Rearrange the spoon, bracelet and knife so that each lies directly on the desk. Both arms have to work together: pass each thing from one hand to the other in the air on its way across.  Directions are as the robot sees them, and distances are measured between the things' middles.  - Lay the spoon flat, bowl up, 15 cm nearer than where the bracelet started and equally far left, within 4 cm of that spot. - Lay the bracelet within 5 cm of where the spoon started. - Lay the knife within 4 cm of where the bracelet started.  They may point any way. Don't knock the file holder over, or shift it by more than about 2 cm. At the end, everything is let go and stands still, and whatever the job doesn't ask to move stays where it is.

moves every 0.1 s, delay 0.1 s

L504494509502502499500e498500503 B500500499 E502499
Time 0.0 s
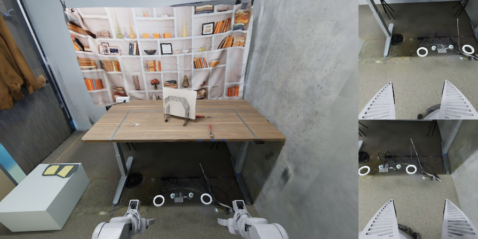C530 R571713354502585552600499498119e557610234 L452712350500586550600499502119e443610233 E500530

L517476534507507498500e493500513
L534449567514513497500e485499528
L552421592520520496500e478496542
L568397600524527496500e472491554
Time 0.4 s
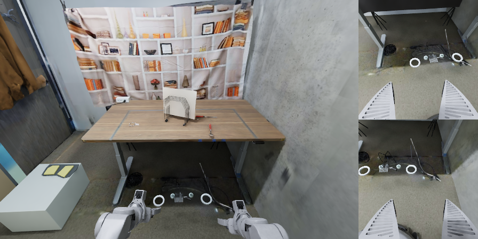C530 R571713354502585552600499498119e557610234 L460704362508582557600496492119e440610237 E500530

L541429564516518498500e481493537
L547421554516521499500e479487540
L576398549519532500500e471478554
L551419538516523501500e478482541
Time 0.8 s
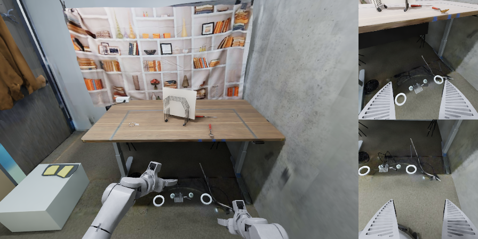C530 R571713354502585552600499498119e557610234 L488668391537563568589498454119e430605255 E500530

L545423523515524503500e476475541
L566418501515536506500e469463551
L562412488516542510500e463449558
L536434473513539514500e463442550
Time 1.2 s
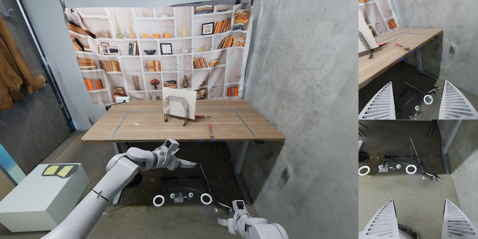C530 R571713354502585552600499498119e557610234 L514638394564553556559513421119e419594274 E500530

L512455463509535517500e465439540
L489472460506531519500e468439531
L472483463503526519500e472442521
L462490468501521517500e476448513
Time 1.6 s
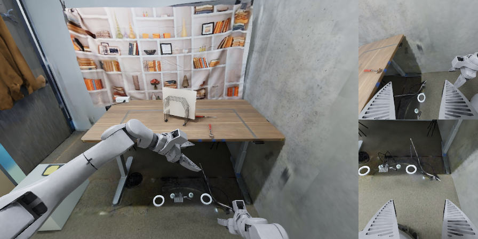C530 R571713354502585552600499498119e557610234 L521625379572563529515527405119e407574288 E500530

L461492475500515514500e481456507
L466493482499510511500e486467503
L478494490500506507500e492480501
L491495497501502503500e496491500
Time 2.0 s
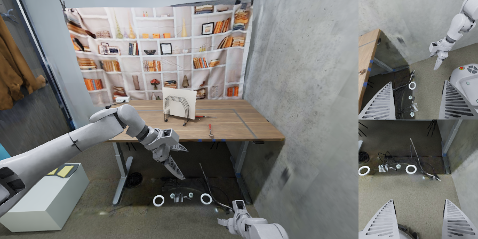C530 R571713354502585552600499498119e557610234 L507624366562577512487525404119e400557292 E500530

L498498499
hold
hold
hold
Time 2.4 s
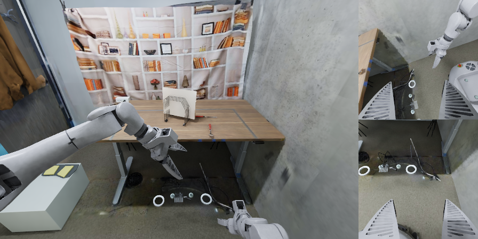C530 R571713354502585552600499498119e557610234 L505622365561579511484526405119e399555292 E500530

R501499501e501500500
R503496504e504501501
R506493509502501500500e508501503
R509488515503501501500e513502504
R511483521504501501500e517502507
R515478525504501500500e521502509
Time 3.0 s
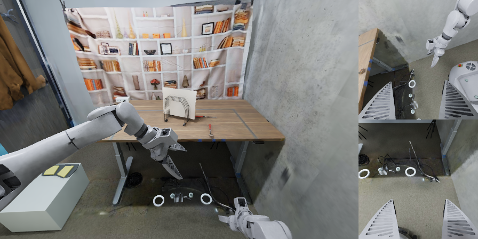C530 R573711358501584554600500497119e561610236 L505622365560579511484526405119e399555292 E500530

R517475527504501500500e525502511
R517471529504500501500e528501512
R519467530505500501500e531499513
R520464531505501500500e533498514
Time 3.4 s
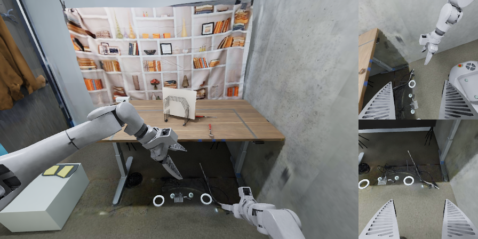C530 R578702367501581558600502496119e569611240 L505622365561579511484526405119e399555292 E500530

R520462530504501500500e536495516
R518458530504499501500e537493518
R519456528504499500500e538490518
R519454526503499500500e538488518
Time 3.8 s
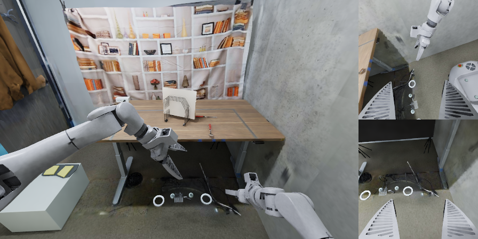C530 R585686380499577563600505495119e584609247 L505622365561579511484526405119e399555292 E500530

R516453523e539485519
R515452519502499499500e539482518
R514452516502498499500e538479516
R513453512e536477516
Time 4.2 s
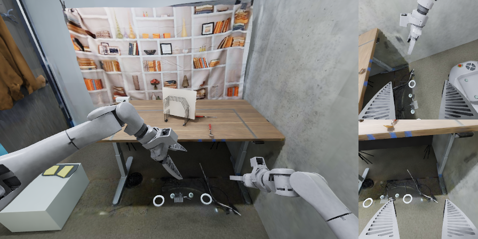C530 R590668388497576565600507496119e598603254 L505622365561579511484526405119e399555292 E500530

R512454509500498499500e534475516
R510456504499497498500e532473515
R510457501499497498500e530472513
R509460498498497498500e528472511
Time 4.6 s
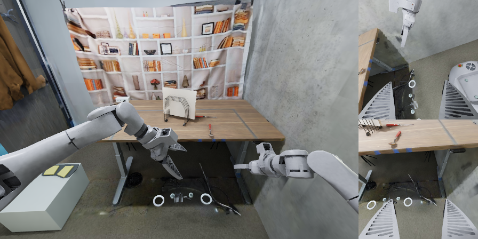C530 R593651391495576565600507498119e611593260 L505622365561579511484526405119e399555292 E500530

R509463496498498497500e525472510
R508465495498498497500e523472508
R506469493498498497500e520473506
R507472492498498497500e517476505
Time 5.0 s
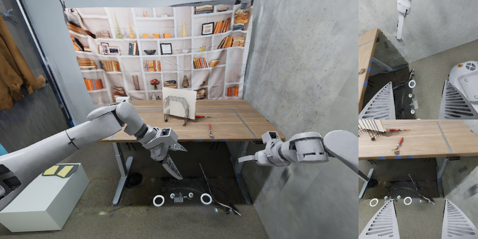C530 R595637390495578562600506501119e620583264 L505622365561579511484526405119e399555292 E500530

R505477491498498498500e514478504
R504480491498499498500e511481503
R504483493498499498500e509484503
R502487495e506488502
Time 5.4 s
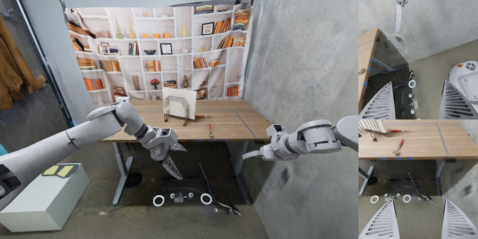C530 R597629386496580560600503502119e626575265 L505622365561579511484526405119e399555292 E500530

R501493496e504493501
R500498497e502497500
R499499498
R499500498
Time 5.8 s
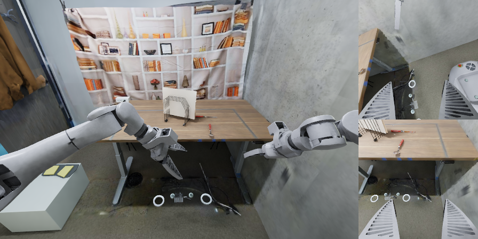C530 R598626386496580559600503503119e627572266 L505622365561579511484526405119e399555292 E500530

R499500498
R499500498
R498500498
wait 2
B505502500
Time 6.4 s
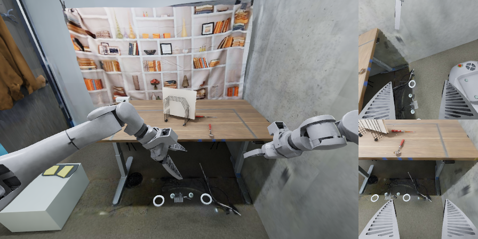C530 R597626385496581559600503503119e627572266 L505622365561579511484526405119e399555292 E500530

B509503500
B514505500
B518506500
B520508500
B521508500
B521509500
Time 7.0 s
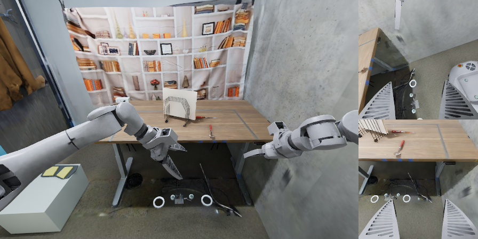C530 R597628383497581559600503501119e624574263 L504624365561579510482526405119e396557294 E500530

B521509500
B521509500
B521508500
B521508500
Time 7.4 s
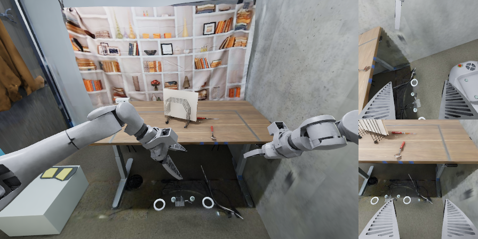C530 R597627383497581559600503501119e625573262 L504623364561579510482526405119e397556293 E500530

B521508500
B521509500
B521509500
B521509500
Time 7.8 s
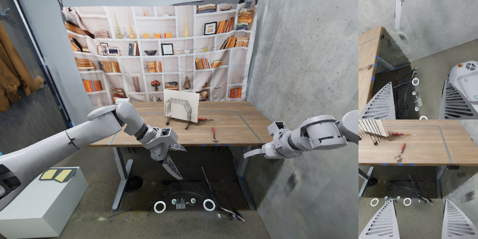C530 R594625382498581559600503500119e620571262 L501622365561579509481526405119e393554295 E500530

B521509500
B520508500
B520508500
B520508500
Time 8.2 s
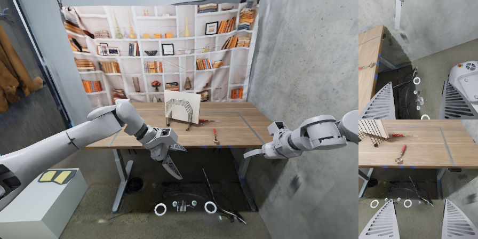C529 R597627382498581559600503500119e624573262 L505623365561579509482526405119e396556294 E500530

B521509500
B521509500
B521509500
B521509500
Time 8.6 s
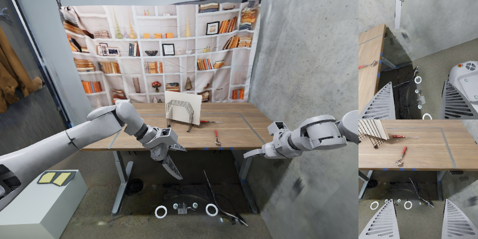C530 R596628381497581559600503501119e624574261 L504625363561579510483526405119e396557291 E500530

B521509500
B521508500
B521508500
B521508500
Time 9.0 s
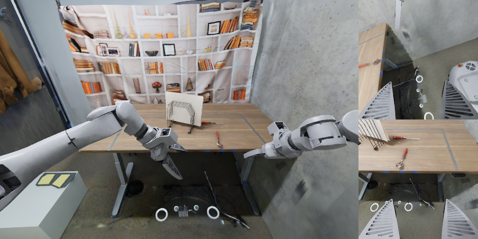C530 R597625384497581559600503502119e625571264 L505621365561579510483526405119e397554293 E500530

B521509500
B521509500
B521509500
B521509500
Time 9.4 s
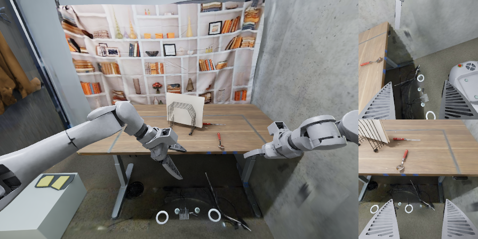C530 R597627382497581559600503502119e626573263 L504624363561579511483526405119e397556290 E500530

B521509500
B521508500
B520508500
B520508501
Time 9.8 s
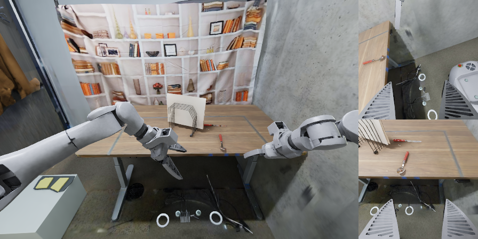C530 R597627385498581559600503501119e624573264 L504623367561579510482526405119e396556296 E500530

B520509500
B521509500
B521509500
B521509500
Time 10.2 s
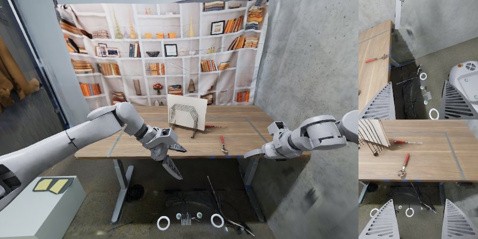C530 R593629385498581559600503500119e620575265 L500625367561579510482526405119e392558296 E500530

B521508500
B521508500
B521508500
B521509500
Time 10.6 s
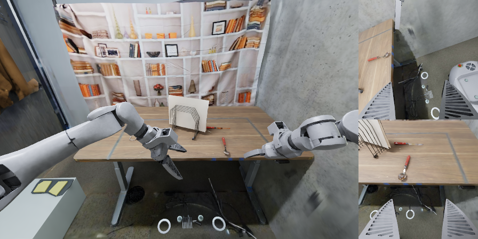C531 R596629380497581559600503501119e624576260 L503626361561579510483526405119e395559289 E500530

B521509500
B521509500
B521509500
B521508500
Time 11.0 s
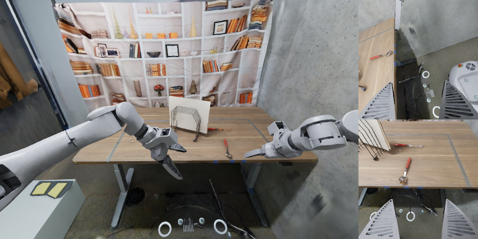C530 R601626385496581559600503504119e632572266 L509622365560579512485526405119e403555290 E500530

B521508500
B521508500
B521509500
B521509500
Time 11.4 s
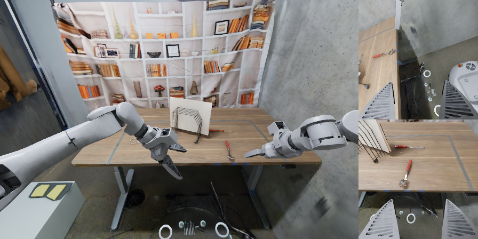C530 R596624380498581559600503500119e623570260 L503620363561579509481526405119e395553292 E500530

B521509500
B521509500
B520509500
B520509500
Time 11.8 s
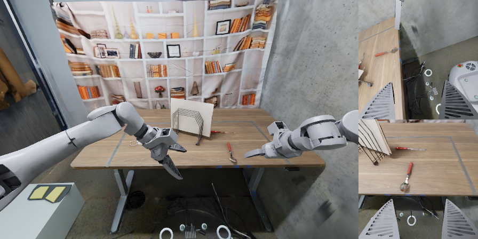C530 R595628382497581559600503502119e624575263 L503625364561579510483526405119e395558292 E500530

B520508500
B521508500
B521508500
B521508500
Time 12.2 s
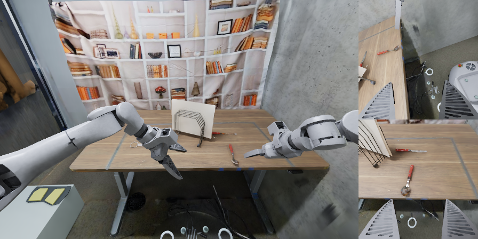C530 R597628384497581559600503501119e625574264 L505624366561579510482526405119e397557294 E500530

B521509500
B521509500
B521509500
B521509500
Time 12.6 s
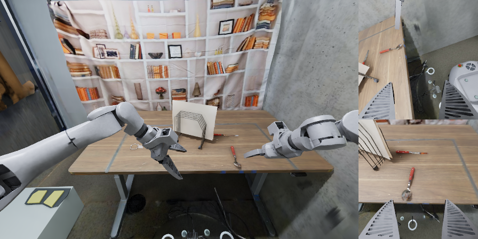C530 R595627379497581559600503501119e623573259 L503623360561579510483526405119e395556289 E500530

B521509500
B521509500
B521508500
B521508501
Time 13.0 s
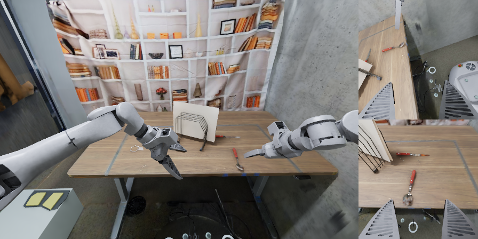C531 R596628381497581559600503501119e624574261 L504625363561579510482526405119e396557291 E500530

B521508501
B521508500
B521509500
B520509500
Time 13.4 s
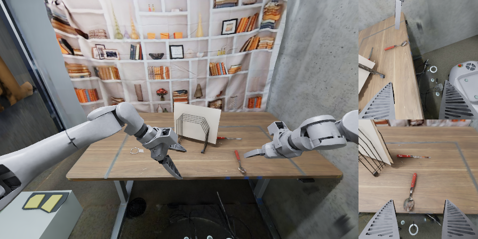C530 R597626384497581559600503501119e625573263 L504623365561579510482526405119e397556293 E500530

B520509500
B520509500
B521509500
B521508500
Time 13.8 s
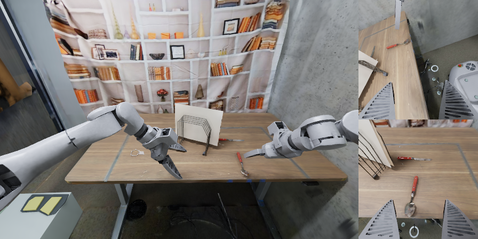C530 R596629383496581559600503503119e626575264 L504625363561579511484526405119e398558289 E500530

B521508500
B521508500
B521509500
B521509500
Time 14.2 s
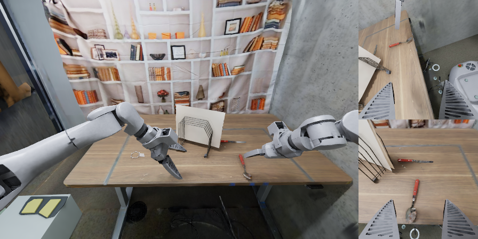C530 R600626384497581559600503502119e629572264 L508622364561579511483526405119e401555291 E500530

B521509500
B521509500
B521508500
B521508500
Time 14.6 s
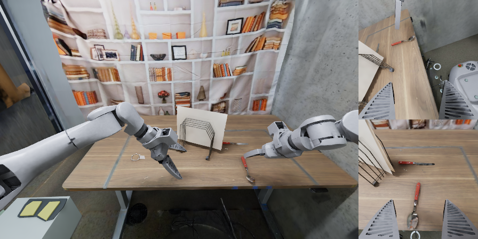C530 R596627382497581559600503501119e623573262 L503624364561579510482526405119e395556293 E500530

B521508500
B521509500
B521509500
B516507500
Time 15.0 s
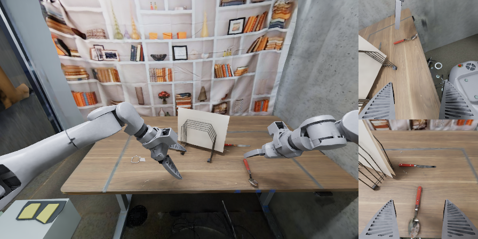C530 R598624382498581559600503501119e625570262 L505620365561579510482526405119e397553293 E500530

B511506500
B507504500
hold
hold
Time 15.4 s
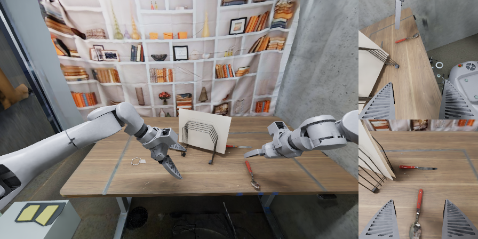C530 R596626382498581559600503500119e623573261 L504623364561579509481526405119e395556294 E500530

hold
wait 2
R499504501500501500500e500499500
R496514502500503500500e502497499
R495525502500506500500e505494496
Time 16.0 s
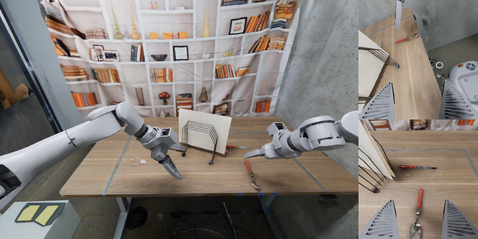C530 R596629381498581559600503499119e623572261 L504623364561579509481526405119e395556294 E500530

R498530502501508499500e507491493
R504531499501508499500e508489492
R508525498502508499500e507490492
R508514499502506499500e505492494
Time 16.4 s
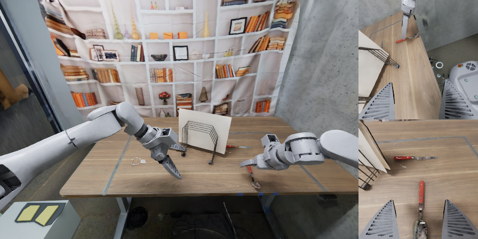C530 R595643379504582557599503489119e625570258 L504623364561579509481526405119e395556294 E500530

R505503502502503499500e502496498
R503497504
R502498503
R502499502
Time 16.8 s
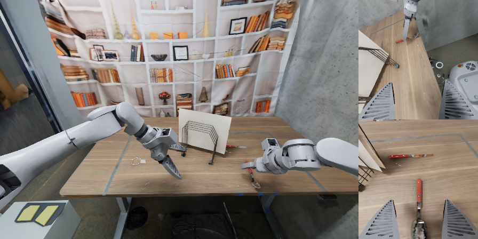C530 R596645379507581558599502486119e626568257 L504623364561579509481526405119e395556294 E500530

R501499502
R501499502
hold
hold
hold
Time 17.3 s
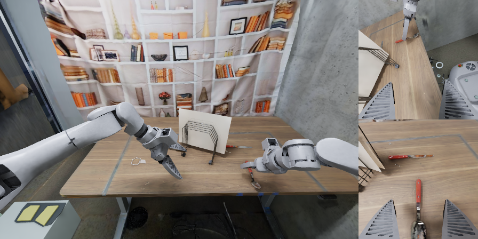C530 R596645379507581559599502486119e626568257 L504623364561579509481526405119e395556294 E500530

hold
R500501501500500500460 L500500500500500500460
R501502502500500500460 L500500500500500500460
R501505505500500500460 L500500500500500500460
R501508507500500501466 L500500500500500500466e498489502
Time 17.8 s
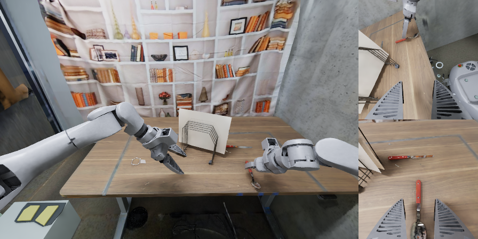C530 R596645380507580559599502485074e626569257 L504623364561579509481526405074e395556294 E500530

R499509508499500501473 L500500500500500500474e498487503
R500509509499500500495e489517507 L498495504501500500495
R499508509e489516506
R499510507
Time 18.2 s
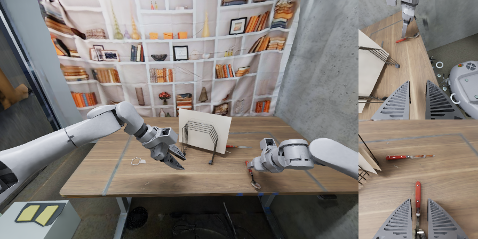C530 R597648384507581559599502485039e623573260 L503623365561579509481526405039e395553294 E500530

R499511505
R499510505 Le498489502
R499509504 Le498488502
R499508502 L498496504
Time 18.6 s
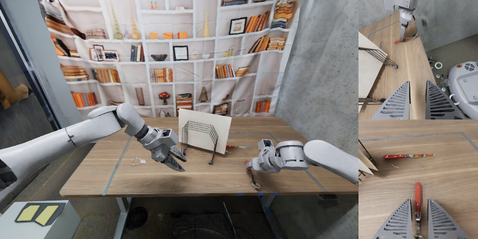C530 R597652386508581559599502485040e620577262 L504623364561579509481525405039e395552295 E500530

R498505501
R498503500 L500501498
R499503499
R499503499
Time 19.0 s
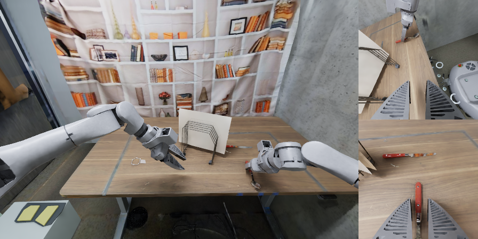C530 R597654387508581559599502485040e620578262 L503623365561579509481525405039e394550295 E500530

R499504498500500501495 Le499492502
R499504498500500501495 Le499491502
R500504499500500500493 L499497502
R501502500
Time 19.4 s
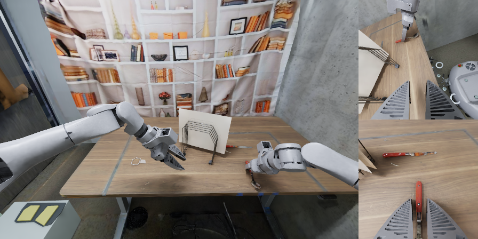C530 R597655387507581559599502485034e620578262 L504623365561579509481525405039e394548295 E500530

R499502499500500500467
R499502499500500501469
R499502498499500501487
R500502498499500500487
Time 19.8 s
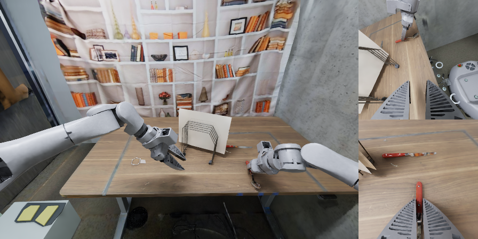C530 R597655387507580559599502485013e619578262 L503623364561579509481525405039e394548295 E500530

R500502498499500500487
R499500498
R499498498
R499494499 L501499500
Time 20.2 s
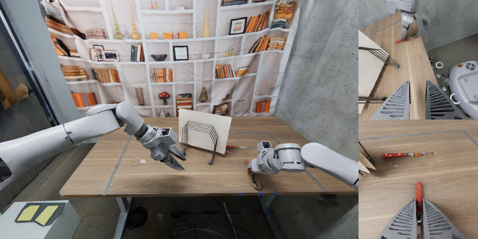C530 R597655387507580559599502485013e619578262 L504623364561579509481525405039e394548295 E500530

R499491500 L500497500
R500489502 L500496500
R500486504 L500493500
R500484506 L499489500e499489501
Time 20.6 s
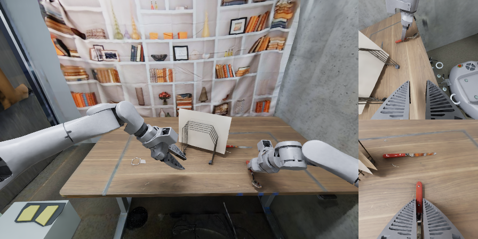C530 R597653387507581558599502485013e620577262 L504622364561579509481526405039e394547296 E500530

R500482507 L499486501e498487501
R500482508 L498484504
R500486506 L498488502
R500488506 L499492500
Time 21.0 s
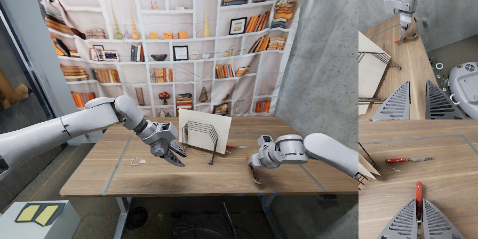C530 R597648388507581558599502485013e620576265 L504617364561579509481526405039e393544296 E500530

R500492503 L499496501
R500495502 L499498501
R500497501
R500497501
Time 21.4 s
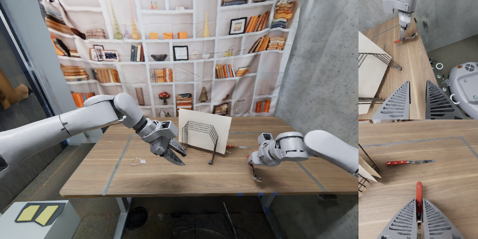C530 R597646389507581558599502485013e620576266 L504615364561579509481526405039e393543296 E500530

R500497501
R500497501
R500498501
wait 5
R493498499502496499490e502499496
R474493494505486497490e507496487
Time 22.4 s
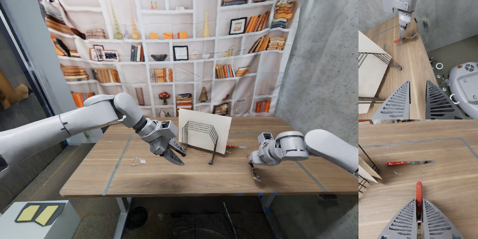C530 R597646390507581558599502485013e620576266 L504615365561579509481525405039e393543296 E500530

R450490481507474494490e512492477
R429492463507465492490e514488472
R420497447505462492490e514485472
R426502441502466493490e512485476
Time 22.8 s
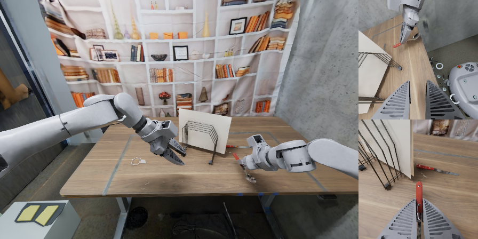C530 R578639386492574567599496516013e623573259 L504615365561579509481525405039e393543296 E500530

R451505453500477495490e508489485
R480504476500490497490e504495492
R496503492
R500502498
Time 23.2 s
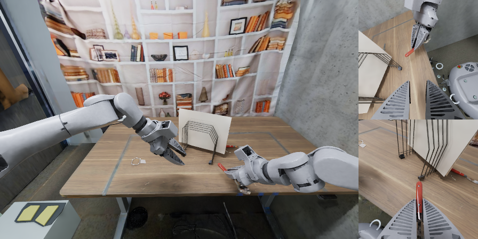C530 R557639369476574563588489547013e627569253 L504615365561579509481525405039e393543296 E500530

hold
hold
R497500500501498500490e500501500
R487498501501494500490e498503503
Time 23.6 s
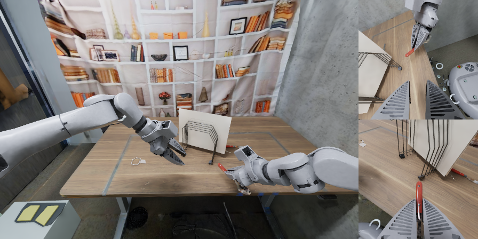C530 R557639369476574563587488547013e626569253 L504615365561579509481525405039e393543296 E500530

R473495503501489501490e495507509
R463492505502485500490e493510515
R458489506503482499490e491511519
R455487504503479498490e489510523
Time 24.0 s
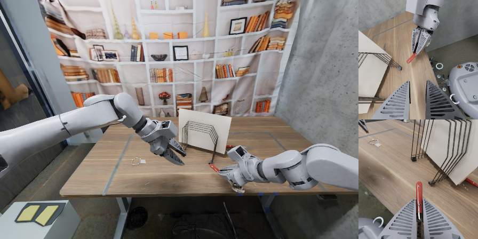C530 R546639369466573559578487561013e625572257 L504615365561579509481525405039e393543296 E500530

R455485502503479497490e488509527
R460486501503480495490e486507529
R465485501502481494490e486504530
R471485501502483493490e487501530
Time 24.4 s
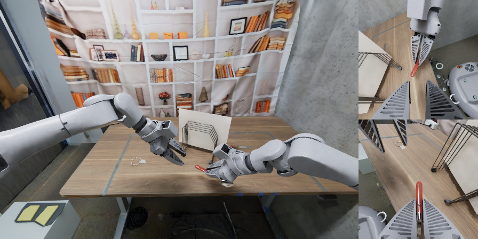C530 R530636368455575549556482581013e620575266 L504615365561579509481525405039e393543296 E500530

R479485502502486494490e488499526
R485488502501490495490e491498520
R491493500501494497490e494498513
R496495502e498499506
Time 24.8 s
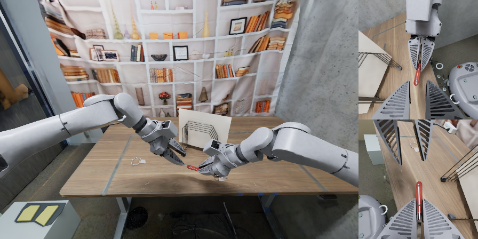C530 R522633368453578542540477589013e616575275 L504615365561579509481525405039e393543296 E500530

R498498500
R498499499
R498500499
R498500499
R498500499
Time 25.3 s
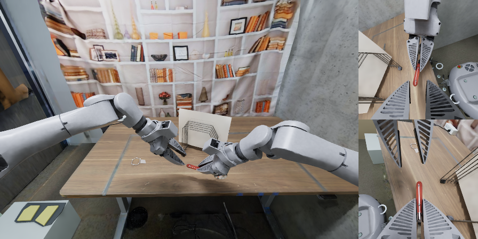C530 R522632369453578542539476589013e616575276 L504615365561579509481525405039e393543296 E500530

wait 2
L501501500500501500500
L502503501
L504507502500503499500
L505510503500504499500
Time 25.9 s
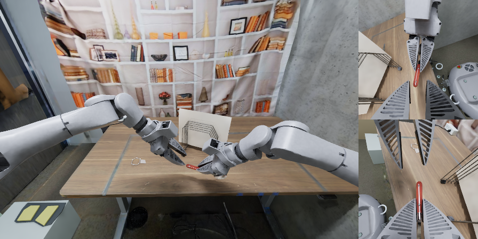C530 R521632368453578541539476589013e616575276 L504616365561579508480525405039e394543297 E500530

L507512504500505499500
L508513503500505500500
L508513503500505500500e510498511
Re503494502 L508512504500505499500e510497511
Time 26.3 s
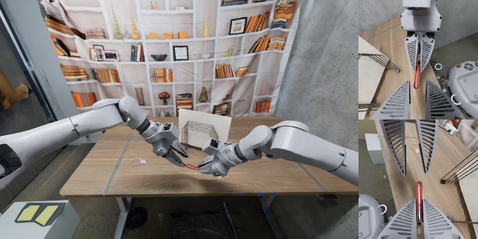C530 R521632368453578541539476589013e616575276 L506621366562578504475525406039e397545300 E500530

Re503493502 L508506508501505498500
R502497502 L508508506500505499500
L508511504500505500500
L508511504501505500500
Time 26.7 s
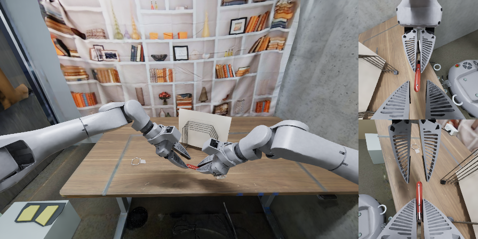C530 R521632369453578542538475589013e616574276 L509625368563578500469525408039e401546304 E500530

L508510502501504499500
L508510501e508497507
L507511499e507496506
L507504502
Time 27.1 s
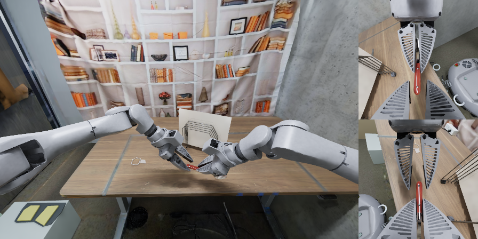C530 R521632368453578541539476589013e617573276 L512630369563577497466525409039e405547307 E500530

L506503501
Re502494503 L505504499
Re502494502 L503503499500500500461
R502497503 L501503499500500500461
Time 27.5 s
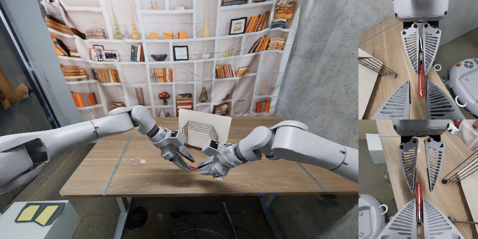C530 R521632368453578541538476589013e617573277 L514631370564577498466526410029e406546308 E500530

L500503499500500500481
L500502500500500500486
L500502500500500500486
L499502500500500501486
R499500499499500500521 L499502500
R499500499499500500521 L499502500
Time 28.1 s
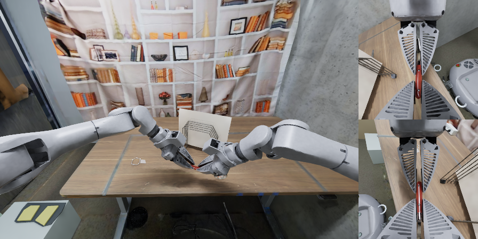C530 R522632369453578542539476589014e617572277 L514631369564577498466526410015e406546308 E500530

R499499500500500500518
R501502499
R501502499
hold
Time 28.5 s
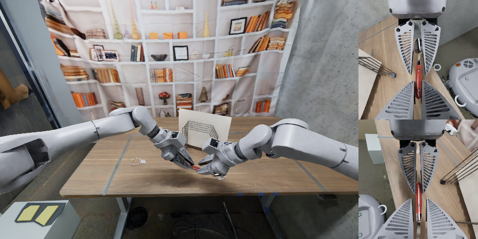C530 R521632369453578541539476589032e617572277 L514632369563577498466525410015e407546308 E500530

hold
R501499499
R501497498
R503492498
R504487499
R505487498 L499499500e500493501
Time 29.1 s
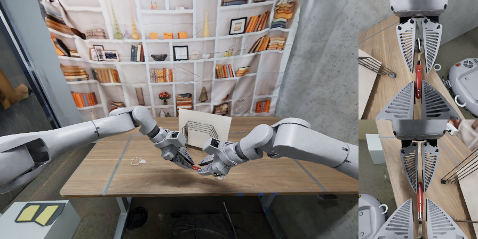C530 R522631367453578541539476589032e618571277 L514632369563577498465525410015e407546308 E500530

R505487499 L499497500e499491501
R504489499 L499493502
R504488499 L498494500
R505486498e507487500 L498493498
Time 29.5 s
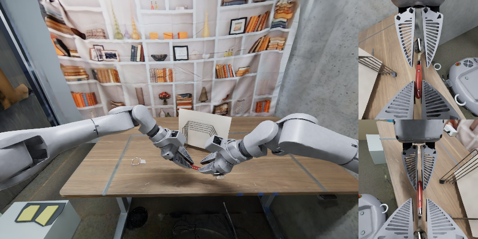C530 R523627366453578541539476589032e619569276 L513631370563578498466526410015e406544308 E500530

R505484498500500500494e508486500 L497490497
R506482500501500500494 L496489498
R505483500 L495490499
R505485498 L496491499
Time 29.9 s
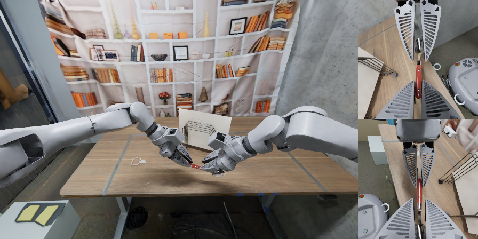C530 R525622365453578541539477589026e621565276 L511628370563578498465526410015e405543308 E500530

R504488498 L497493498
R503491500 L498495498e498490500
R502495501 L499497498e499491501
R501496501 L501495500
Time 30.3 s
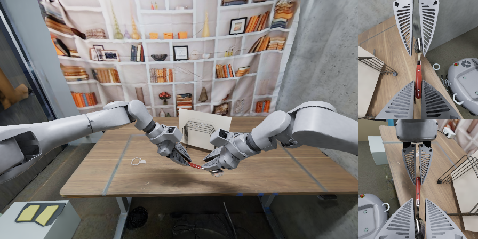C530 R526619364453579541539477589026e623563276 L510626369563578498465525410015e404541307 E500530

R500496501 L502497499
R499496501 L502499498
R499496501 L501499498
R500498500 L501499498
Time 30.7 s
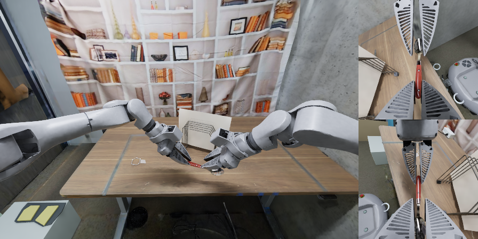C530 R526618364453578541539477589026e623563276 L510625370563578498465526410015e404540307 E500530

hold
hold
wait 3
L493503501498498499490e496504496
L471511505495492497490e487511486
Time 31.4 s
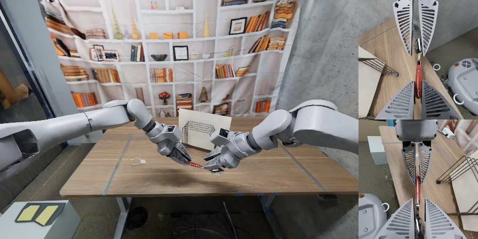C530 R526618364453578541539476589026e623562276 L510625370563577498466525410015e403540306 E500530

L438526507491484496490e475520472
L405540504487478497490e466523458
L379551494485474499490e463520449
L363554481485474502490e464512443
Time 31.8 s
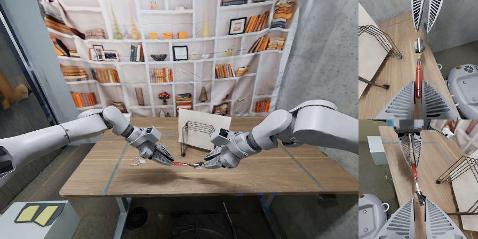C530 R526618364453578541539476589026e623562276 L484631374568573505489517402015e394545295 E500530

L360549468486476505490e469502444
L372538461488479507490e476493451
L398526463491484507490e483489462
L435516472494491505490e491492477
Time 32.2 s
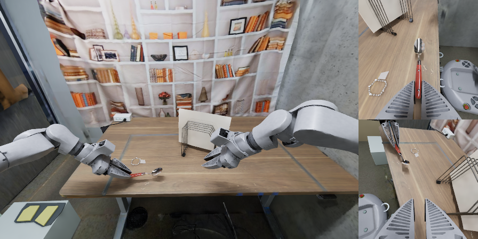C530 R526618364453578541539476589026e623562276 L435644366561578514519503402015e383546277 E500530

L472510484497497502490e497497491
L492505493
L498502498
L498501499
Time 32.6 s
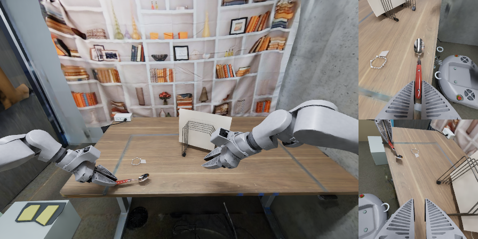C530 R526618364453578541539476589026e623562276 L424647361558580514524500403015e381544272 E500530

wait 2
L499502499
L499504499
L499508498499499500490
L499511498
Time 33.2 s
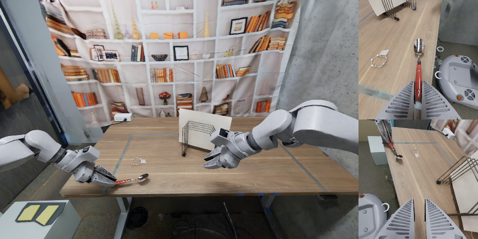C530 R526618364453578541539476589026e623562276 L423648361558580514524500403015e381545272 E500530

L499512499
L499511500
L500509500
L500507500
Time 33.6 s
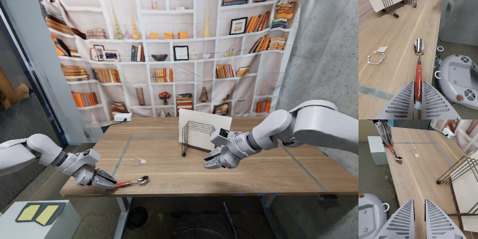C530 R526618364453578541539476589026e623562276 L423652361558580514525499403015e381546273 E500530

L500505500
L499504500
L499503500500500501521
L499502500500500501521
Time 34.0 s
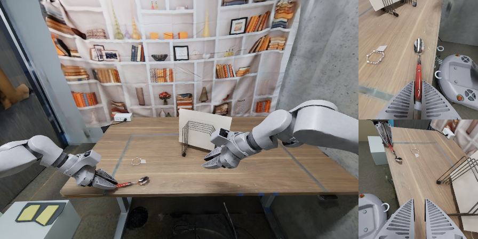C530 R526618364453578541539476589026e623562276 L423653361558580514525499403016e381547273 E500530

L500502499500500501518
hold
hold
hold
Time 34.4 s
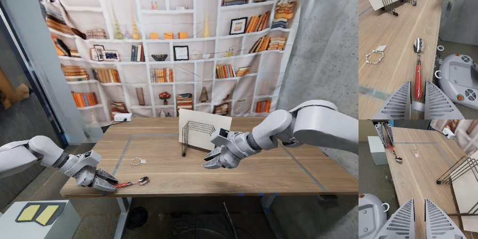C530 R526618364453578541539476589026e623562276 L423654361557581514525499403034e381547273 E500530

hold
L499498500
L500496500
L500491500
L500486501
L501483502500500499511
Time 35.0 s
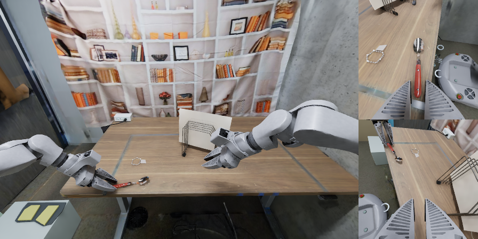C530 R526618364453578541539476589026e623562276 L422652361557581514525499403034e381546273 E500530

L502483502500500499511
L502483502500500499506
L501483501
L501485502
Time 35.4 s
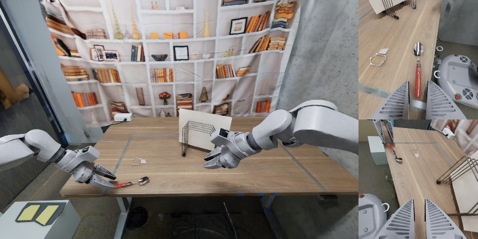C530 R526618364453578541539476589026e623562276 L422647361557581513525498403044e380544272 E500530

L501488502
L502492502
L502495501
L502496501
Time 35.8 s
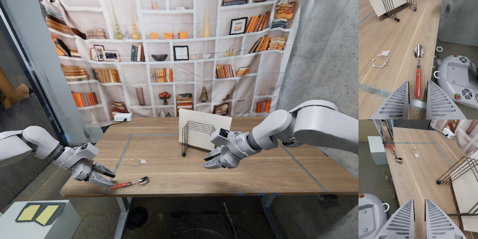C530 R526618364453578541539476589026e623562276 L422644361557581513525498403044e380542271 E500530

L502496501
L502496501
L502497501
L501498501
L501498501
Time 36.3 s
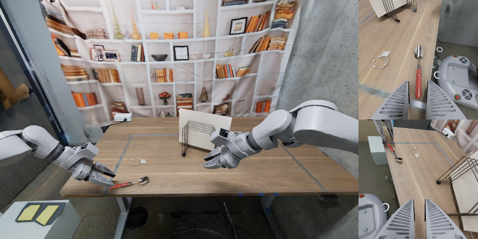C530 R526618364453578541539476589026e623562276 L423644361557581513525498403044e380542271 E500530

hold
hold
hold
L500502509500498500500e501503504
L501507530500493501500e507511517
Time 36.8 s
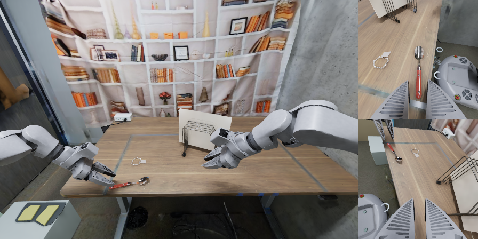C530 R526618364453578541539476589026e623562276 L423643361557581514525499403044e380542271 E500530

L504511556499488503500e515517534
L512507574498486504500e524517549
L520497581499487505500e531509555
L523488572500489506500e532500550
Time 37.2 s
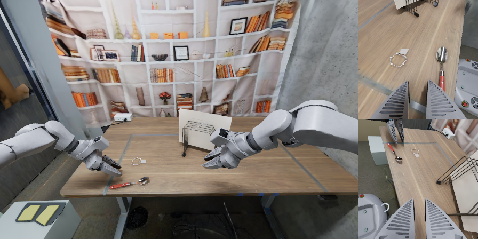C530 R526618364453578541539476589026e623562276 L425648382551584519541497409044e386547284 E500530

L518486549501493505500e523495533
L509491523501498502500e511496515
L500497507
L498500501
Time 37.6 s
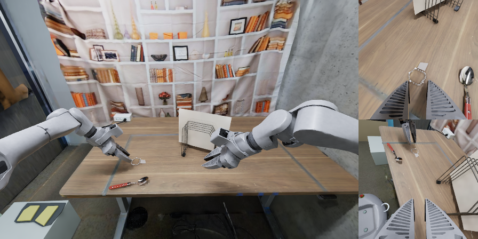C530 R526618364453578541539476589026e623562276 L431645398545586524548499412044e394547296 E500530

L498501500
L498502500
L498502500
hold
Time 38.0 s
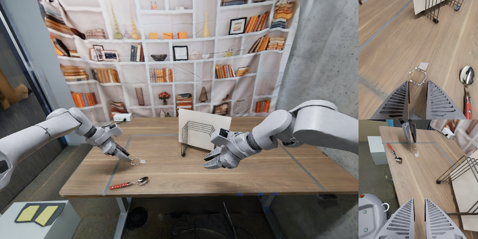C530 R526618364453578541539476589026e623562276 L430645398545586524548499412044e395547297 E500530

hold
hold
L501501500500500500540
L503503501500500500540
L506505503500500500540
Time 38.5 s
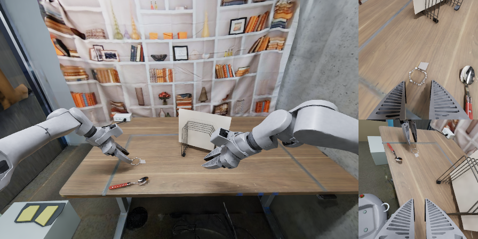C530 R526618364453578541539476589026e623562276 L430645398545586523548499412070e395547297 E500530

L507507505500500500537
L505505504500500500527
L506504504501499500511
L506505505e503496505
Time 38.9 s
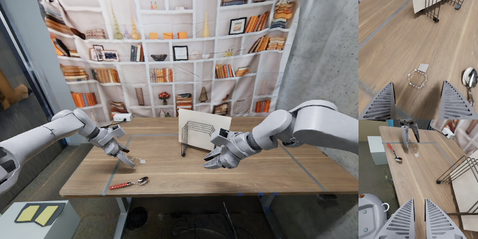C530 R526618364453578541539476589026e623562276 L432647399545586523548499412116e397548299 E500530

L507506503e505495507
L503499507
L505500507
L507504504
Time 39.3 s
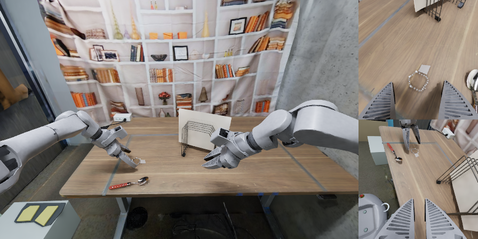C530 R526618364453578541539476589026e623562276 L434650400544586524548500412116e398547300 E500530

L506503503
L505503503
L504504502
L503504502
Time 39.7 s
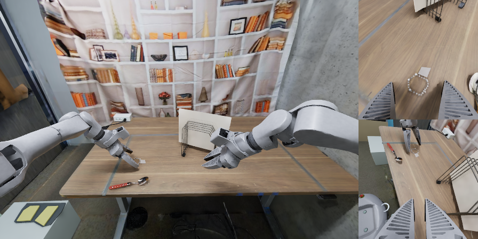C530 R526618364453578541539476589026e623562276 L436651401545586524548499412116e399548301 E500530

L502504502
L502504501
L501503501
L501503501e503496504
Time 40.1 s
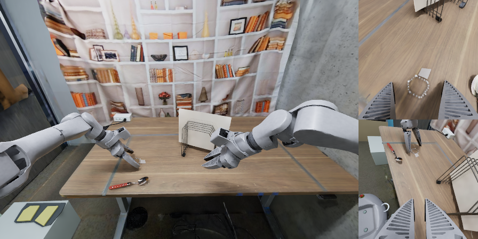C530 R526618364453578541539476589026e623562276 L437652402545586524548499412116e400548302 E500530

L501503501e503496504
L500497504
L500499503
L501501502
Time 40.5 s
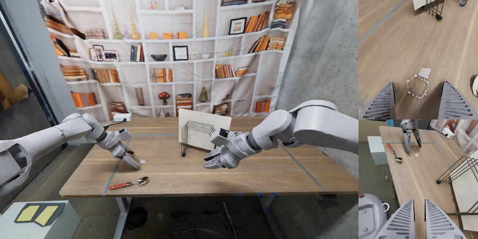C530 R526618364453578541539476589026e623562276 L437654402544586524548500412116e401548303 E500530

L502502501
L502502501
L502502500
L501502500
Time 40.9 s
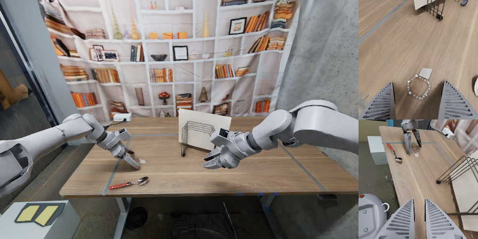C530 R526618364453578541539476589026e623562276 L438654403544586524548500412116e402548304 E500530

L501503499
L501503499
L501503499
L501503499500500500495
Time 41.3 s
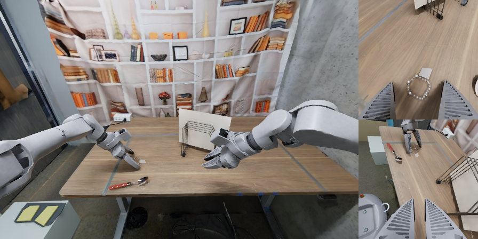C530 R526618364453578541539476589026e623562276 L438655403544586524548500412116e402548304 E500530

L501503499500500500495
L501503499499500500494e503497503
L501502500499500500494e503497503
L501499502500500500494
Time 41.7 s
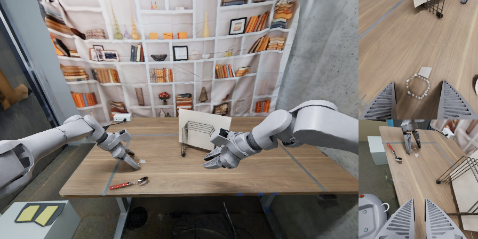C530 R526618364453578541539476589026e623562276 L438656402544587524548499412110e402548304 E500530

L502500500500500500494
L501500500500500500494
L499501499500500500494
L499501500500500500494
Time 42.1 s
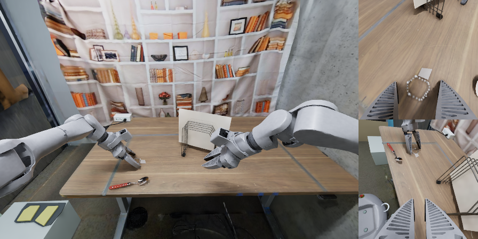C530 R526618364453578541539476589026e623562276 L438655403544587524548499412099e403548305 E500530

L499500500500500500494
L499500500500500500494
L499501500500500500494
L499501500500500500494
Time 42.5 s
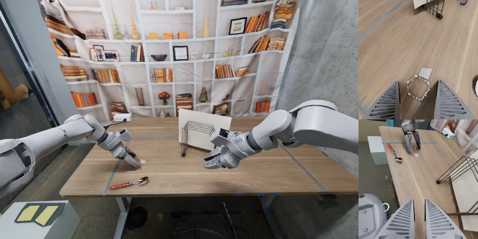C530 R526618364453578541539476589026e623562276 L438655403545586524548499412090e403548305 E500530

L500501500500500500494
L500501500500500500494
L500501500500500500494
L500501499500500500494
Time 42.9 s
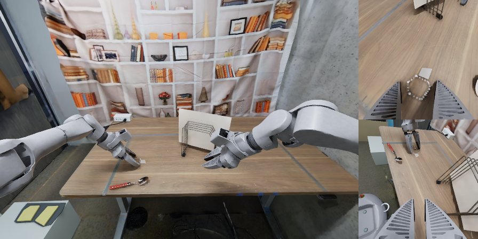C530 R526618364453578541539476589026e623562276 L438655403545586524548499412082e403548305 E500530

L500500499500499500494
L500500499500499500494
L500500499500500500494
L499500500500500500494
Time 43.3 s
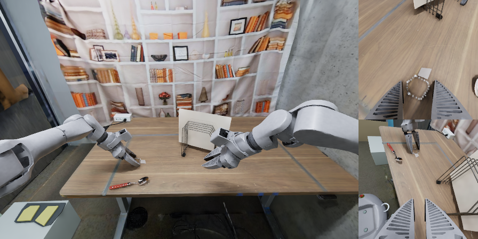C530 R526618364453578541539476589026e623562276 L438655402544586524548499412074e402548304 E500530

L499500501500500500494
L499500501500500500494
L500500500500500500494
L500500500500500500494
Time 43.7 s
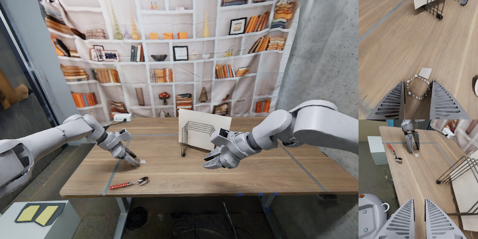C530 R526618364453578541539476589026e623562276 L438655403545586524548499412064e402548304 E500530

L500501500500500500494
L500501499500500500494
L500501500500500500494
L500501500500500500494
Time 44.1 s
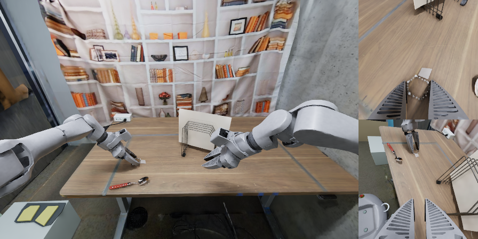C530 R526618364453578541539476589026e623562276 L438655403545586524548499412055e402548304 E500530

L499501500500500500494
L499501500500500500495
L499501500500500500495
L500500500500500500507
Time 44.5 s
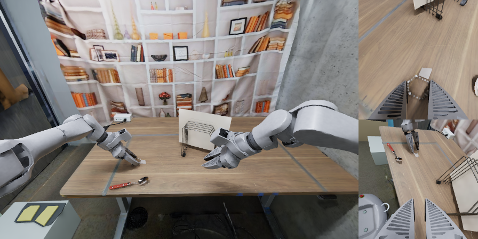C530 R526618364453578541539476589026e623562276 L438655403545586524548499412053e402548304 E500530

hold
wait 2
L500499500
L499497500
L499493500
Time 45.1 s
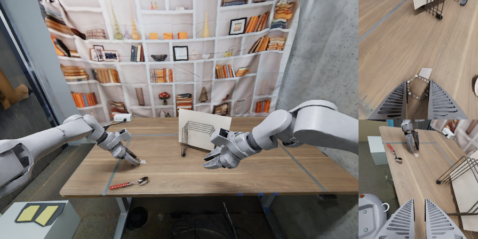C530 R526618364453578541539476589026e623562276 L438655403545586524548499412053e402547304 E500530

L499490501
L498487501
L497486500
L497485499
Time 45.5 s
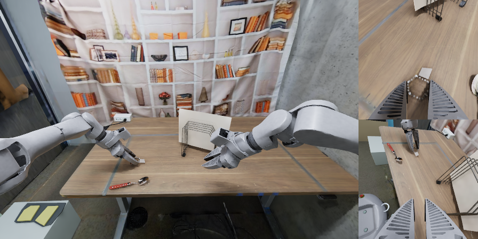C530 R526618364453578541539476589026e623562276 L437653402544586524548499412053e401546304 E500530

L497485499
L497486499
L497487499
L499489499
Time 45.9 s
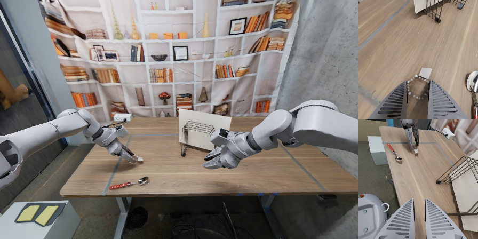C530 R526618364453578541539476589026e623562276 L435648401544587524548500412053e399544302 E500530

L500491500
L502493500
L502495501e499493501
L503496501e500494501
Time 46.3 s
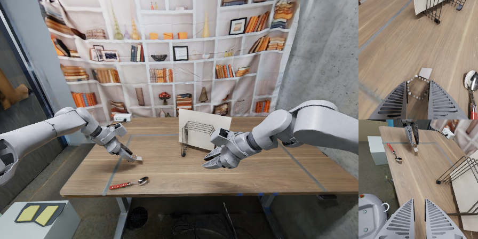C530 R526618364453578541539476589026e623562276 L434647400544587523548499412053e398543301 E500530

L501493504
L502495503
L502496502
L502499500
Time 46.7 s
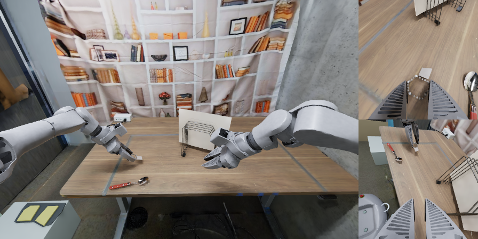C530 R526618364453578541539476589026e623562276 L434645401544586524548500412053e397542301 E500530

hold
hold
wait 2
L505500500e500500500
L518500499500502500500e501502501
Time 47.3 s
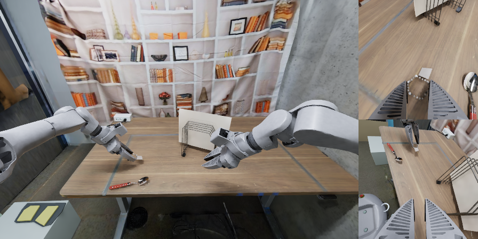C530 R526618364453578541539476589026e623562276 L435645401545586524548500412053e397542301 E500530

L536500498501504500500e502504501
L554500494502506500500e503507501
L568499489502508500500e503509502
L579497482503510500500e505510502
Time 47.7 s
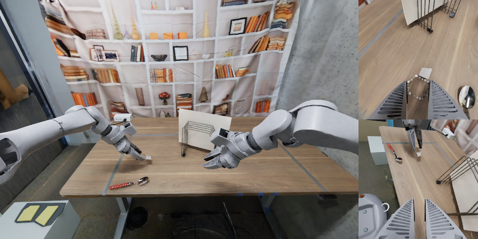C530 R526618364453578541539476589026e623562276 L451644400547585523542501409053e398543301 E500530

L584494476504511500500e505511502
L585490469505512499500e505512502
L584486464505512499500e506513502
L579484459506511499500e506513502
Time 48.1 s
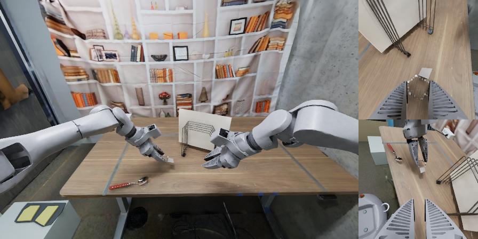C530 R526618364453578541539476589026e623562276 L483639390551583521528507404053e400547302 E500530

L572481458507510499500e505513501
L562480457506510499500e505512501
L552481459506509499500e505511501
L540483467506507499500e504510500
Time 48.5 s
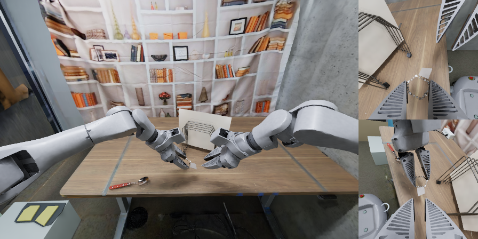C530 R526618364453578541539476589026e623562276 L510631374555580521515516402053e402551302 E500530

L528487475504505499500e503508500
L515492485503502500500e502505500
L506497495e501502500
L501500499
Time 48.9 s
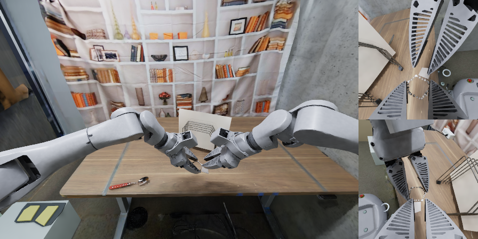C530 R526618364453578541539476589026e623562276 L520626365557579523509521403053e403554302 E500530

hold
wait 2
R499501501501503502500
R498502503502505503500
R497507502503508507500
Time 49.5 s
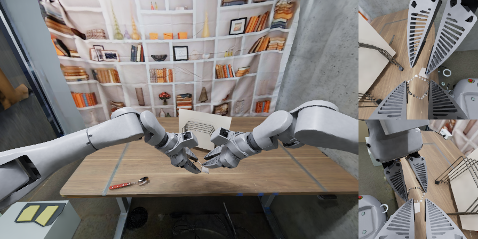C530 R526618365453577544541476588026e623563274 L520626365557579523509522403053e403554302 E500530

R496508504504512510500
R496514502504514511500
R496515502504515511500
R495514501503514511500e497523473
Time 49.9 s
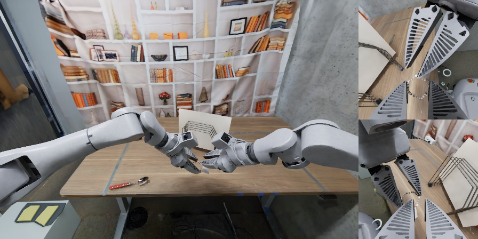C530 R526619369453567558559475577026e624567266 L520626365557579523509522403053e403554302 E500530

R495513502503512510500e493527476
R492516500501508507500
R493512503500505504500
R494507507500502502500
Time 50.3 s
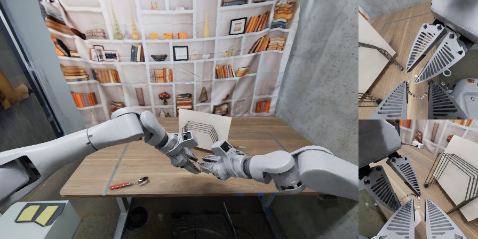C530 R524623370455559567572480566026e622575258 L520626365557579523509521403053e403554302 E500530

R495506508
R497504507
R498503505
R499502503501500500474
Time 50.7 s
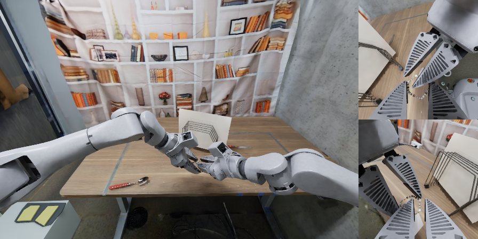C530 R522625372455558567573481566026e620579259 L520626365557579523509521403053e403554302 E500530

R500501502500500500474
R500501500500500500492
hold
hold
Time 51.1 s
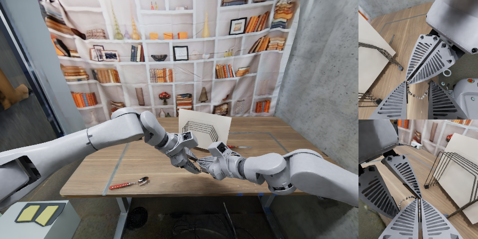C530 R522625373455558568573481565004e620579259 L520626365557579523509522403053e403554302 E500530

hold
L500500500500500500521
L500500500500500500521
L500500500500500500513
hold
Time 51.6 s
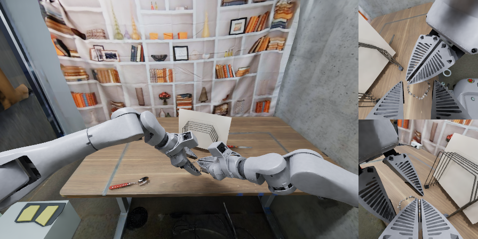C530 R522625373455558568573481565004e620579259 L520626365557579523509522403072e403554302 E500530

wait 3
L499499500
L498497500
L496493499
L494490499
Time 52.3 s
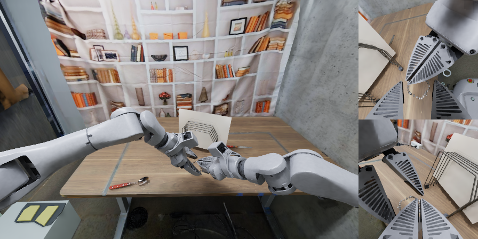C530 R522625373455558568573481565004e620579259 L520625365557579523509521403073e402554302 E500530

R500499500 L494488499
R501498499e498503499 L494489499
R500498499 L495491500e495489499
R500497496 L494490500e495488499
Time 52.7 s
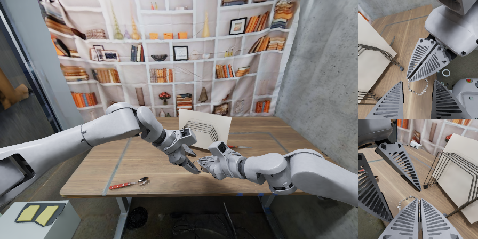C530 R523625373455558568573480565004e620579259 L518622363557579522509521403073e401551301 E500530

R500493496 L493486502
R501491495 L493485501501500500495
R502491495 L493487499500500500495
R503492495 L493488499500500500494
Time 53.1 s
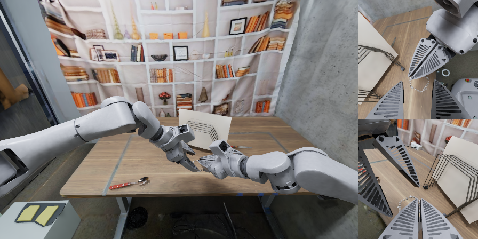C530 R523622372455558568573480565004e620579258 L516617363557579523509521403071e399548301 E500530

R503493494 L493488500500500500494
R502494495 L494491500500500500494
R500496497e498504498 L496493501500500500494
R500498498e496506499 L497496501500500500494
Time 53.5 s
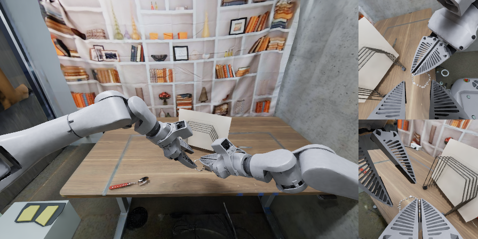C530 R525619371455558568573480565004e622576258 L514613362558579522509521403060e397546300 E500530

R498501497 L498498501501500500494
R498500498 L499499501501500500494
L500500501500500500494e500495501
L499500501500499500494e500495502
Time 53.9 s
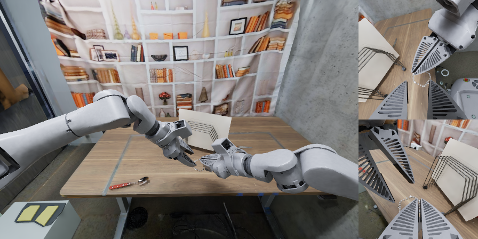C530 R525619370455558568573481565004e621577257 L514613362558579522509521403049e397545299 E500530

L498497504501499500494
L499499502500500500495
hold
hold
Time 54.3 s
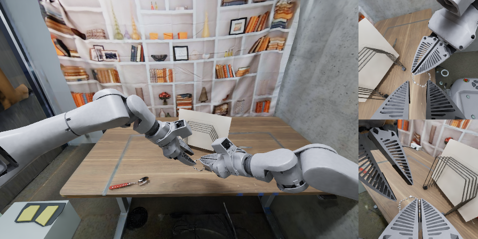C530 R524619370455558568573480565004e621578257 L514612362558579522509521403041e397544300 E500530

hold
hold
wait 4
R506503505499502501496e499501499
R524510516497506502496e499504495
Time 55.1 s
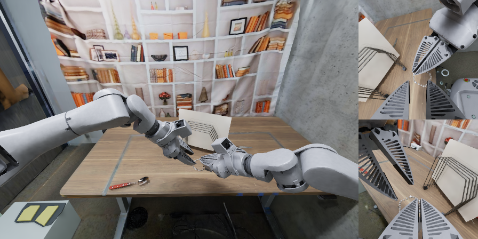C530 R525619370455558568573481565004e621578257 L514612363558579522509521403041e397544300 E500530

R548521529495511503496e498507490
R572533536493516505496e497509484
R593543534491519506496e497510479
R607550524490521506496e497509477
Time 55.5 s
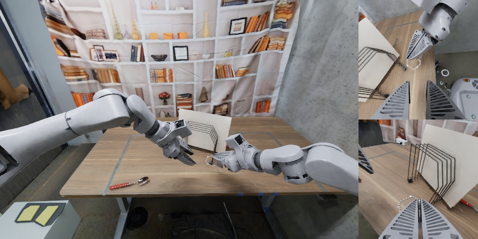C530 R547626382463560571584489553004e620580253 L514612363558579522509521403041e397544300 E500530

R612553511490521506496e497508476
R605550499491520505496e498506477
R586543490493516504496e498504480
R555529490496510502496e499503487
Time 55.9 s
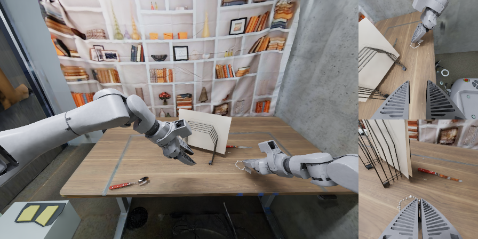C530 R585641387476566572595500531004e619582246 L514612363558579522509521403041e397544300 E500530

R524514494498504500496e499501494
R507504498
R503500501
R502501500
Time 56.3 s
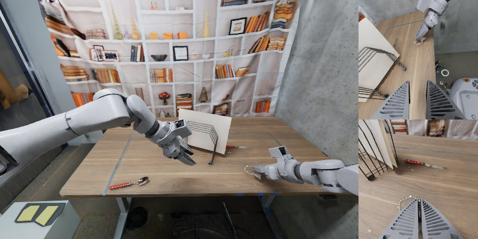C530 R598648384481568571597502524004e619583242 L514612363558579522509521403041e397544300 E500530

R502501501
R502501501
R502501501
hold
hold
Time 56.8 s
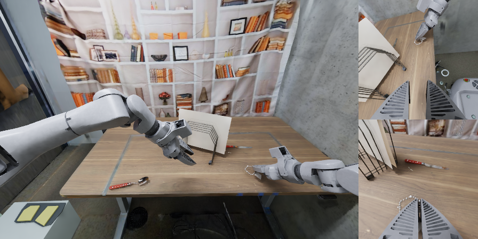C530 R599649385481568571597502523004e619583242 L514612363558579522509521403041e397544300 E500530

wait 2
R500502500
R500503500
R499507500
R498510500
R498509501
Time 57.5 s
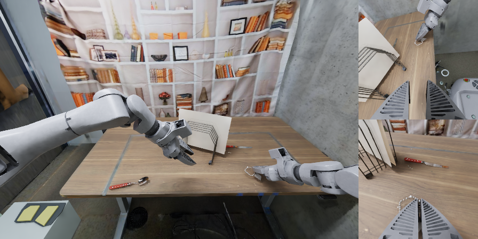C530 R599650384482568571597502523004e619583242 L514612363558579522509521403041e397544300 E500530

R499507502
R499505502
R499504501
R499503501
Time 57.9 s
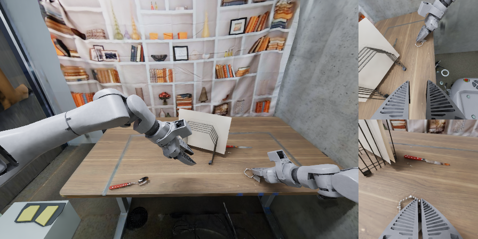C530 R599654385482568571597502523004e618585242 L514612363558579522509521403041e397544300 E500530

R500502500
R500500500500500501520
R500500500500500501520
R500500501500500501517
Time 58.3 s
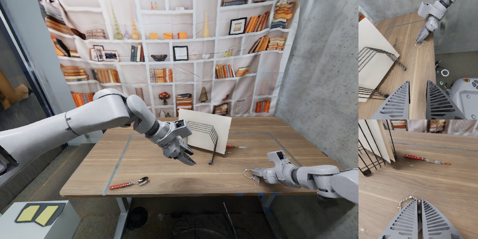C530 R599655385481568571597502524014e617585242 L514612363558579522509521403041e397544300 E500530

hold
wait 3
R499498500
R500496500
R500491500
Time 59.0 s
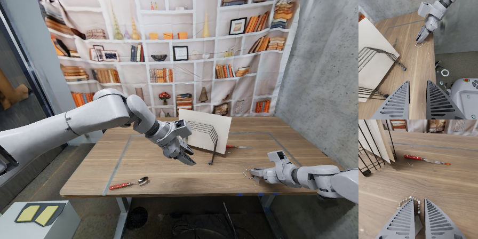C530 R599654385481568571597503523024e618585242 L514612363558579522509521403041e397544300 E500530

R499489498
R499488497499500500523
R500488497499500499523
R500489498499500499512
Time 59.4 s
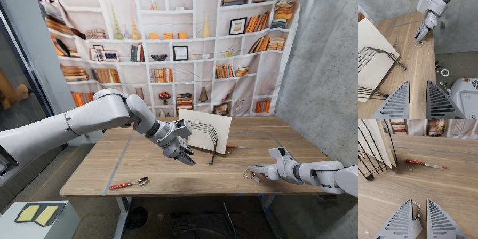C530 R599649385481567571597503523039e619584243 L514612363558579522509521403041e397544300 E500530

R500489498
R501490498
R501493498
R500498497
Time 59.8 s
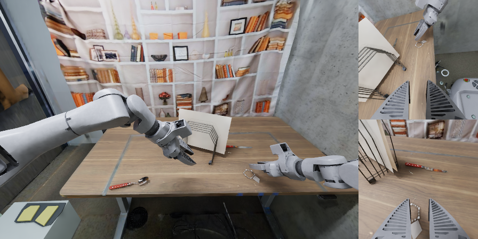C530 R599645385481568571597503524045e620582243 L514612363558579522509521403041e397544300 E500530

R500500498
R500501498
R500501498
R500501498
R500501498
hold
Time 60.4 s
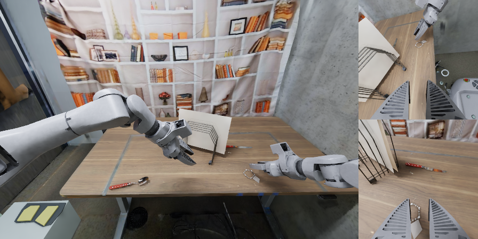C530 R599644385481568571597503524045e620582243 L514612363558579522509521403041e397544300 E500530

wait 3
B500497506
B499492511
B498487516
B497483519
B497480519
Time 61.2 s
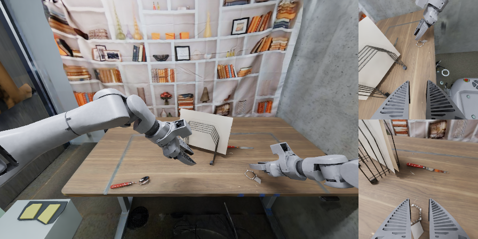C530 R599644385481568571597503523045e620582243 L514612363558579522509521403041e397544300 E500530

B496479520
B496478520
B495478520
B495478520
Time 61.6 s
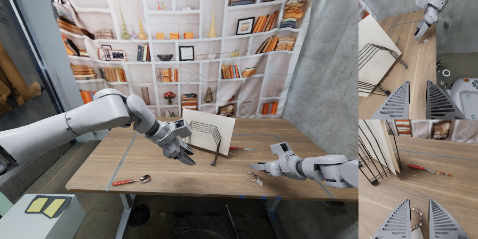C530 R602644380481568571597503524045e625582239 L518612357558579523510521403041e401544294 E500530

B495478519
B495478519
B495478519
B495478520
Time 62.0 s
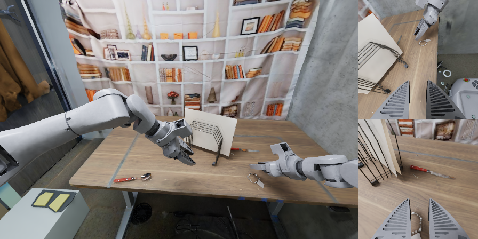C530 R603643387479568570597503526045e628581246 L519611362557579524512521403041e403543297 E500530

B495478520
B495478520
B495478520
B495478520
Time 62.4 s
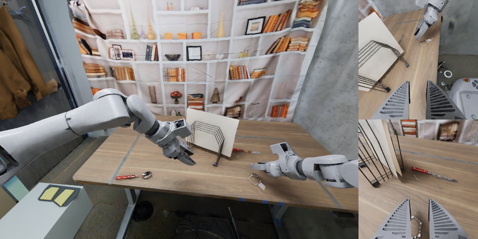C529 R596641389480568570597503525045e621579248 L512610366557579524511521403041e396541300 E500530

B495478519
B495478520
B495478519
B495478520
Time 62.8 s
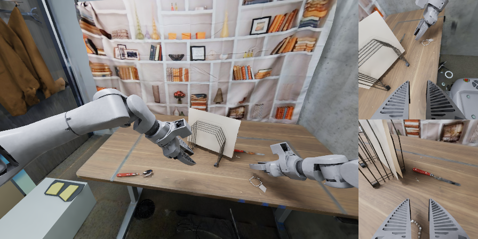C529 R598644386480568570597503526045e622582245 L513612362557579524511521403041e398544297 E500530

B495478520
B495478520
B495478520
B495478520
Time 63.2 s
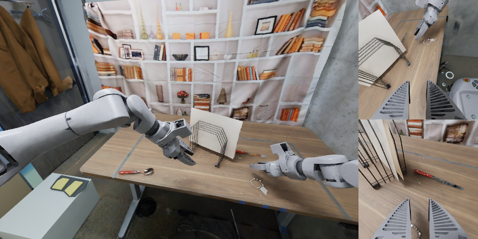C530 R600647382480568570597503525045e623585240 L515616358557579523511521403041e399547294 E500530

B495478519
B495478519
B495478519
B495478520
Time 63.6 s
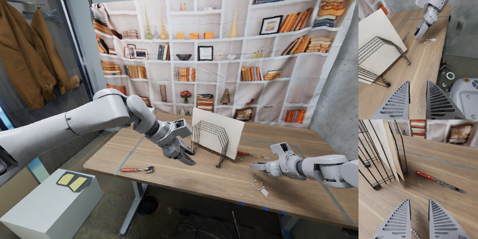C530 R601642384481568570597503524045e624580242 L517610361558579523510521403041e400542297 E500530

B496478520
B496478520
B496478520
B497478520
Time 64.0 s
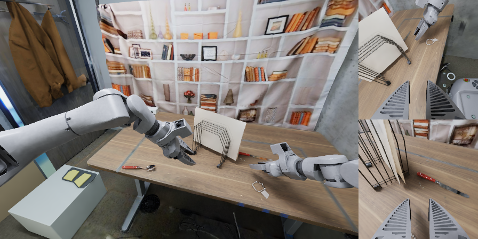C530 R599643386481568570597503524045e621581245 L514612363558579523510521403041e397543299 E500530

B497478520
B497478520
B497478519
B497478519
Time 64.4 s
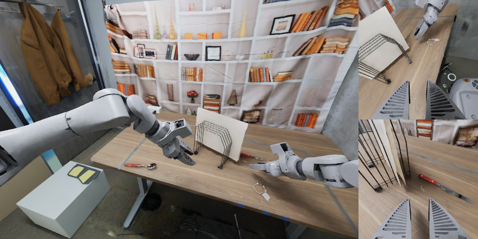C530 R598644386480568570597503525045e621582245 L513612363557579523511521403041e397544299 E500530

B497478519
B497478520
B497478520
B497478520
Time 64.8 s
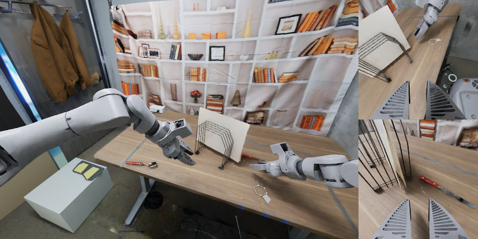C529 R601643391480568570597503524045e623581250 L516611368558579523510521403041e400543304 E500530

B498482514
B499487508
B499492504
B500495502
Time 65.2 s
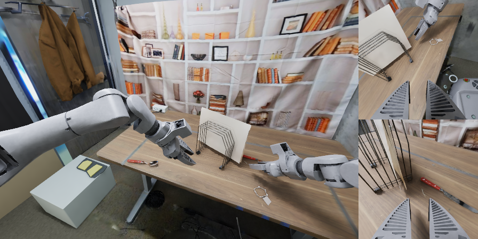C530 R597645386480568570597503525045e620583244 L512613362557579523511521403041e396545298 E500530

hold
hold
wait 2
R501500502e499502500
R504499509502500500500e498503504
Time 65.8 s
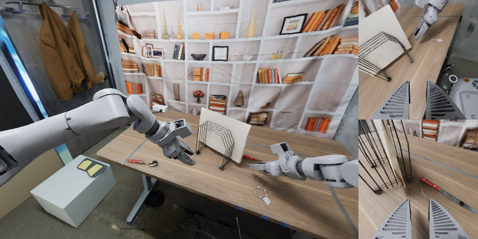C530 R597645386480568570597503525045e620583244 L512613362557579523511521403041e396545298 E500530

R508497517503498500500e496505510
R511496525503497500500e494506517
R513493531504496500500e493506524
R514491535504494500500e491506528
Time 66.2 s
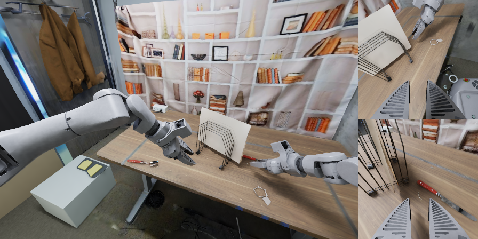C530 R600645392478567571596502528045e618584249 L512613362557579523511521403041e396545298 E500530

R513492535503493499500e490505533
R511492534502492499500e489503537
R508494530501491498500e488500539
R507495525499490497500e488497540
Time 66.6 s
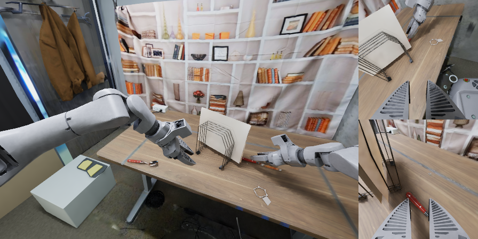C530 R604645403471566569592500539045e614586261 L512613362557579523511521403041e396545298 E500530

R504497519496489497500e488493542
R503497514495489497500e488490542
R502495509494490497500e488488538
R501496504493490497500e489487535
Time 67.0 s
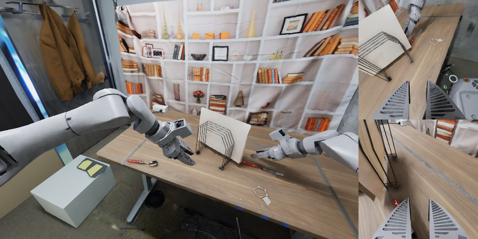C530 R606646407465573559585499552045e610583276 L512613362557579523511521403041e396545298 E500530

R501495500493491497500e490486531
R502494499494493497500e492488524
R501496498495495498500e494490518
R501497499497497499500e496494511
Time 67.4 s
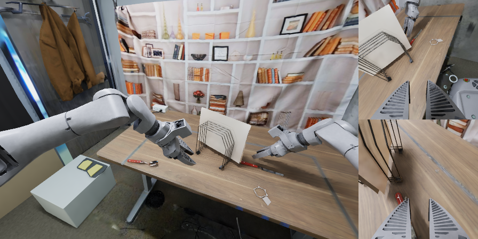C530 R607646406462580547579502561045e606579286 L512613362557579523511521403041e396545298 E500530

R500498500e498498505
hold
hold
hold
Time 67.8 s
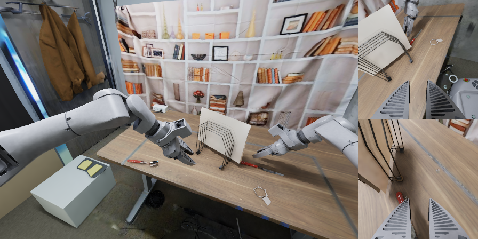C530 R607646405461580545578503562045e606577289 L512613362557579523511521403041e396545298 E500530

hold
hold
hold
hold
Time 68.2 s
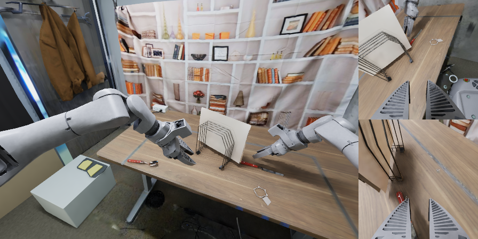C530 R607646405461581545578503562045e605577289 L512613362557579523511521403041e396545298 E500530

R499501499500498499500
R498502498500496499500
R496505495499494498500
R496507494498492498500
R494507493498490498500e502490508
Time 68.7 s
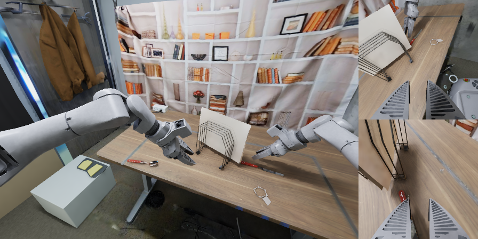C530 R605647404460582541574502568045e605577290 L512613362557579523511521403041e396545298 E500530

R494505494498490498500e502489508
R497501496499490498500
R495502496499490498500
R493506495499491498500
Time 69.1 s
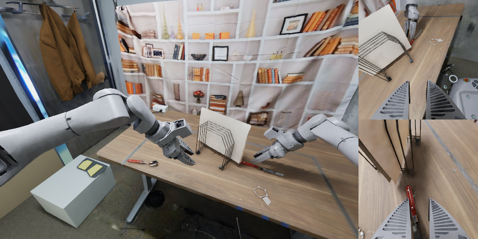C530 R602650401457584533564502577045e605574293 L512613362557579523511521403041e396545298 E500530

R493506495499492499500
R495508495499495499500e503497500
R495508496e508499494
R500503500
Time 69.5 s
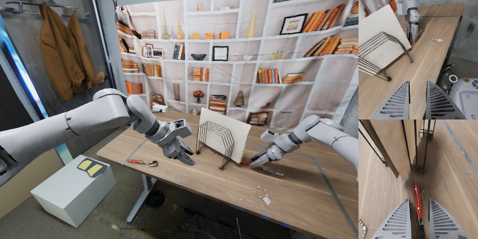C530 R598654398456586526554502584045e603572295 L512613362557579523511521403041e396545298 E500530

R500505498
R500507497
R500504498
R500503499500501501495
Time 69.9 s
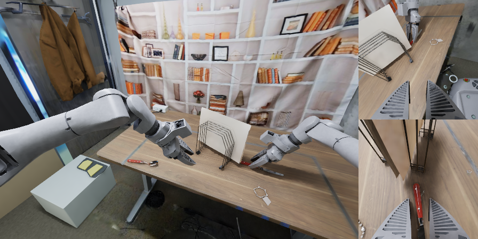C530 R598655397456586527554501584045e604573294 L512613362557579523511521403041e396545298 E500530

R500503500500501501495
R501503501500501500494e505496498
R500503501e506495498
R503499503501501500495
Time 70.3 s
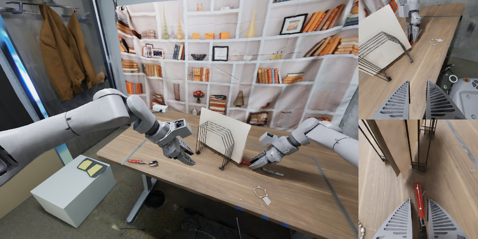C530 R598657397456586526554502584039e605572294 L512613362557579523511521403041e396545298 E500530

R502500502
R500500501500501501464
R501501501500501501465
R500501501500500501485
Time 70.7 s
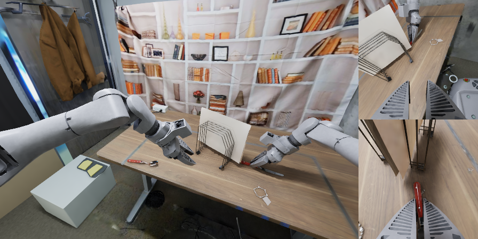C530 R599657397457586527555501584015e606572293 L512613362557579523511521403041e396545298 E500530

R499500500500500501486
R499500499500500500486e503499498
R500501499500500500486
R503500500
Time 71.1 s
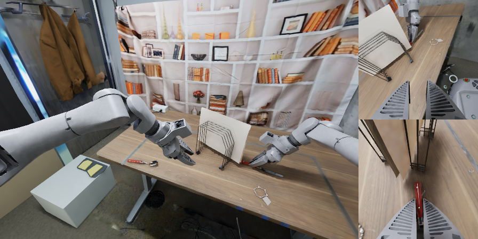C530 R598657397456586527554502584014e606571294 L512613362557579523511521403041e396545298 E500530

R502497501
R501493500
R501489499
R503487499
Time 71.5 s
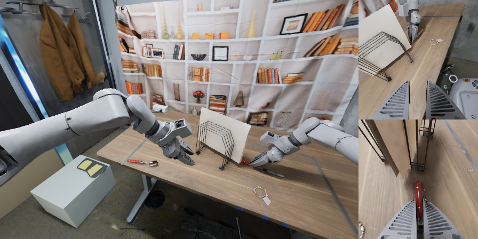C530 R599656397456586527555501584014e607571293 L512613362557579523511521403041e396545298 E500530

R504487498e513490494
R504487497e514489494
R509484500
R508487499
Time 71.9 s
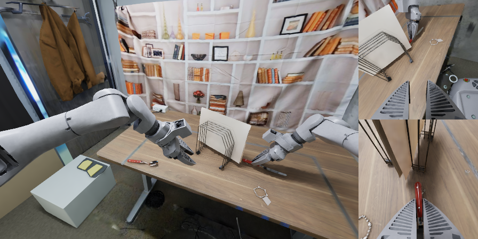C530 R600651396456586527554502584014e611568291 L512613362557579523511521403041e396545298 E500530

R506489497
R503491498
R502493499
R500495500
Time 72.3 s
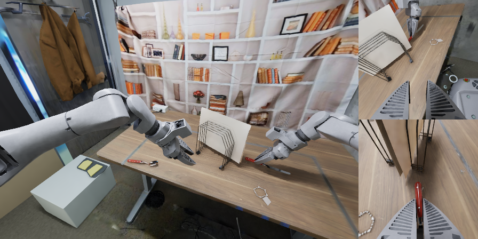C530 R602648395457586527555501584014e613567290 L512613362557579523511521403041e396545298 E500530

R499496500e505494498
R499497501e504495499
R502496503
R500497502
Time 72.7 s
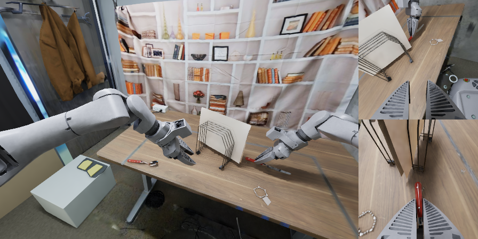C530 R602647394456586526555502584014e614565290 L512613362557579523511521403041e396545298 E500530

R500499501
hold
hold
hold
hold
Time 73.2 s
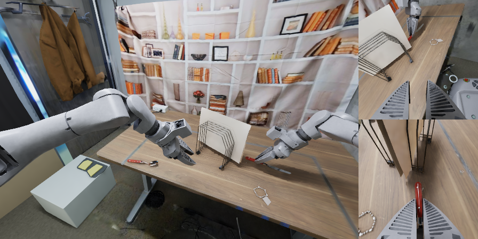C530 R602647395456586527555502584014e614565289 L512613362557579523511521403041e396545298 E500530

hold
R499500499500502501490e502501496
R498500494499505503490e507504488
R498500484498510506490e513507477
R501498475496513507490e518507467
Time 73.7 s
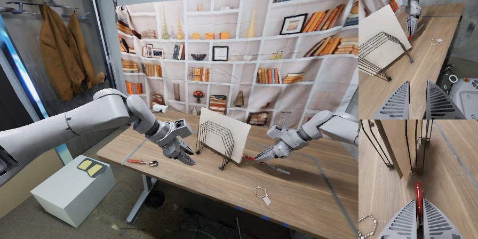C530 R601645395454584530559503581014e616565286 L512613362557579523511521403041e396545298 E500530

R504499462494513505490e521504461
R505496456493512502490e521498459
R504497450491510499490e520493461
R502498450490507497490e516489468
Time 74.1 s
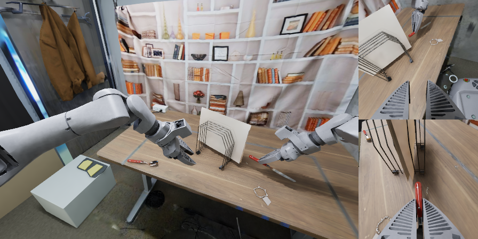C530 R602639384454582535571511569014e623566273 L512613362557579523511521403041e396545298 E500530

R500499457492504496490e512489476
R500500470494502497490e508492484
R501505482496500498490e503496493
R501502494
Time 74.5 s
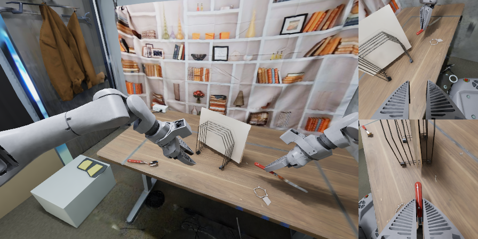C530 R602637371459586530575514564014e627562264 L512613362557579523511521403041e396545298 E500530

hold
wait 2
R491502498500498500490e499503501
R469507496501491498490e495510504
R440511494502482496490e490519510
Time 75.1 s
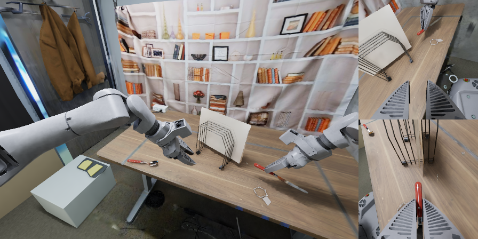C530 R601637371459586529575514565014e628562264 L512613362557579523511521403041e396545298 E500530

R413508494505475496490e484526515
R396497496509471496490e479529518
R389485496513470496490e476530520
R391472497517472497490e474528520
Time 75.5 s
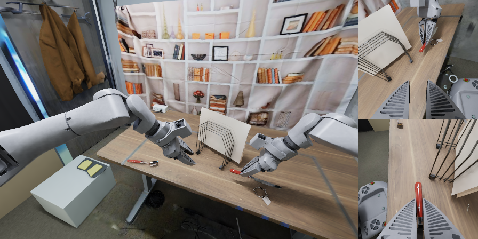C530 R566639368457588522547501588014e621572269 L512613362557579523511521403041e396545298 E500530

R403464496518476498490e475524518
R422465495515482500490e479518515
R450474496510489501490e486511510
R479488499504495500490e493505505
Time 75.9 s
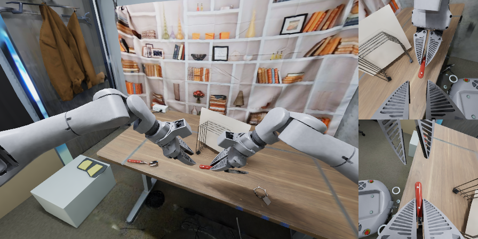C530 R533628366453584526521481596014e613580275 L512613362557579523511521403041e396545298 E500530

R495497500
R500499502
R501500502
R501501502
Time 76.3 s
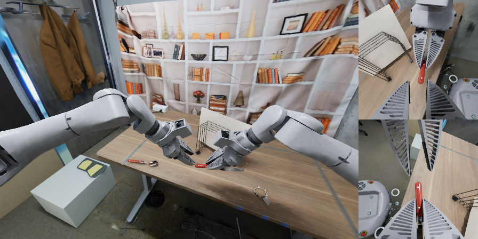C530 R528625365451583527516478596014e611581276 L512613362557579523511521403041e396545298 E500530

hold
hold
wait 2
L501502500500502499500
L503503500501503499500
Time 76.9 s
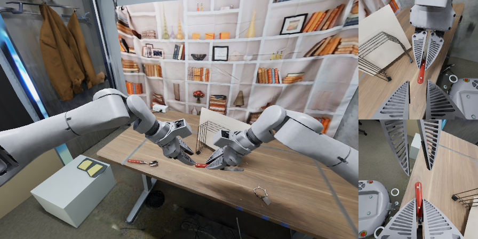C530 R528625365452583527516478596014e611581276 L512613362557579523511521403041e396545298 E500530

L504507502501506497500
Re509489500 L506510501501508495500
Re511487500 L506512502501509494500
R503497502 L506514501501510493500
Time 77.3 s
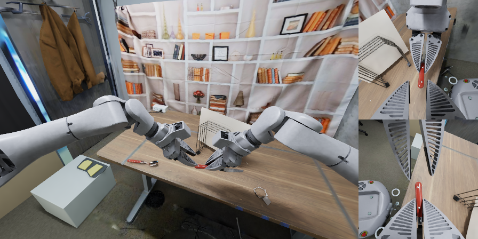C530 R528626365452583527517478596014e612580277 L515616363564575518502522403041e395546297 E500530

R499499499 L506513502501510494500
R499500498 L506513502500509495500
Re508490499 L509511501500506496500
R498500499e508489500 L510510500500504497500
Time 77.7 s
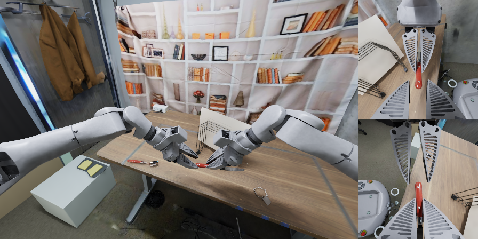C530 R528625365452583527517478596013e614578277 L517620364571569511492523403041e396549296 E500530

R501498502 L509510499
L508509500
L507507500
L506505500
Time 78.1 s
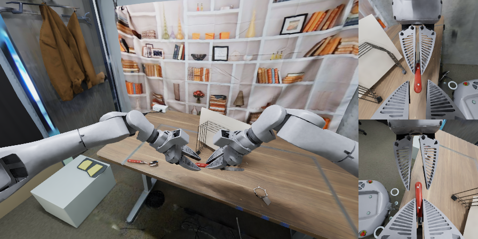C530 R528625366452583528517478596013e615576277 L520623364573568509490523403041e398551298 E500530

L503503500501500500460
Re504495499 L501502500500500500460
Re504496499 L501501499500501500480
L501500499500501500484
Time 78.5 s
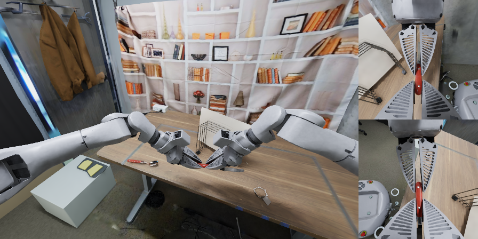C530 R528625365452583527517478596013e616575277 L520624364573568509490524403017e398552298 E500530

L501500499500500500484
L501500499500500500484
R500500500500500500521 L501500500
R500500500500500500521
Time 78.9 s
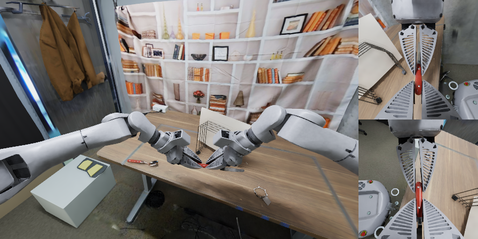C530 R528625365452583527516478596014e616575277 L521624364573568509490524403017e398552298 E500530

R500500500500500500518 L500500500
L499501500
hold
hold
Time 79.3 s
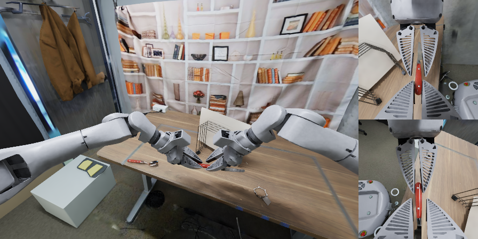C530 R528625365452583527516478596032e616575277 L521624364573568509489524403017e398552298 E500530

hold
R501499500
R501497499
R503492499
R504489499
R506488498 L500499500
R505489497 L499498500
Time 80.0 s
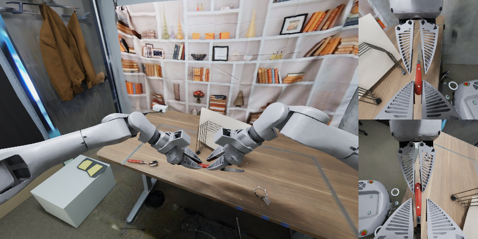C530 R529622365452583527516478596032e617573277 L521624364573568509489524403017e398552298 E500530

R505491498 L499497500
R505490498e507489499 L498494500
R506488498e508487499 L497491500
R508486500501501500528 L496489499
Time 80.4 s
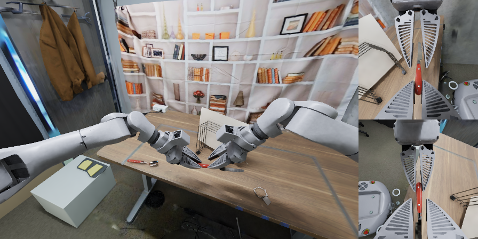C530 R530618363451583527516478596032e619571277 L520624364573568509489524404017e398552298 E500530

R507486499501501500528 L496489499
R506488498500501500515 L495489499
R506489497 L496489499
R505491499 L497491499
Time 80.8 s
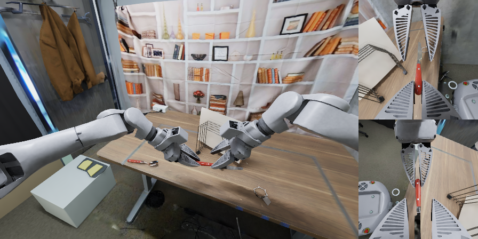C530 R532613363451583528517478596059e621567277 L518620364573568509489524404017e396550297 E500530

R504493499 L498493499
R502496499 L499496499
R502498500 L500497500
L501498499
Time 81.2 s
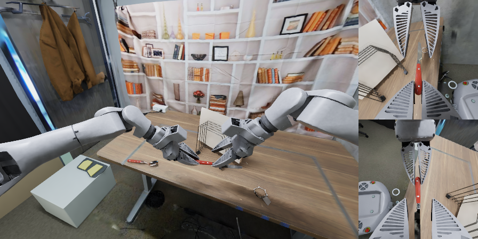C530 R533611362451583528517477596059e621566277 L517618363573568509489524404017e396549297 E500530

L501498499
L501498500
L501498500
L501498500
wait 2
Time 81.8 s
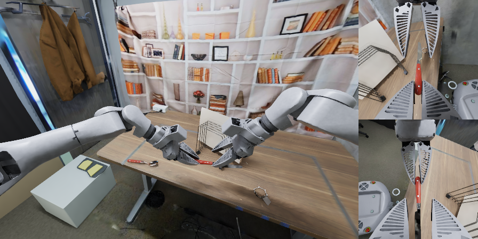C530 R533611362451583528517478596059e621566277 L517618363573568509489524403017e395549296 E500530

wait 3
L489504505498496499490e495502494
L459514519492486496490e485504480
L421531532486473495490e475505464
L394541534484467495490e471502455
L390543524486469497490e474497457
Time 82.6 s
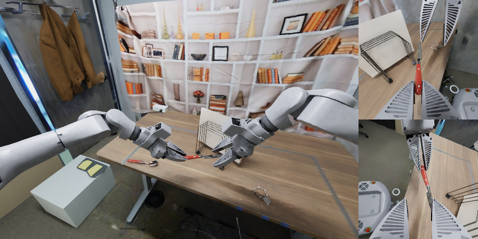C530 R533611362451583528517478596059e621566277 L499621373574564519514512402017e390550288 E500530

L418533513491479499490e483496470
L461519502496491501490e493498486
L489507499
L498502499
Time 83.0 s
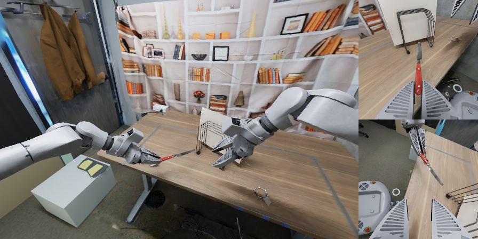C530 R533611362451583528517478596059e621566277 L473631378570565530538502407017e384549278 E500530

L498502499
L498502499
L499502500
hold
L497502514501496500490e502505503
L488504549502485501490e509517510
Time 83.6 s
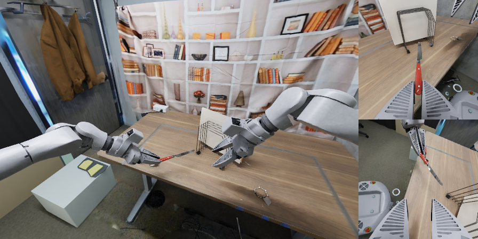C530 R533611362451583528517478596059e621566277 L473631379569565531539502408017e384550278 E500530

L474511581502473501490e518532518
L462524588499465500490e526542522
L456540569494463500490e531545520
L461548540491469500490e530540516
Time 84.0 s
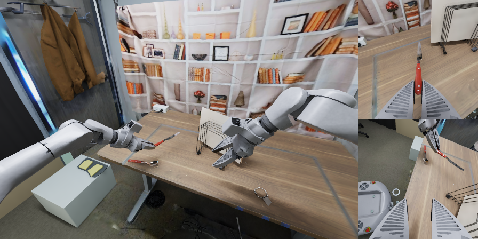C530 R533611362451583528517478596059e621566277 L459634410550565557572505431017e390560284 E500530

L478541514491481499490e522527510
L494523502495492499490e511513505
L500508500
L500502500
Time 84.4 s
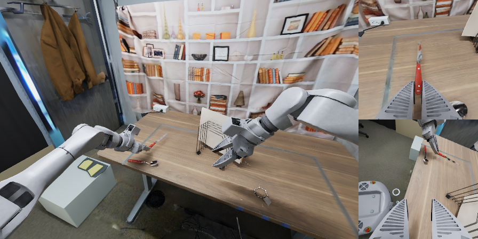C530 R533611362451583528517478596059e621566277 L451646417537570561586499449017e398569287 E500530

hold
hold
L500503500
L500505500
L501508500
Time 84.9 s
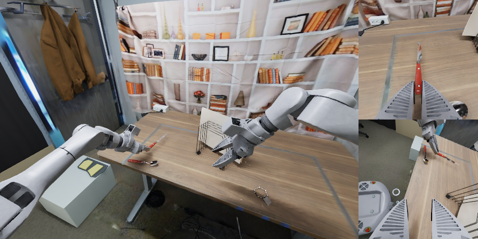C530 R533611362451583528517478596059e621566277 L451647417536570561586499450017e398570287 E500530

L501511500
L501513500
L502513501
L502511501
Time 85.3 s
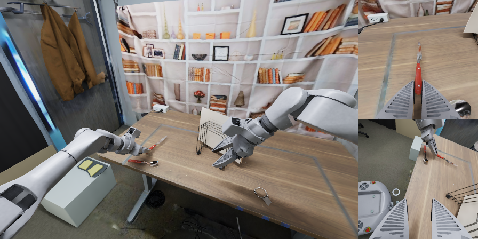C530 R533611362451583528517478596059e621566277 L451651417536570561586499450017e399571288 E500530

L502509500
L501506500
L501505500
L500503501
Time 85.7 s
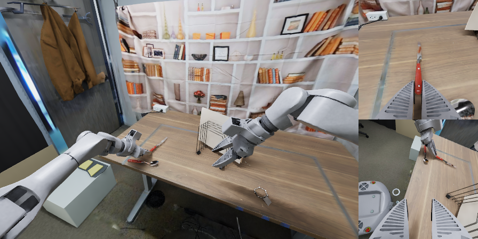C530 R533611362451583528517478596059e621566277 L451654417536570561587499450017e400572288 E500530

L501503500
L501501500500501501521
L500501500500501501521
L500499502500500501519
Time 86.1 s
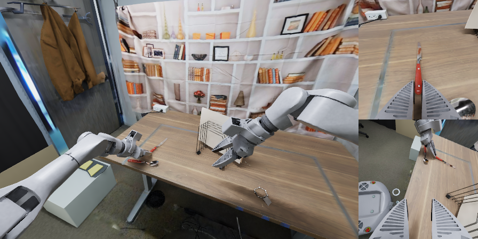C530 R533611362451583528517478596059e621566277 L452655417536571561586499449026e400572288 E500530

L499499502
hold
hold
hold
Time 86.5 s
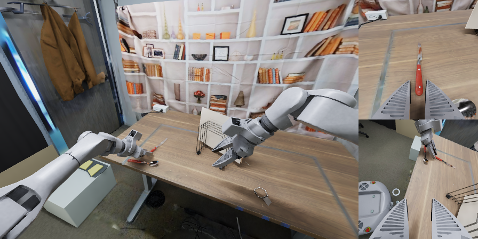C530 R533611362451583528517478596059e621566277 L452655417536571561586500450036e400572288 E500530

L500498500
L500496500
L500492500
L499488501
L499486499501500499534
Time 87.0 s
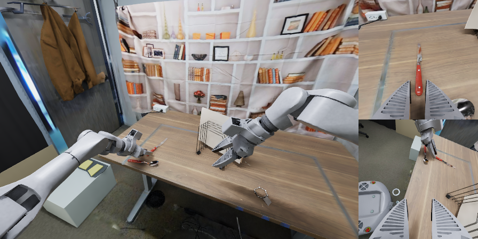C530 R533611362451583528517478596059e621566277 L452653417536571561586500449036e400572288 E500530

L498485498501500499534
L497489494500500500519
L497490492
L496490492
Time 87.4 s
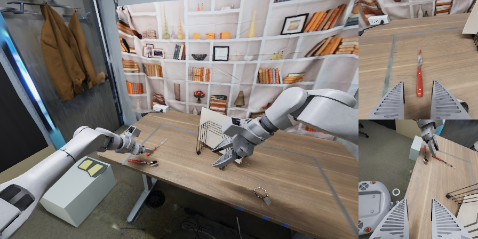C530 R533611362451583528517478596059e621566277 L451647416536570562586501449070e397570287 E500530

L495490491
L496490491
L496491491
L496492491
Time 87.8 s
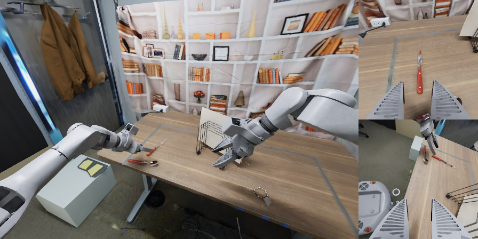C530 R533611362451583528517478596059e621566277 L449643414536570562586501449070e395569284 E500530

L496492492
L497494493
L498496495
L499499497
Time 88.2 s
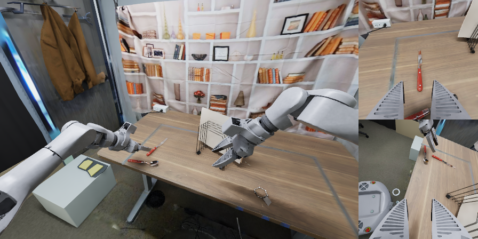C530 R533611362451583528517478596059e621566277 L448639411536570562586501449070e393568282 E500530

hold
hold
hold
hold
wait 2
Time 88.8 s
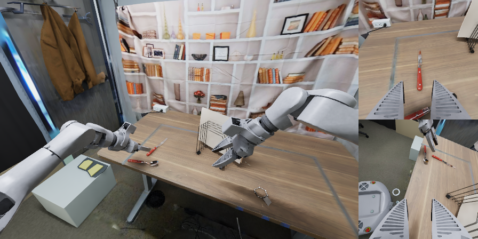C530 R533611362451583528517478596059e621566277 L448639411536570561586500449070e393568282 E500530

hold
hold
hold
hold
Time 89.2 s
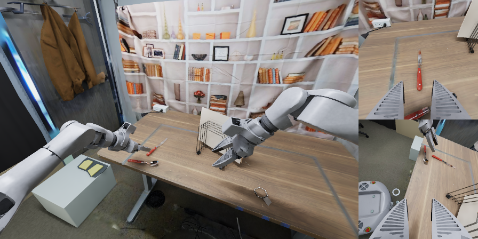C530 R533611362451583528517478596059e621566277 L448639411536570561586500449070e393568281 E500530

hold
hold
hold
hold
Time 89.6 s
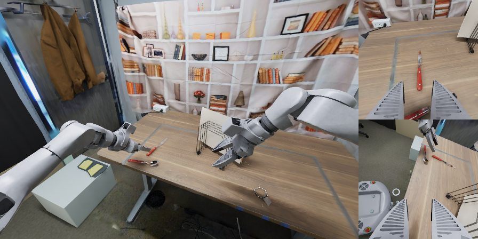C530 R533611362451583528517478596059e621566277 L448639411536570561586500449070e393568281 E500530

hold
hold
hold
hold
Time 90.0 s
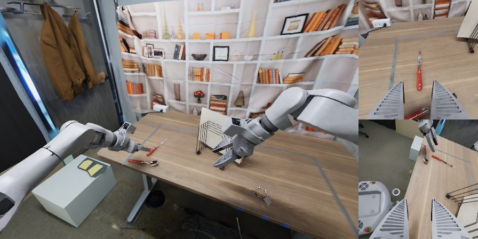C530 R533611362451583528517478596059e621566277 L448639411536570561586500449070e393568281 E500530

done
